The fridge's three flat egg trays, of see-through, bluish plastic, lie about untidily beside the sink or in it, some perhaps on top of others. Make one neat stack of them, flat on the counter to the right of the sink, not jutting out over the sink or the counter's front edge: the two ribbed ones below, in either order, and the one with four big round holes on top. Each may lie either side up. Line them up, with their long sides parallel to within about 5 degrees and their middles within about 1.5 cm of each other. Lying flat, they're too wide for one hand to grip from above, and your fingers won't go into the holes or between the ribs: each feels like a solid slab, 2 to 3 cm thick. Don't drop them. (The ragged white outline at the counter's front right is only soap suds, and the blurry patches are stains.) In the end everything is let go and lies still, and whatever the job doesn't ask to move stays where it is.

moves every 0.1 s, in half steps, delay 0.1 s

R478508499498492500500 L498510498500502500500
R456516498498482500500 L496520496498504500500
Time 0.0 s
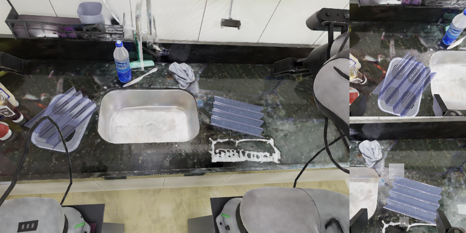C561 R589605345497587549600501504088e580562194 L404607334497588548600499508089e431561186

R428526498496472500500 L492530494498508500500
R410534499496464500500 L488536495498510500500
R406534499496464500500 L486536495498512500500
R404534499496462500500 L486536497498512502500
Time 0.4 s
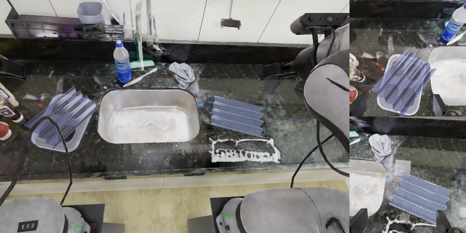C561 R579609345491588546598500518088e586561194 L403612333499589546600498505089e431561186

R402532501498462500500 L486538499498512502500
R404532503498462500500 L486538499498512502500
R402534503498462500500 L486538499498512502500
R400534504498462500500 L486538499498514502500
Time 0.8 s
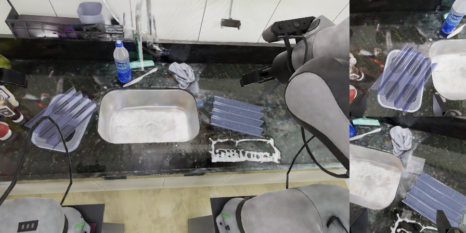C561 R566614344484589542594500535088e592559198 L401618331502590543600498500089e430561186

R402534503498462500500 L488538501500514502500
R400534504498462500500 L488538501500514502500
R400534504496460498500 L488540501500512502500
R402534505496462498500 L490538501498512502500
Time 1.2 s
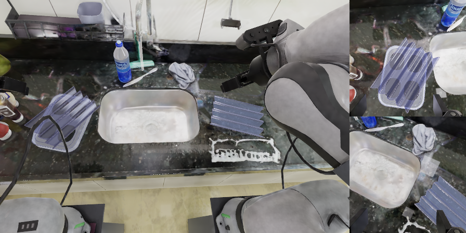C561 R552619344478590537585500552088e598555204 L400624330504591542600498495089e429560187

R402534505496462498500 L490538501498514502500
R400532508498460498500 L488538501498514502500
R400528510498462500500 L488538501498514502500
R400526510496462500500 L488540501498514502500
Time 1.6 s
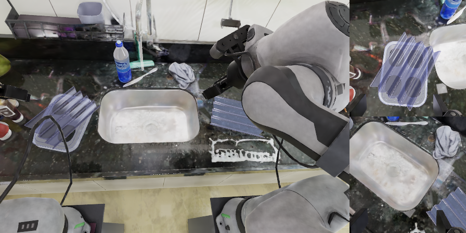C561 R538626343473591530574500567088e601549214 L398629329505592539599498490089e427559188

R398526510496462498500 L490540501498514502500
R400526512496462498500 L490540501500512502500
R399528514496462498500 L490540501500512502500
R399528514496460498500 L490540501500514502500
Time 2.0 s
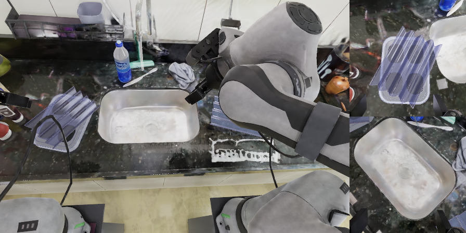C561 R525630343470592523561500579088e601543225 L397635328507592537599499485089e426557189

R399528514498462498500 L490540501498514502500
R399528516498462500500 L488540501498514502500
R399530516498462500500 L488540501498514502500
R401530516496462500500 L490540501498514502500
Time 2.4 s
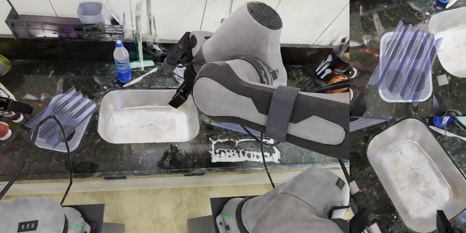C561 R511635342468593517545499590088e596537238 L395641327509593535598499480089e425555192

R399530518496462498500 L490540501498514502500
R397530518498462498500 L490540501498514502500
R397530520498462498500 L492540500498514502500
R397532520498462498500 L492540502498514502500
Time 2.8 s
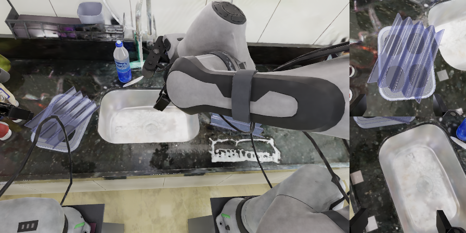C561 R497640342468594509527500596088e588534250 L394647326510594533597499475089e423552195

R397534522498462498500 L492540502498514502500e465482524
R399534524498464498500 L492540502498514502500e465482526
R399536526498464498500 L492540502498514502500
R399536528498462498500 L492542502498514502500
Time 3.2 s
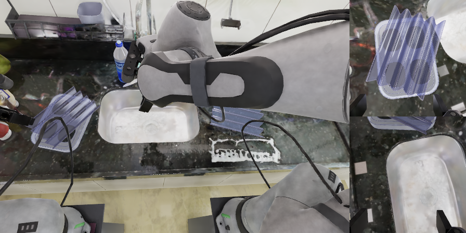C561 R484646343469595503509500600088e576534261 L392653325511595530595498470089e420550198

R405536529498462498500 L490540501498512504500
R408536531498462496500 L490542501498514504500
R408538533498460496500 L490542501498514504500
R410536531498462496500 L492540500498514502500
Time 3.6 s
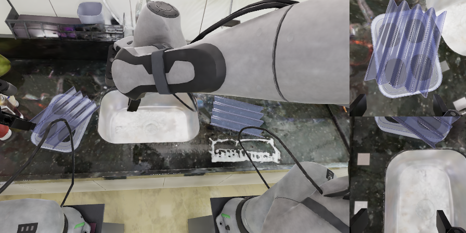C561 R472652347472596499490499600088e564537270 L391659324511595528594499465089e418547202

R410538535498462496500 L492542500498514502500
R408542539498462496500 L490542501498514502500
R412540539498462496500 L490540503498512502500
R414542545498462496500 L490540501498512504500
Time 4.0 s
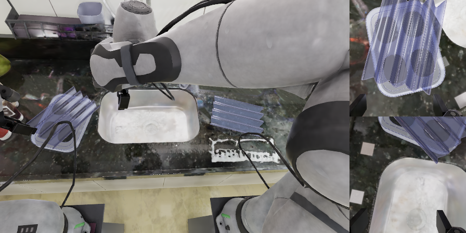C561 R461658351476597494472499596088e552542278 L390664323513596526592499461089e415544207

R417544549500462494500 L490542501498514504500e466484542
R423542552500462494500 L490540501498514504500e466486542
R425544558502462494500 L490540501498514502500
R427546564502460494500 L490540501498514502500
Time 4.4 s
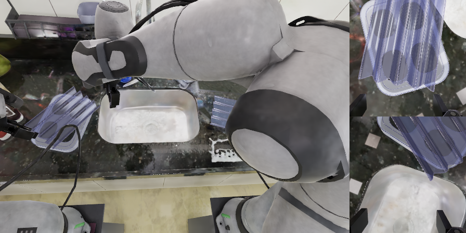C561 R450665356480597491456499590088e541550287 L388670322513596524590499456089e412542213

R431546564502462494500 L488538501498512504500
R432548566502460492500 L486538501498512504500
R430548568504460492500 L484540501498514504500
R430546566504462494500 L484540501498514504500
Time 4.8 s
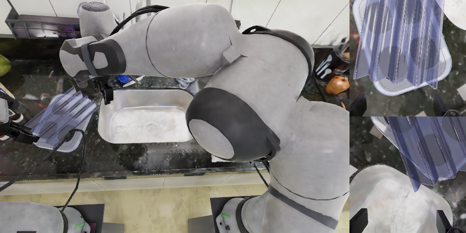C561 R442673364485598489440500580088e532562294 L388675321514597522588499452089e409540219

R430544566504464496500 L484538503496512504500
R437540562504466496500 L484534503496512504500
R445534557504470496500 L484528505498510504500
R453526551502474498500 L484524507498510504500
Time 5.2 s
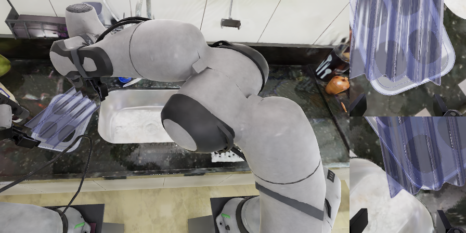C561 R433680371490599489428500569088e525575301 L386681320514597520585499448089e406539225

R462516540502480498500 L486518507500508504500
R468512536502482498500 L488514509500506502500
R474508530502484500500 L490512509
R477504525500486500500 L492510508
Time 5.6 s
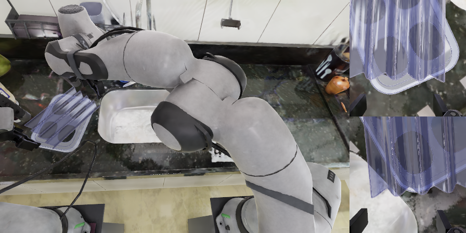C561 R428684375492599490422500563088e521585304 L385683319513597519584499446089e405538229

R481504523500488500500 L492508508500504502500
R483504523500488500500 L492508508
R483504523500490500500 L492508508e485502515
R483504521500490500500 L492508508e483502513
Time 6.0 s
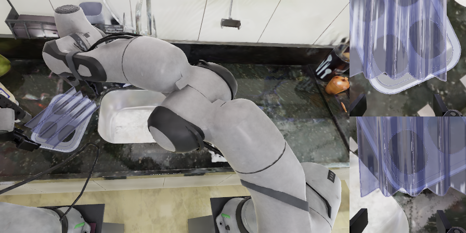C561 R426685376493599490420500560088e519592306 L385685319513598518584499445089e404538231

R487500519500492500500 L492504508
R493498514500494500500 L494502508
R497494512 L494500508
R498492508 L494498508
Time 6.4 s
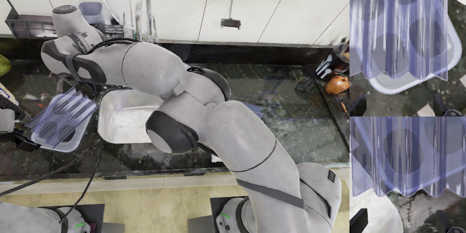C561 R424686378493599490419500558088e518597307 L385685319513597518583499445089e403538232

R500490508 L494498508
R502490506 L496498508
R502494506 L498500506
R502496504
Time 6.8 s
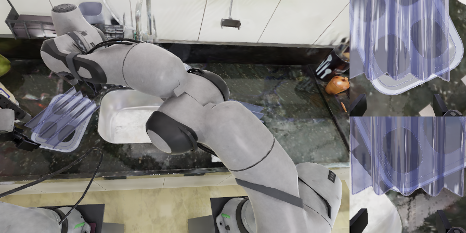C561 R425685379493599490418500557088e518599307 L384685320513597519583500444089e403538232

hold
hold
R498502496
hold
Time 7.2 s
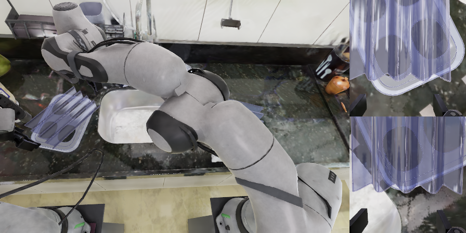C561 R425685379493599489418501557088e519599308 L384685320512597519583500444089e403538233

hold
hold
hold
R500512498 L500512502500502500500
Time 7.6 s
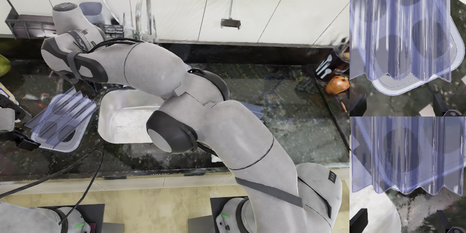C561 R424685379493599489418501557088e518600308 L384685320512597519583500444089e402538233

R498524498 L500524504
R498538496 L500538504498504502500
R494548498500500502500 L498548504496504502500
R492548498 L494548502494506502500
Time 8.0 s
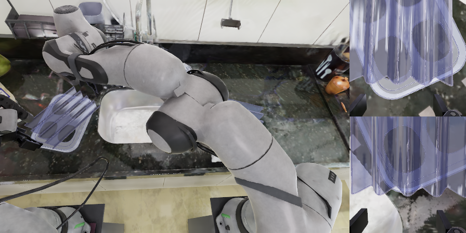C561 R425689378494599488418502557088e518601308 L385689321513597519583500445089e401538239

R488544501 L490544503494506504500
R488536503 L488536503496506504500
R488530503 L490532501498506504500
R486524503 L494526500
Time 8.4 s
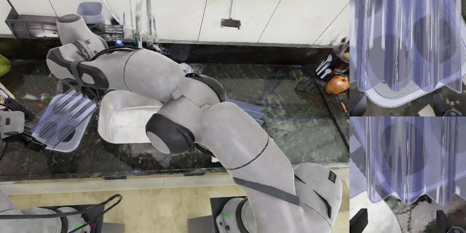C561 R425695377494599488418502557088e518604308 L385695322512598517583499444089e399538250

R486522501 L498524500
R484516499 L502516504
R484510495 L506510506
R482506493 L508506508
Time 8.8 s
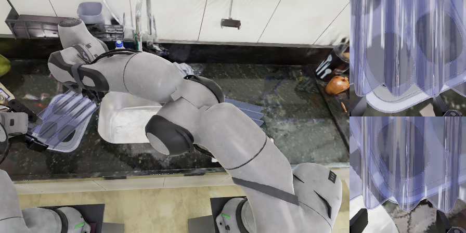C561 R424698376494599487418502557088e517605308 L385697323511598517583500444089e398538255

R482504493 L506504508
R481502491 L506502508
R483502491 L508502508
R481502487502504504500 L511500511
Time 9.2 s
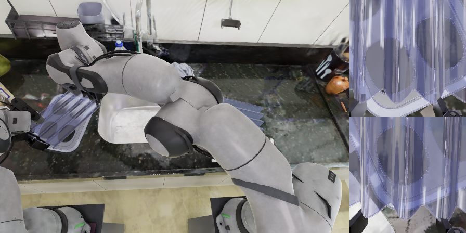C561 R423698375494599488417502556088e517605307 L386698324511598517582500443089e398539257

R477502479 L517500517
R468500464496504504500 L526494527506502496500
R459500446492502506500e491492486 L534488538508504492500
R448496429488502509500 L545484550511504489500
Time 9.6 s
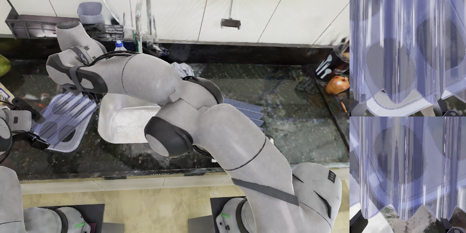C561 R422698375493599489417501556088e517605307 L386698325510598516582501443089e399538257

R437494411485500511500 L556478563515506487500
R435482409485500511500 L558462563515506487500
R435468407485498511500 L558446563517506487500
R437452405485500511500 L557428559515508489500
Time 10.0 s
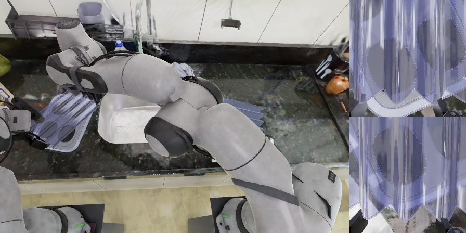C561 R422697376493599489418501557088e517605307 L385696325510598517583501444089e400538255

R443436403485502511500 L557418555516510491500
R448428399484504509500 L559416551514512491500
R458426394484506509500 L563416547516514491500
R458440394482506509500 L565428546515514489500
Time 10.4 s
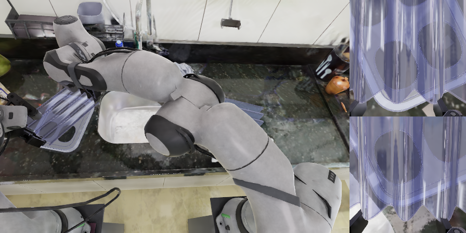C561 R422692376492599489418499557088e517601307 L385690325509598516582502443089e403537249

R458458396482506509500 L567440546515512489500
R454474398484504509500 L567450548515512489500
R452484400484502509500 L567456548515510489500
R451488403484502509500 L565460548515510489500
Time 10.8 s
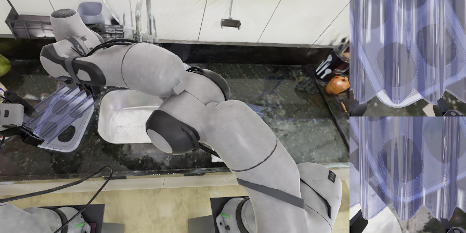C561 R423688375492599489419500559088e518596306 L385688325510598516581502442089e403536244

R449488403484502509500 L565460548515510489500
R447486405484502509500 L563458551516510491500
R447486405484502509500 L563458551516510491500
R447484405484502509500 L563458551516508491500
R459484402484506509500 L569458550516514491500
R472484397485512511500 L575458550515518489500
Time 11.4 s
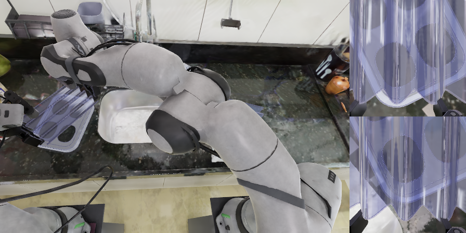C561 R423688375493599489419500559088e519594306 L385688325510598516581501442089e403536244

R494480390485520511500 L587458549513528489500
R512476385487528511500 L597460549513536489500
R531470378487536511500 L609460548513544489500
R543464371487544513500 L617462548511552487500
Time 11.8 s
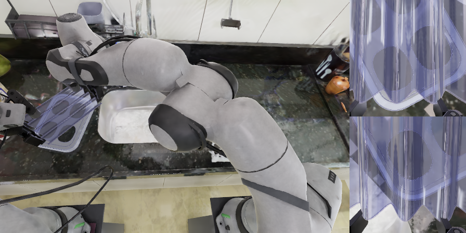C561 R429690373492599490424500565088e521586305 L388687326511598516577502436089e403537243

R533462376487540513500 L615464544511548487500
R535460376487542515500 L622466541509548487500
R537460378489542517500 L630468539509550487500
R533462380491542517500 L632468537509548485500
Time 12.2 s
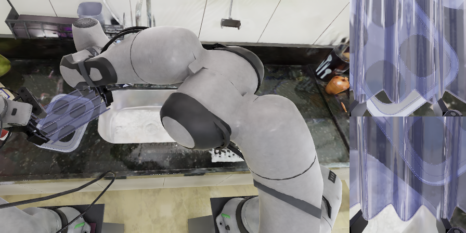C561 R442689368491599491435501576088e527571300 L393687328513598513565502424089e402537244

R538462384493542516500 L642468536509548485500
R538460388493540516500 L648468536509548485500
R534460394495538518500 L650468534509546485500
R537458400495538518500 L656468531507546486500
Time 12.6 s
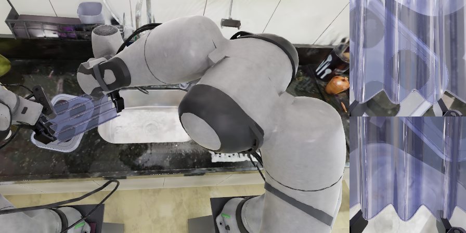C561 R456689362490599492448502585088e534561295 L402686331515598511553501415089e402537246

R507458409497530518500 L638468526507536484500
R507458415497528516500 L642468524507536484500
R506458422499528516500 L644468524507536484500
R518458423499530518500 L656466525505536484500
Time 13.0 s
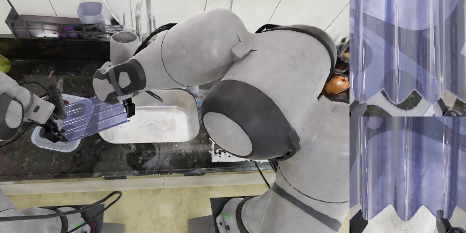C561 R467688357488599493458502591088e540553291 L410686333516598509542501409089e402537248

R496460430499524518500 L641468520505532484500
R502458434501524518500 L647468520505532484500
R503456438501524516500 L649470518505532486500
R513456439503524516500 L661470519503532486500
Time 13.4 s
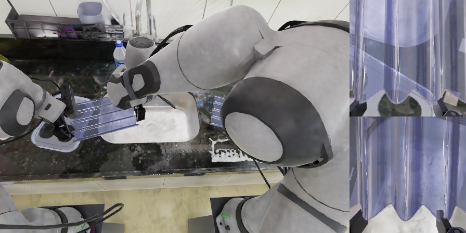C561 R478688354487599494467502594088e545549288 L419686335517598507533501406089e402537251

R493456444501520516500 L643472514503528486500e482506509
R497454448503520516500 L649472514503528486500e489504517
R497452452503518518500 L651472510503526486500
R510454455505518516500 L665472511501526484500
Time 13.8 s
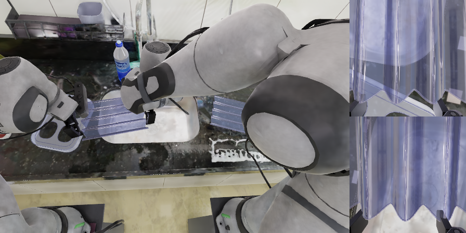C561 R489688352487599494475502597088e550545285 L428685337517598506525501403089e404537254

R490454461505514516500 L649474506501522486500
R496452464505514516500 L655474507501522486500
R494452468505512518500 L655474505501520486500
R508452469505514518500 L667472507501522484500
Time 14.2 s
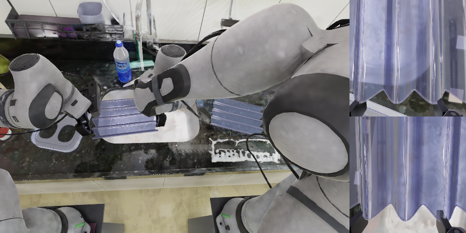C561 R500688350487599495481503598088e555542282 L438685339518598504519501402089e407536259

R488452473507510518500 L648472504501518484500
R493450476507510516500 L655472505501518484500
R493450478507510516500 L654472503501518484500
R477452479507508516500 L638472502501516484500
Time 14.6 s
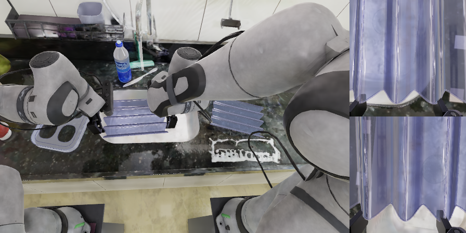C561 R511688349487599495486504599088e559540280 L448685341518598503515500401089e413536263

R487452483509510516500 L650470504501518484500
R497452482509510516500 L661470505501520482500
R485454483509508516500 L646468502501518482500
R489452485507508516500 L652470500501518484500
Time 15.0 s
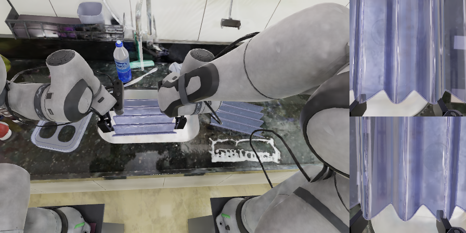C561 R520688348487599495489503599088e563539279 L458685343518598503511501401089e420536266

R497454486507508516500 L660470501499518484500
R481454485507508516500 L646470498499516482500
R493456486507508516500 L644472496497516484500
R473458483507508516500 L638472494497516484500
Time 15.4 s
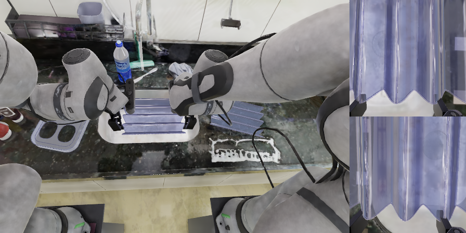C561 R528688348486599496492503600088e567537277 L466685345518598503509501400089e431536266

R483460485507508514500 L648472496497518482500
R499460488507510514500 L664474499497518484500e611518472
R487460487505508514500 L652476496497518484500
R499460488505508514500 L664476497495518482500
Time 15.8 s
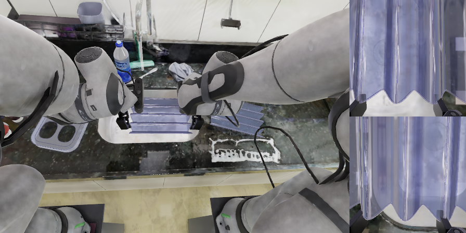C561 R536688348486599497495502600088e570537276 L474684347517598504506503400089e446538262

R477460487505506514500 L644476492493516480500
R487460489505508512500 L654474491493516478500
R499462490505508512500 L668474493493518478500
R489462489505506512500 L658474489493516476500
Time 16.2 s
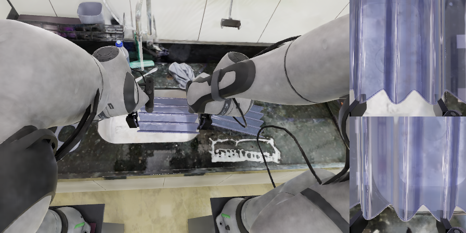C561 R543688349485599497498502600088e572536275 L481684349516599503503503400089e456541261

R473460489505504512500 L641474484493514476500
R481462489505506512500 L649476484493514478500
R471462488505504512500 L639476480491514476500
R487464489505506512500 L657474483491516476500e510508507
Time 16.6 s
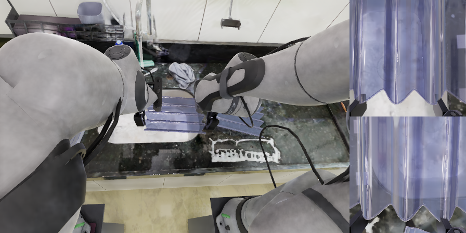C561 R550688349485599498500502600088e574536274 L487685351515599503500503400089e461544260

R475462489505504512500 L645476480491514476500e502502508
R492462492505506512500 L661476483491514476500
R478462493505502512500 L647474478491512476500
R494464494505504512500 L665476481491514476500
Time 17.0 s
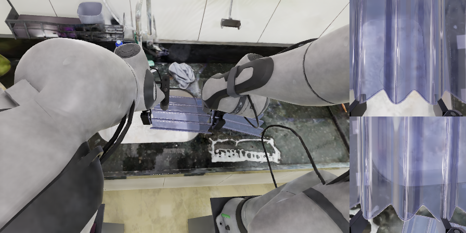C561 R556688349484599498503502600088e576536274 L494685353516599503497503400089e464546261

R477464491505502512500 L649478474491512478500
R488464493505504512500 L659480475489512479500
R471464492505502512500 L643480470489512481500
R488464495505504512500 L659482475489512479500
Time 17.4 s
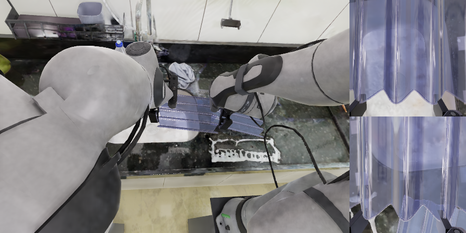C561 R563688350484599499506502600088e578536274 L501684355516599503495504400089e468548262

R474464493503502512500 L645482470489510479500
R490466495503502512500 L663482475489512479500
R474464493503502512500 L647482470487510481500
R484466495503502512500 L657484471487512481500
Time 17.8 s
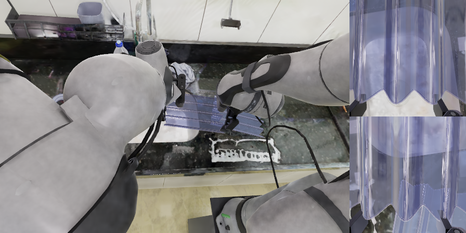C561 R570688351484599500508502600088e579536274 L508685357517599503492504400089e472551262

R468466496503500512500 L640484468487510481500e509510512
R482466499503502514500 L657486471487510479500e515516517
R468466498503500514500 L642484468487510479500
R482468501501502514500 L659480473487512481500
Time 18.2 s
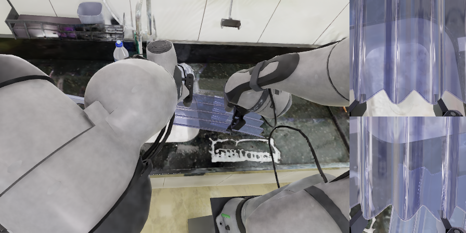C561 R577688351484599501510501599088e581536274 L515686359517599502490504401089e475554264

R466468500501500514500 L642478468489510481500
R476470503501502514500 L653480471489510481500
R462472500501500514500 L638482466489510481500
R476476501501502514500 L655484469487510481500
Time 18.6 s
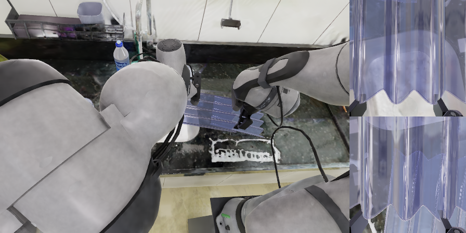C561 R584688352483599502512501599088e582536274 L522686361517599502488504401089e478557265

R464478500501500514500 L640484466487510481500
R480480503499502514500 L659484469487512481500
R464482502499500514500 L644482466487510481500
R474484505499502516500 L655484469487510481500
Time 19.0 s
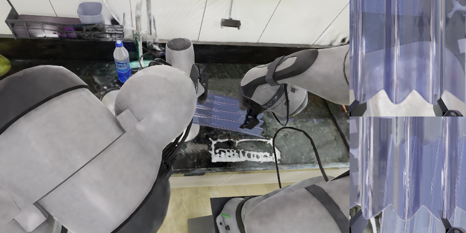C561 R591687352483599502514500599088e583536274 L529686363517599501486504401089e481560266

R458484504499500516500 L638482464489510481500
R472486508499502516500 L652484468489510481500e511524523
R458486504499500516500 L638484464489510481500e507516522
R472488508499502516500 L655484469487512481500
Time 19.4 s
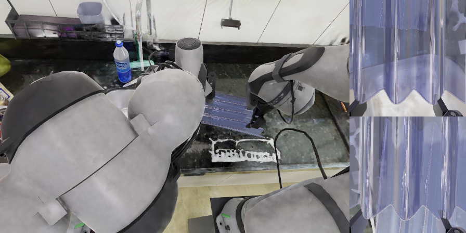C561 R598687353483599502516501599088e584536276 L536687364517598501485504401089e484564268

R456486506499502516500 L638480466487512483500
R466488508501504518500 L650480468489512483500
R477490511501504518500 L663482469489512483500
R464490508501502518500 L650484466489512483500
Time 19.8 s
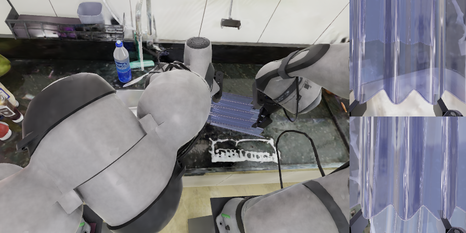C561 R605688354483599503518500598088e584537279 L544687367518598501483504402089e486568270

R471490512499502518500 L658486467487512483500
R451488511499502518500 L636486462487510483500
R455490513501502520500 L642484464487512483500
R441488511501502520500 L628482461489510483500
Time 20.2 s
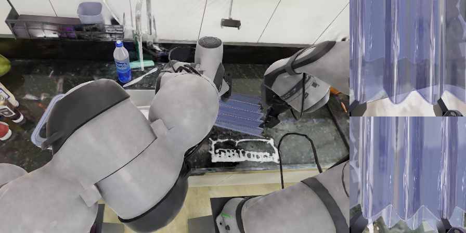C561 R613688355484599503519501598088e584538282 L551688368517599500481504402089e489572272

R445492513501502520500 L634484461487510481500
R447494513501500520500 L634488459487510481500e504528528
R445496515501500520500 L634488459487510481500
R443496515501500520500 L632488459487510481500
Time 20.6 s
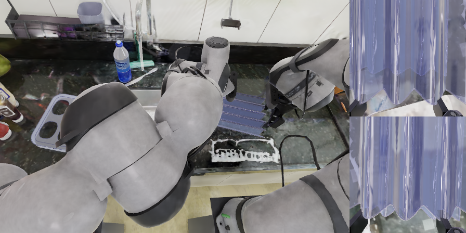C561 R618689355484599503520501598088e584539285 L557689370517599500480504402089e491576274

R435496516501500520500e504500498 L624484457487510481500
R429496514501500520500e506498496 L620484455489508481500
R425496514501500522500 L614484454489508481500
R425494514501500522500 L614484454489508481500
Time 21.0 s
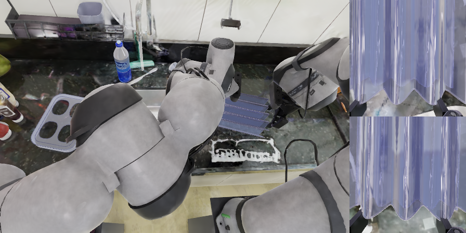C561 R622691356483599503521501598088e585541288 L561691370517599500480503402089e492580276

R423496514501500520500 L612484454487508481500
R421496516501500520500 L610484454487508481500
R415496517501500520500 L604482454487508481500
R409494515503500520500 L600480452487508481500
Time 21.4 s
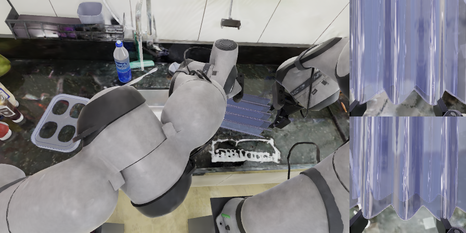C561 R625691356483599502521501598088e586541289 L564692371517599500479503402089e492582277

R405492513503500520500 L595476451489508481500
R405490513503498520500 L593474449489508481500
R404488511503498520500 L593474449489508481500
R404488511503498520500 L593474449489508481500
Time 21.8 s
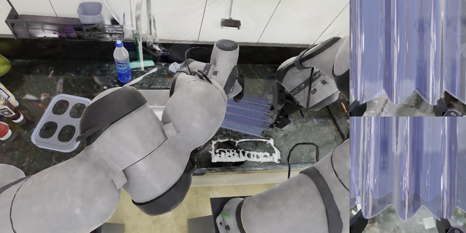C561 R625692356483599502521501598088e586542291 L564692371516599500479503402089e493583277

R402488511503498520500 L593474447487508481500
R402488511503498520500 L593474447487508481500
R396498506503500520500 L587484443487508481500
R392510502501500520500 L581494439487508481500
R390520500501500520500 L579504438487508481500
R390528498501500520500 L579510436489508479500
R400528500503500516500 L577510442489508479500
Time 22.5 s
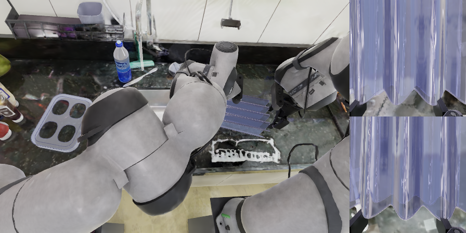C561 R623695356482598502521502598088e586543293 L562696371515599499479502402089e493584278

R412524503503500514500 L577506448491508478500
R434514502505502512500 L566500458491508480500
R454506503504502508500 L550496469493508482500
R464498502506504508500 L543492474493508482500
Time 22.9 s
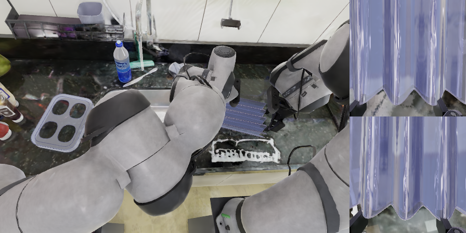C561 R622699355482598501521503598088e585544296 L561699370513599499480502402089e494585278

R474496501506504506500 L533496478493508484500
R480496501506504506500 L527498480493506486500
R486498501506504504500 L521498483493506486500
R492498500506504502500 L513500485493506488500
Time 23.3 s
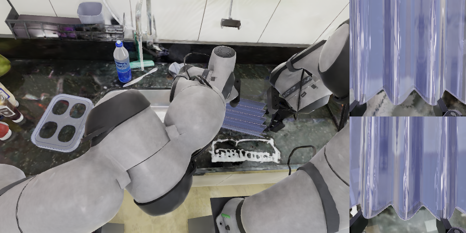C561 R623699355482598501521502598088e585545296 L561699370514599499479502402089e494585278

R498498498506504502500 L507502490493506488500
R508498496506506502500 L497500490493506488500
R516496493506506502500 L488500493493506488500
R522486493506506502500 L482490495493506490500
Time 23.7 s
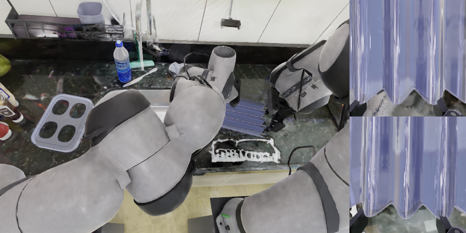C561 R623699355482598502520502598088e585545296 L562699370514599499478502402089e493585278

R528476492504506502500 L474478495491504490500
R524452491504506502500 L476454493491504490500e467444512
R519430489504506502500 L477430491491504490500e462434506
R511420487504508504500 L479424487492504492500
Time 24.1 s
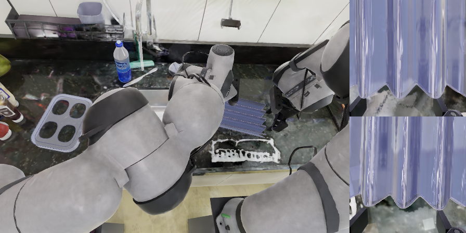C561 R627696355483599502519501598088e586544294 L560696372515599500478503402089e492583278

R499418488504510506500 L481428481492504492500
R491440486504510506500 L479452475490502495500
R487460485502510504500 L477474475488502497500
R487480481502510504500 L477490475488502497500
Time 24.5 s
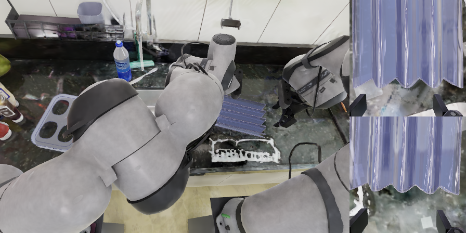C561 R629687356483598503519500598088e587541288 L561687372517599500478504403089e490578278

R487490479500510504500 L479498477490502497500
R489492479500508504500 L481498477490502497500
R489492481500508502500 L483496479490502497500
R491490484502508502500 L487494481492504496500
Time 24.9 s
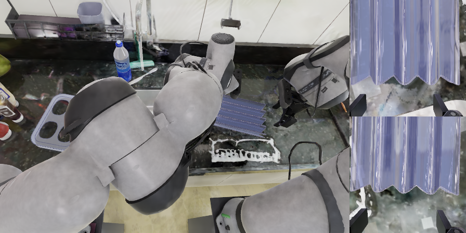C561 R628687355482598503521501598088e587540286 L559688371516599499478502402089e489577277

R491490490502506502500 L493492486494504496500
R496492496 L496494492496502496500
R500496500 L498496498
hold
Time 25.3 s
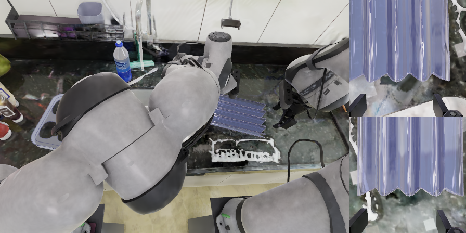C561 R626686353481598504523500597088e588539283 L558686369518598496477500403089e488575278

R504502502
R506504502 L502504502
R506504502 L504504502
R506504502 L502504504
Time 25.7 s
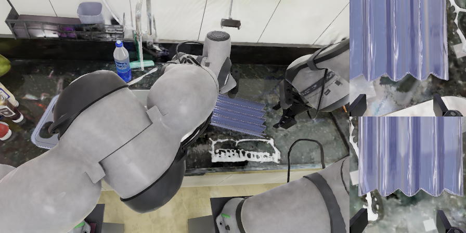C561 R626686353481598504523500597088e588539282 L558686369518598495477499403089e488574278

R506504502 L502504504
R504504502 L502502504
R504504502 L502502504
R502504500 L502502504
R502504500 L502502504
R502504500 L502502504
R502504500 L502502504
L502502504
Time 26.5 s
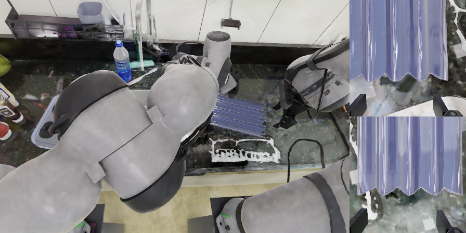C561 R627686353481598504523500597088e588539283 L558686369518598495477499403089e488574278

L502502504
L502502504
L502502504
L502502504
L502500504
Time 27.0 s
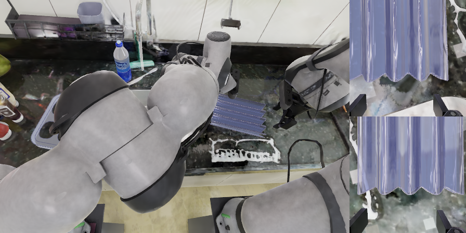C561 R627686353482598504523500597088e588539283 L558687369518598495477499403089e488574278

L500500504
hold
hold
hold
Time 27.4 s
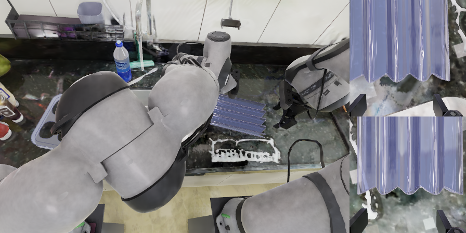C561 R627686354482598504523500597088e587539283 L558687369518598495477500403089e488575278

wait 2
R474498497 L476498495
R448494495500496502500 L453494491500498502500
R419490490 L427490482500496502500
R401486485502496504500 L412484469
R391480482504496506500 L403478457498498500500
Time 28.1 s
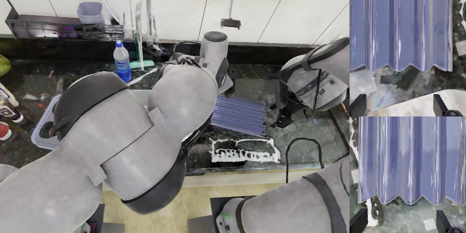C561 R620687354482598502521502598088e587538282 L551687371516599498480501402089e487573276

R417478481506498506500 L425476456
R419476478506498506500 L423476452498500496500e447424477
R415476479506498506500 L419476450
R401476477506498506500 L407478447498502498500
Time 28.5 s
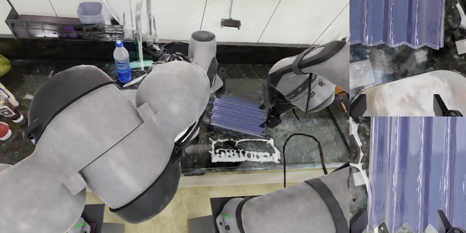C561 R608685353480598502519502598088e586537277 L541686369516599499483501401089e483566274

R417478481504498504500 L421480450
R413480481504498504500 L419478450498504500500
R411480479504498504500 L417478451
R403480479506498506500 L407478449498504502500
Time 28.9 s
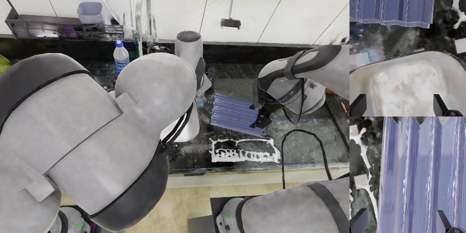C561 R596684351479598502517502599088e585535271 L530684366516599499486501401089e478560272

R421482480506500504500 L423480452
R419482478506500504500 L423480452e429438488
R413482479504500506500 L419480452498506500500e423438488
R403482477504498506500 L409482451498504500500
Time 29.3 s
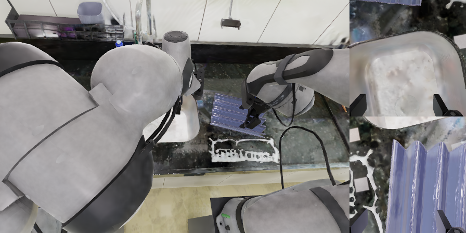C561 R584683350478597502515501599088e585535268 L519683363513599499487501401089e473554270

R421484482504500506500 L427482456
R417486483504500506500 L425480456
R413486483504502508500 L423482456500504496500
R401486481505502510500 L413482455
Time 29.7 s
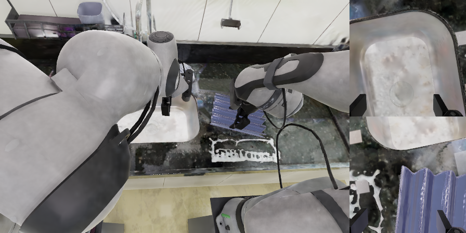C561 R573682349477597501513502599088e584534265 L508682360512599499489500401089e466549269

R419488482504502508500 L432484458500506498500
R417488483504502508500 L431484454498506498500
R415490483504502508500 L431484456498506498500
R405488481505502510500 L421486454498506498500
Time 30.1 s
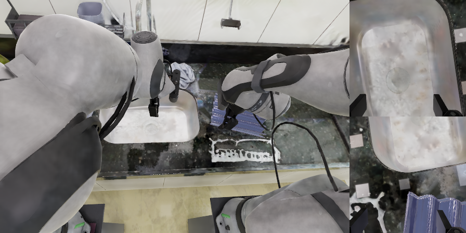C561 R560681348475597502511501599088e582534265 L496682358511599499491500400089e460545268

R423490482504502508500 L438488459500506498500
R421492482504502508500 L438488457500506496500
R419492482502502508500 L436490458500506496500
R407494483502502508500 L425490456
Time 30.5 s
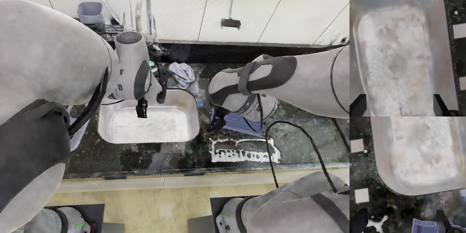C561 R548681346472596502510501599088e580534265 L484681356509600500491501400089e453542267

R427496486502502506500 L444490461498504496500
R423498488502502506500 L444490461498504496500
R421500492502502506500 L442492463
R409502493500502506500 L432494464
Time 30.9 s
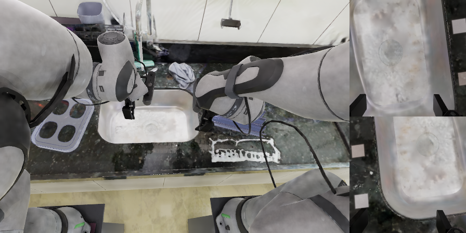C561 R536680344469595503509500600088e578534265 L472681354507600500491500400089e445539267

R428504496 L450494465500502494500
R424506498 L450494467500502494500
R420508500500504504500 L448494469
R408508499500504506500 L436494471500502496500
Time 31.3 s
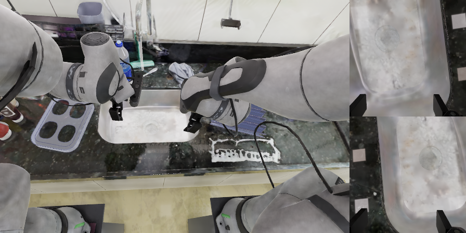C561 R524680343468595502508500600088e575535267 L461681352506600500491500400089e436537267

R426508500500504504500 L453494475500502494500
R424510500500504504500 L451494475500502492500
R422510502500504504500 L449494477500502494500
R410508501500504506500 L437496479e429496480
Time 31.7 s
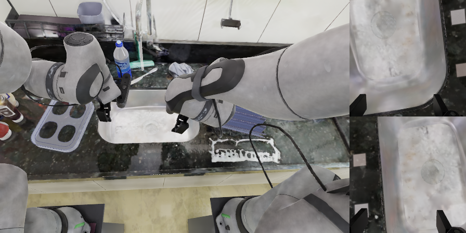C561 R513680342466594502508500600088e570535269 L450681350504600499492499400089e427536266

R426508502500504504500 L453496483502504494500e443496481
R422510502500506504500 L451496483502506494500
R420512502500506504500 L447498485502510496500
R408512501502506506500 L435498488502510498500
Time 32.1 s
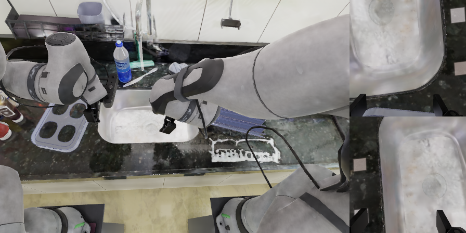C561 R501681342464593503508500600088e564537272 L439682349504600499494499400089e422536265

R426512502502506504500 L451496489502510498500
R422512502500506504500 L447498491504512498500
R420512502500506506500 L443498491504512496500
R408512505500508506500 L431500492502512498500
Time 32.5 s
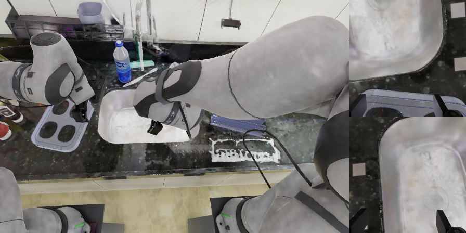C561 R489682341462592503508500600088e558539274 L429682349502600499494499400089e419536264

R426512504500508506500 L447500491502512496500
R422514504500506504500 L446500493502512496500
R418514505500506504500 L442502495502514498500
R408514505500508506500 L430504496502514500500
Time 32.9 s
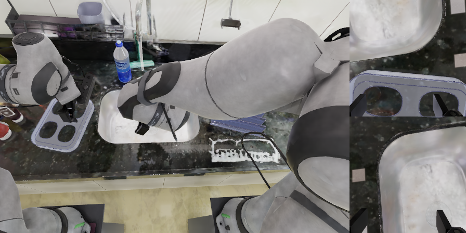C561 R477682341460591504509500600088e553541277 L419683349502600499492499400089e417536264

R426512504500508506500 L444502499502512500500
R422516504500508504500 L438506501502510500500
R418518509500508504500 L432508506502510502500
R408520509500508504500 L420512510502512502500
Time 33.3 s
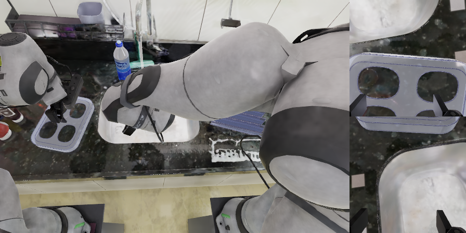C561 R465683341458591505511500599088e547544279 L409683349503600499491500400089e418536265

R426518508500506504500 L436510510502512504500
R424522510500506504500e458534530 L431514512500512508500
R421524514500506504500e456538533 L425518514499512510500
R411526517500506504500 L413522515498512508500
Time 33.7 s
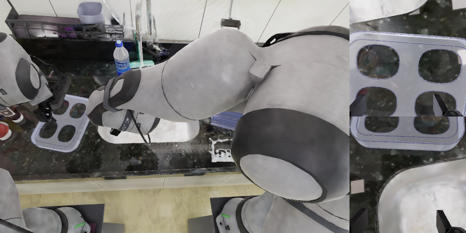C561 R454685341456590506513500599088e540548282 L398685350504600501490502400089e425537270

R429522518 L428520510496512508500e539522558
R429526520 L430522508496512506500e523524559
R431526518 L438522509496512502500
R429524516502504502500 L443520511498512500500
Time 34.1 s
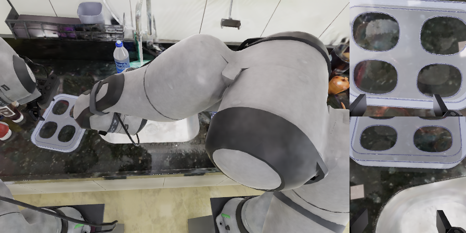C561 R443688342455589506514501599088e535553284 L386687352500600502488501401089e431540278

R437522516 L448520509496510498500
R453520517 L464518508496510498500
R463516518 L474516507496510498500
R471514518 L482514507496510496500
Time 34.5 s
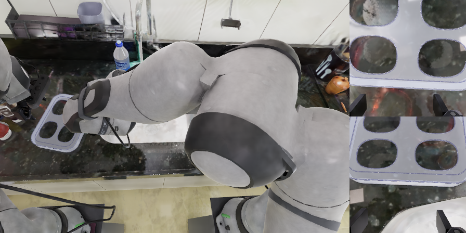C561 R434690342454588506515501599088e530558286 L377689353498600502487501401089e431543284

R475512515 L488512505496510496500
R477510511 L490512505498508496500
R481510511502504500500 L492510504498508496500
R482510509 L492510502498508496500
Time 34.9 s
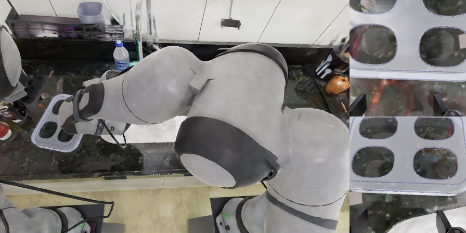C561 R430691344454588507515500599088e527560286 L374690354498600501487501401089e431545287

R482510509 L492510502498508494500e479504511
R487510511 L496510502498508494500e476502507
R493508510 L502508502498508494500
R499506510 L506504500498508496500
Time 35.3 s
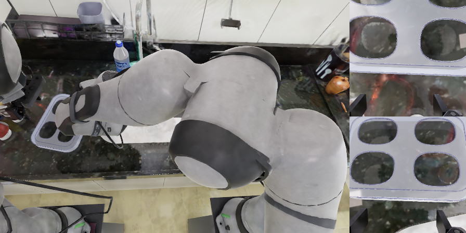C561 R427692344453588507516500599088e526562286 L372691354498600501487501401089e430545288

R503506510 L510502499498510496500
R502504508 L510502499498510496500
R502504508 L510502499498510496500
R502504506 L508500498498508496500
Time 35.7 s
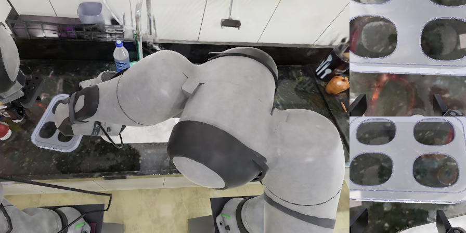C561 R427692344453588508516500599088e525562286 L372691354499600501485501401089e429545289

R502504504 L506498498
L504498498
L504496500
L504496500
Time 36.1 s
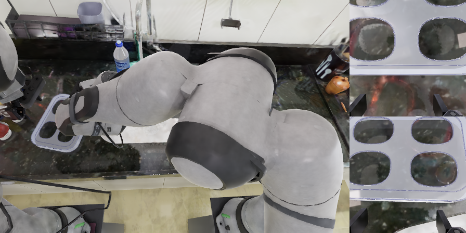C561 R428693345454588508517500599088e525562286 L372692354499600500483500401089e429546289

L504496500
L504498500
L504498500
hold
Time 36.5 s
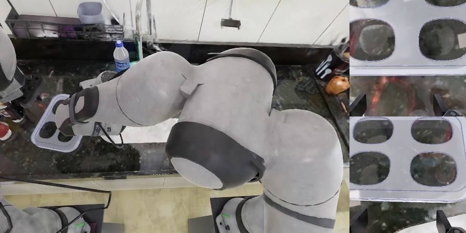C561 R428692345454588508517499599088e525562286 L373691354500600500483500402089e428545289

hold
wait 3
R500510500 L500516496
R500522500498500498500 L500528498
R498534500 L498542500500498500500
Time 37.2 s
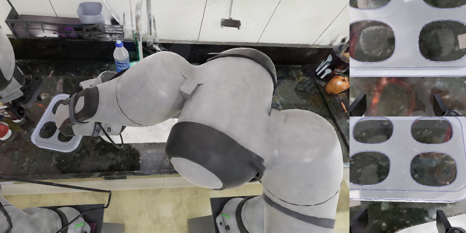C561 R428693345454588508517500599088e524563286 L374692354501600500483500402089e428546289

R496544502 L492550502
R494544502 L488554503e490530545
R492540502 L484552507498500504500e488530545
R488534503 L486548509
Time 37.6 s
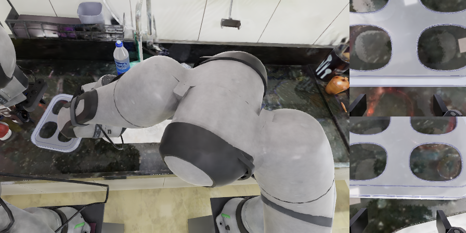C561 R428699345456589508517500598088e522566287 L375697353503600500483500401089e426547291

R486528501 L484542509
R484522503 L489536511500498506500
R484516503 L493532510502498506500
R482510503 L496526508502498506500e495514520
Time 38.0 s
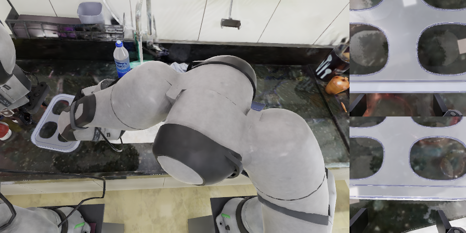C561 R427703345456590508517499598088e520569288 L376701353504600499483500401089e425549294

R480504503 L498522508500500506500e493510514
R478500503 L500518502500498506500
R478500501 L502514500500498506500
R476500501 L506512498500496506500
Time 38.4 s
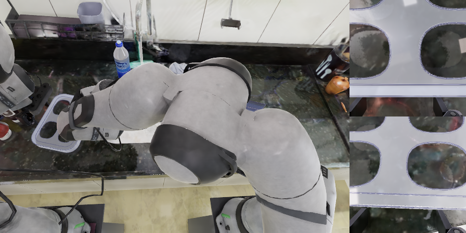C561 R425704346456589509517499598088e519571289 L376702354504600500482501402089e424549294

R474500499 L514510495498496504500
R464492498498498504500 L532512490496496500500
R456484496498496508500 L549512487496498496500
R442474495501496512500 L571512482494500492500e501492488
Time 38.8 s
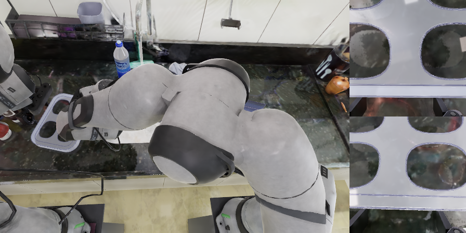C561 R424704346456589509518499598088e519571289 L376702354502600500482501402089e423549294

R426464496501496516500 L593512479491500488500e501488482
R424446496501496516500 L595496479493500486500
R422430496501496516500 L599482476493500486500
R432408494501496516500 L609462476493500484500
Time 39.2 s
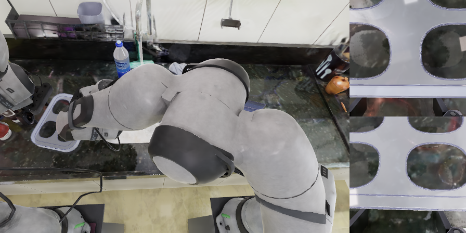C561 R424704347455589509518499598088e519571289 L376701354502600500482501402089e422548292

R441388491501496514500 L619446471493500480500
R451382485501494512500 L628446465491500478500
R461382478499494510500 L636452458489500477500
R457398474499494512500 L632474455487500477500
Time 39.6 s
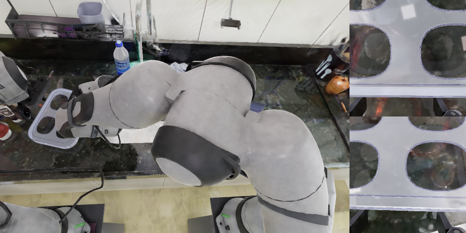C561 R425697348455589511518497598088e521568287 L377692356503600502482503402089e421544286

R449414475497496512500 L626494457487500479500
R443428475497496512500 L618508457487500483500
R437436477497496512500 L612516460485500485500
R433436480499496512500 L608516462485500485500
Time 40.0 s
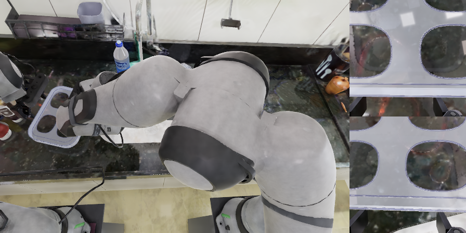C561 R428695347456589510518498598088e523565286 L379689355505600502482503402089e420542281

R431436482499496514500 L606516464487500485500
R429434484499494514500e508490498 L604516464487500485500
R429434484499494514500 L604516464487500485500
R443430481499492512500 L616512462487498483500
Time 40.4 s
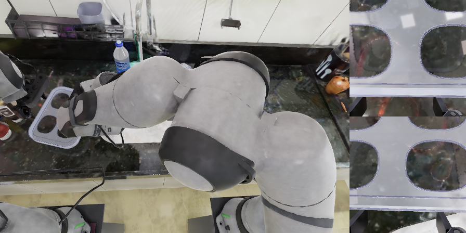C561 R428695347456589510518498598088e523564286 L380689355505600502482503402089e420541281

R457424480499492510500 L630506457485498481500
R483416477498488508500 L653500449485494477500
R477416479498488508500 L648500452485494479500
R491410476498486508500 L659494445485492477500
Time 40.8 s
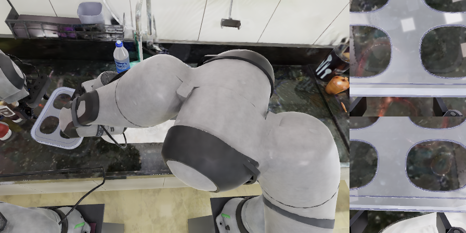C561 R432694347459591509517498599088e525562285 L384689353507600502484503401089e420541279

R475414477499488510500 L641498450487494479500
R489412475498484508500 L657494445487490477500
R475418477499486510500 L641498450487492479500
R491418476498484508500 L657492447487490479500
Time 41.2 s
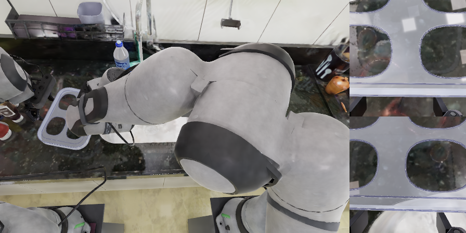C561 R439692346461592507514498599088e529558284 L391687351511599501487503401089e420539275

R477424479499486510500 L644494452487492481500
R483424479498484508500 L648492452487492481500
R497424478498482508500 L662488451487490479500
R485426479498484508500 L650492456487492481500
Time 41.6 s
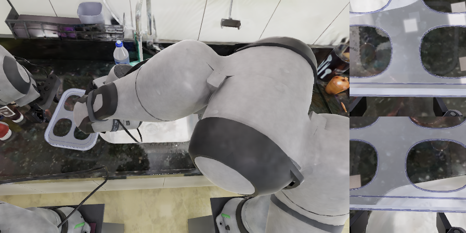C561 R446690345463593505510498599088e533554283 L398686349514599501491503400089e420537270

R499426478498482508500 L662488453489490481500
R479428477499484510500 L642492458489492483500
R487428477499482510500 L650488456489490483500
R499430478498480508500 L660486455491488482500
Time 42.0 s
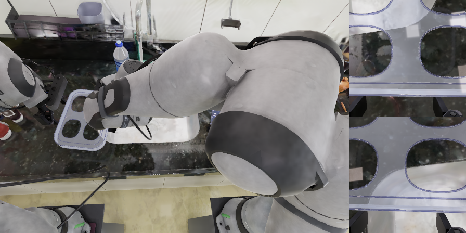C561 R455688345465594503506499600088e538550282 L406685347517599501495502400089e419536266

R485432479499482510500 L648488460491490484500
R497432478499478510500 L658486459491488484500
R501432478499478510500 L660488461493486484500
R485434477499480510500 L642490464493490486500
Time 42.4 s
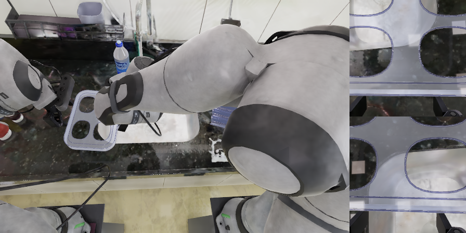C561 R465687345468595500500500600088e542547282 L416683344520598501501501400089e419535262

R493432478499478510500 L650490468495488486500
R503432478499476510500 L658488467495484488500
R487436479499478512500 L645490472495488488500
R493436476499478510500 L649488472497486488500
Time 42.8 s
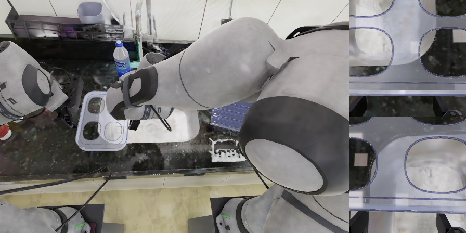C561 R475686346470595498494500600088e547545281 L426682342522597503507501400089e419535258

R497436476499476510500 L653486475497484488500
R511438477499472510500 L665486475497482488500
R491438474497476512500 L645486480497486490500
R490438472497476512500 L645484482497486490500
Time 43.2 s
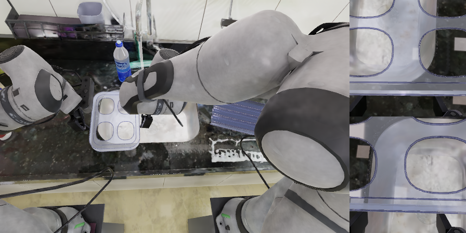C561 R485686348472596496487500599088e551543281 L437681341524597505514501401089e420534256

R494440472497476512500 L647484486499484490500
R507442474497472510500 L660482487499482490500
R488444469497476512500 L642482488500486492500
R488444467495476512500 L640482490502486492500
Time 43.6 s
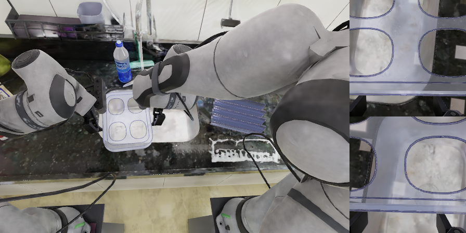C561 R496685351474596494479500598088e555541281 L448680340525597507521501402089e421534254

R492446466495474512500 L644480494502484492500
R504448468495470510500 L658478495501480490500
R488450463493474512500 L640478498502484492500
R488450461493476512500 L638478500504484492500
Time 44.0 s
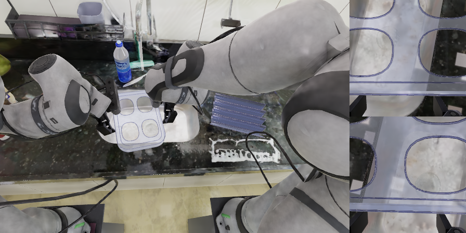C561 R506684353475597492472500596088e559540281 L459680338526596509528501404089e423534254

R490452461493474512500 L642480504504482492500
R502454462493470512500 L655480505504478492500
R508456462491470513500 L661480509504478492500
R512458461491468513500 L667484513506476492500
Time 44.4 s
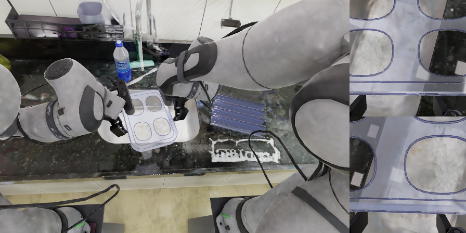C561 R515684355477597490464501593088e562540281 L470678337527596512536501407089e426534254

R514458463491468513500 L667486519506476492500
R490458457491474513500 L639490522504482494500
R486460457491474513500 L636490525504482494500
R490462459489472513500 L640492528504478494500
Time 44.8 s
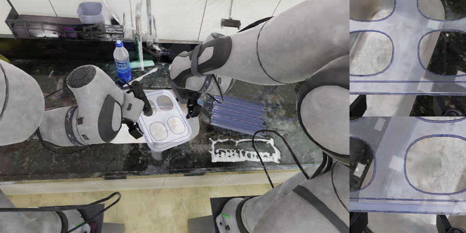C561 R526684357479597488456502590088e565539282 L482677336527595515544502410089e430534255

R500462462489468515500 L654490532506474492500
R506464464489468515500 L660488537506474492500
R486466459489474515500 L634490539506480492500
R486468459487472515500 L637492542506478492500
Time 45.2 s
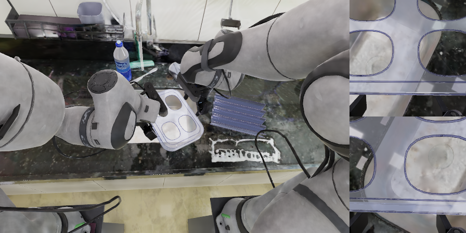C561 R536683360480597486448502585088e567539283 L495677335525595517552501415089e434535257

R490470461487470515500 L641494544507474490500
R498474462487466515500 L651492548509472489500
R483478455485472515500 L633490549509478487500
R488484457485470513500 L637492552509476487500
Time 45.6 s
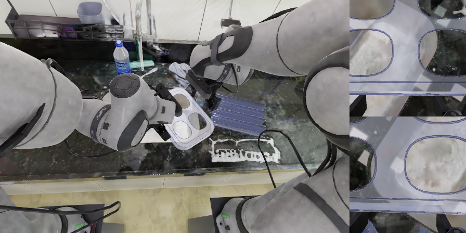C561 R544681363481597484441501580088e568540284 L505677334523595519560501420089e437536260

R492486458483468513500 L643492556509474485500
R500488462483466513500 L652490560509470485500
R487490453483472513500 L632490561511478485500
R491492454483472515500 L636492565511476485500
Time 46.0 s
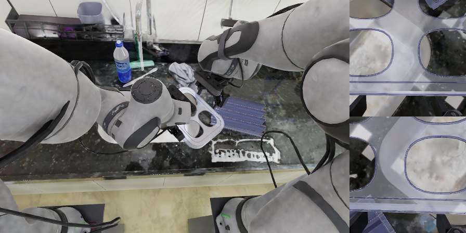C561 R552681366483597482433502574088e569540286 L516677334522595521567501426089e442537263

R496492456481468515500 L640492566509472487500
R502492458481466515500 L646492568509470487500
R487492451481472513500e516500507 L624492569509476489500
R493494452481472513500e519502509 L626494573509476489500
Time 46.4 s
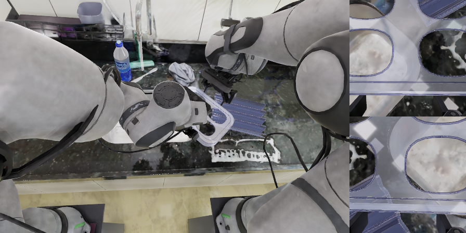C561 R560681370485597480426502567088e570542289 L527677334521595523575499433089e449540264

R497494454481468515500 L630496575510472491500
R503494454479466515500 L636496577510470491500
R514496455479464515500 L643498580512466493500e604558524
R518500457479462513500 L645502584512466493500e607564524
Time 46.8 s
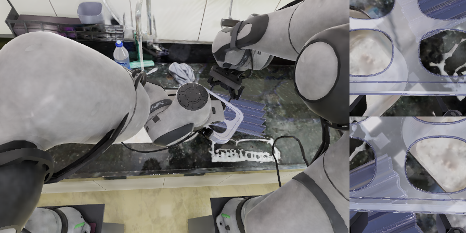C561 R568681374488597479419502559088e572543293 L540677335519595525581498442089e456543265

R497500448479470513500 L615504584512474493500
R497502444477472513500 L607508582510474493500
R503502442477470513500 L609512584510474495500
R515502445475468513500e549506515 L621512585510470495500
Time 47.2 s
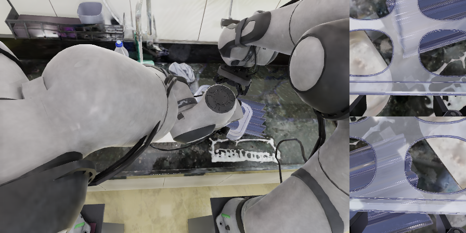C561 R575682378491597478413503549088e574545297 L551677336517595527587499451089e465547265

R521502443475468513500 L621512587510470495500
R529504444475468513500 L625516591512470495500
R533502444475468513500 L623520593512470495500
R529502442475470513500 L613524594512472497500
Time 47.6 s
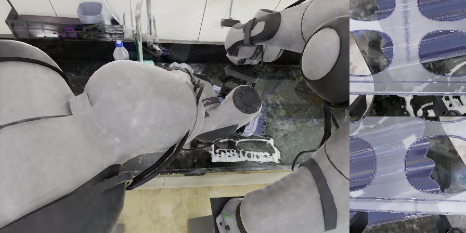C561 R584683382494597476408504539088e582548301 L565677338513595528592499461089e473553266

R523504439475472513500 L599528595512474497500
R514506435475476511500 L583530594512478497500
R506506432475478511500 L569530592512480497500
R500504428475480511500 L557526591512482497500
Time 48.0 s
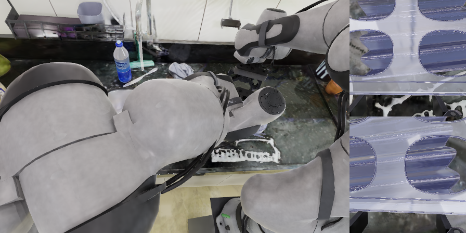C561 R591684385495597475405504531088e593551303 L576679340511595529595499469089e480559267

R494502424474482509500 L547522588512484497500
R492500420474484509500 L541520586512486497500
R491500416474486509500e533500486 L537520582512488497500
R491500416474486509500e537500486 L535522582514488497500
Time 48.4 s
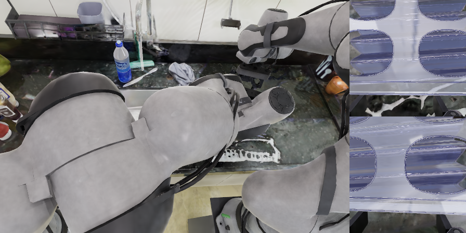C561 R594685387496597475404503527088e598553304 L580680341509595529596499473089e484564267

R493500414474488509500 L535522582514490495500
R495502414474490507500 L535522582514490495500
R491500412474490505500 L527520581514492497500
R485496411474490505500e519494485 L520518579514492497500
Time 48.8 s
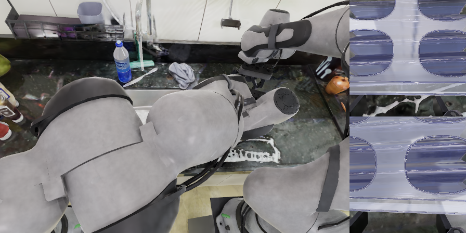C561 R596686388496597475403502525088e602554305 L584681342509595529597499475089e486566268

R481494409474492507500e515492483 L514516577514494497500
R481492407474492507500 L512514577514494497500
R481494407474494505500 L512514577514496497500
R481494407474492505500 L512514577514496497500
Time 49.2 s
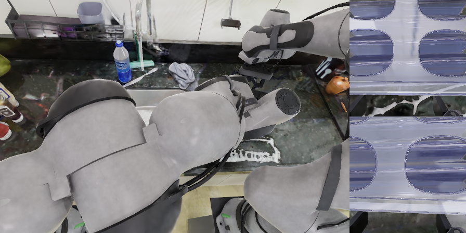C561 R596686388495597475403502525088e604555305 L584681342508595529597499476089e487567268

R481494407474492505500 L510514578514496497500
R481494407474492505500 L512514577514496497500
R481506405474492505500 L512526575514494497500
R481516403476490503500 L514538575516492497500
R481526403478490503500 L514548575518492495500
R481532403480490503500e535504484 L514554575518492495500
R483534405480492503500e543508484 L514554577518494495500
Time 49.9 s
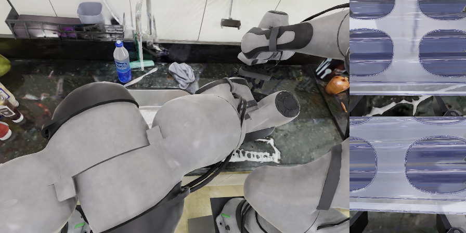C561 R595689388496597475403502523088e605556305 L584685341507595529597500477089e488569268

R485534407480492505500 L514550579518494495500
R490524424484494505500 L514540565514496497500
R491512442486494505500 L511532551510496497500
R492500458490494505500e535506486 L510526537508496498500
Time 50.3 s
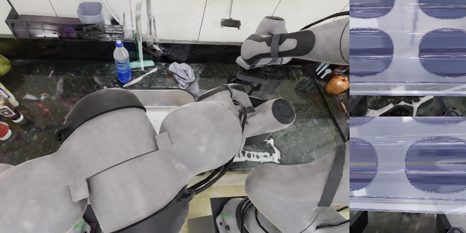C561 R595693387496597475403502523088e610559306 L584690341506595530597500478089e490571268

R492494470492494504500e539510486 L507526524506496498500
R495492476492494504500 L509526516504496498500
R497492482492496506500 L508528508502496500500
R497490488494496504500 L508528502500496500500
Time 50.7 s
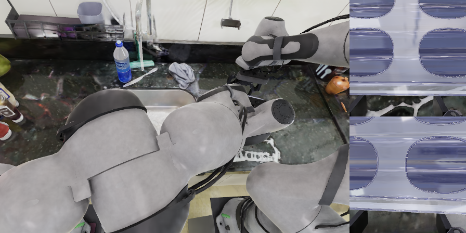C561 R595693388496597476402501522088e613561305 L584690341506595530598501478089e490572268

R498488494494496504500e538518492 L508528494498496500500
R498486504498496504500e540522492 L505528486
R501484512 L503526476
R501474516500500506500 L502512472
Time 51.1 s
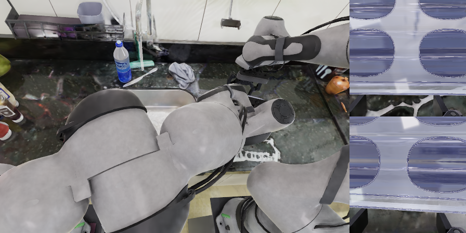C561 R596693388497597476402502520088e616562305 L584690341506595530598501478089e490572268

R501462518 L500498466
R497434512e523496477 L498470468496496500500
R496414506e518486469 L494444470494494502500
R496400502500500504500 L488426473492494502500
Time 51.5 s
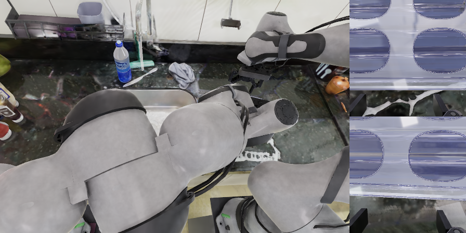C561 R596687391497597476402501521088e618562304 L586686339507595529597500478089e489569267

R500398498 L489420475492494502500
R502410492 L489434475492496502500
R499418486e508480467 L491452474494498504500
R495438482e509486473 L493484476494500504500
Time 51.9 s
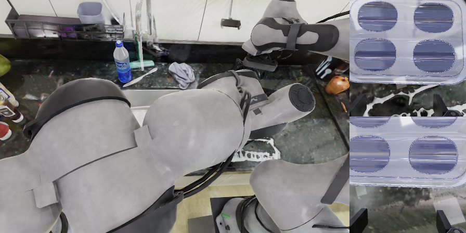C561 R597676394496598478402501521088e619561301 L585671339506596528598499480089e485564266

R495456482 L495508476
R499474484 L497522478
R499482486 L499528480
R497486488 L499528480
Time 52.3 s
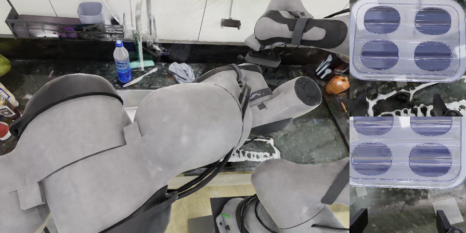C561 R596672392496597477402501521088e620560299 L584668338506596528598500480089e483562265

R498490492 L499528480
R496496494 L501526484
R496498496 L502520492
R496500496 L502512500
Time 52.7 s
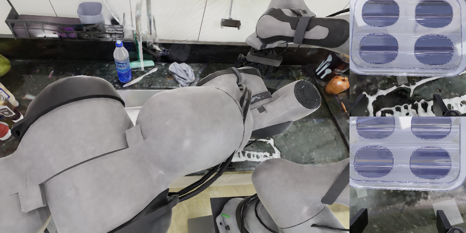C561 R596671392496597477402501521088e620559298 L584671335505597526598501480089e484562265

R498500496 L502504504
R498500496 L504498506
L504496506
L506496504
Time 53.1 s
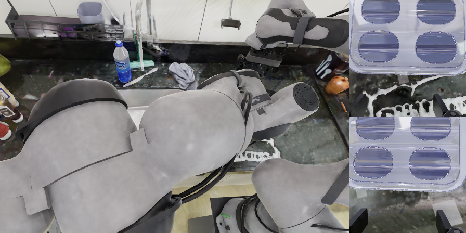C561 R596671391495597476402500521088e620559298 L583672335504597526598501480089e484563264

L506496502
L506498500
L504500500
hold
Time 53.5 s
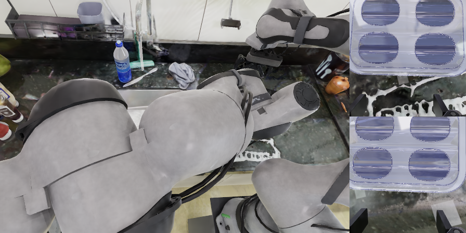C561 R596671391494597476402499521088e620559298 L584671336504596526598501480089e484563264

hold
hold
hold
hold
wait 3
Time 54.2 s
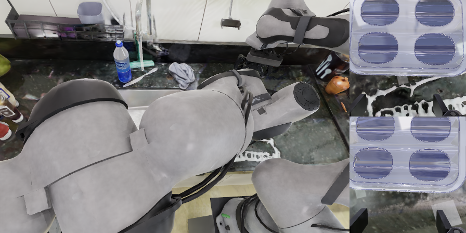C561 R596671391495597476402500521088e620559298 L584672336505596526598501480089e484563264

hold
hold
hold
hold
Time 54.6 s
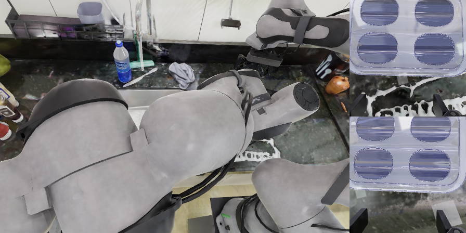C561 R596671391495597476402500521088e620559298 L584672336505596526598501480089e484563264

hold
hold
hold
hold
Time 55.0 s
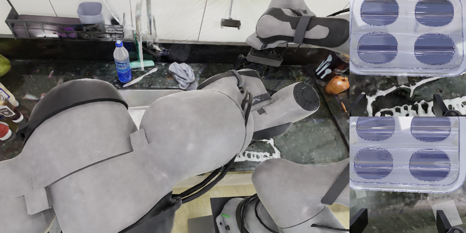C561 R596671391495597476402500521088e620559298 L584672336505596526598501480089e484563264

done
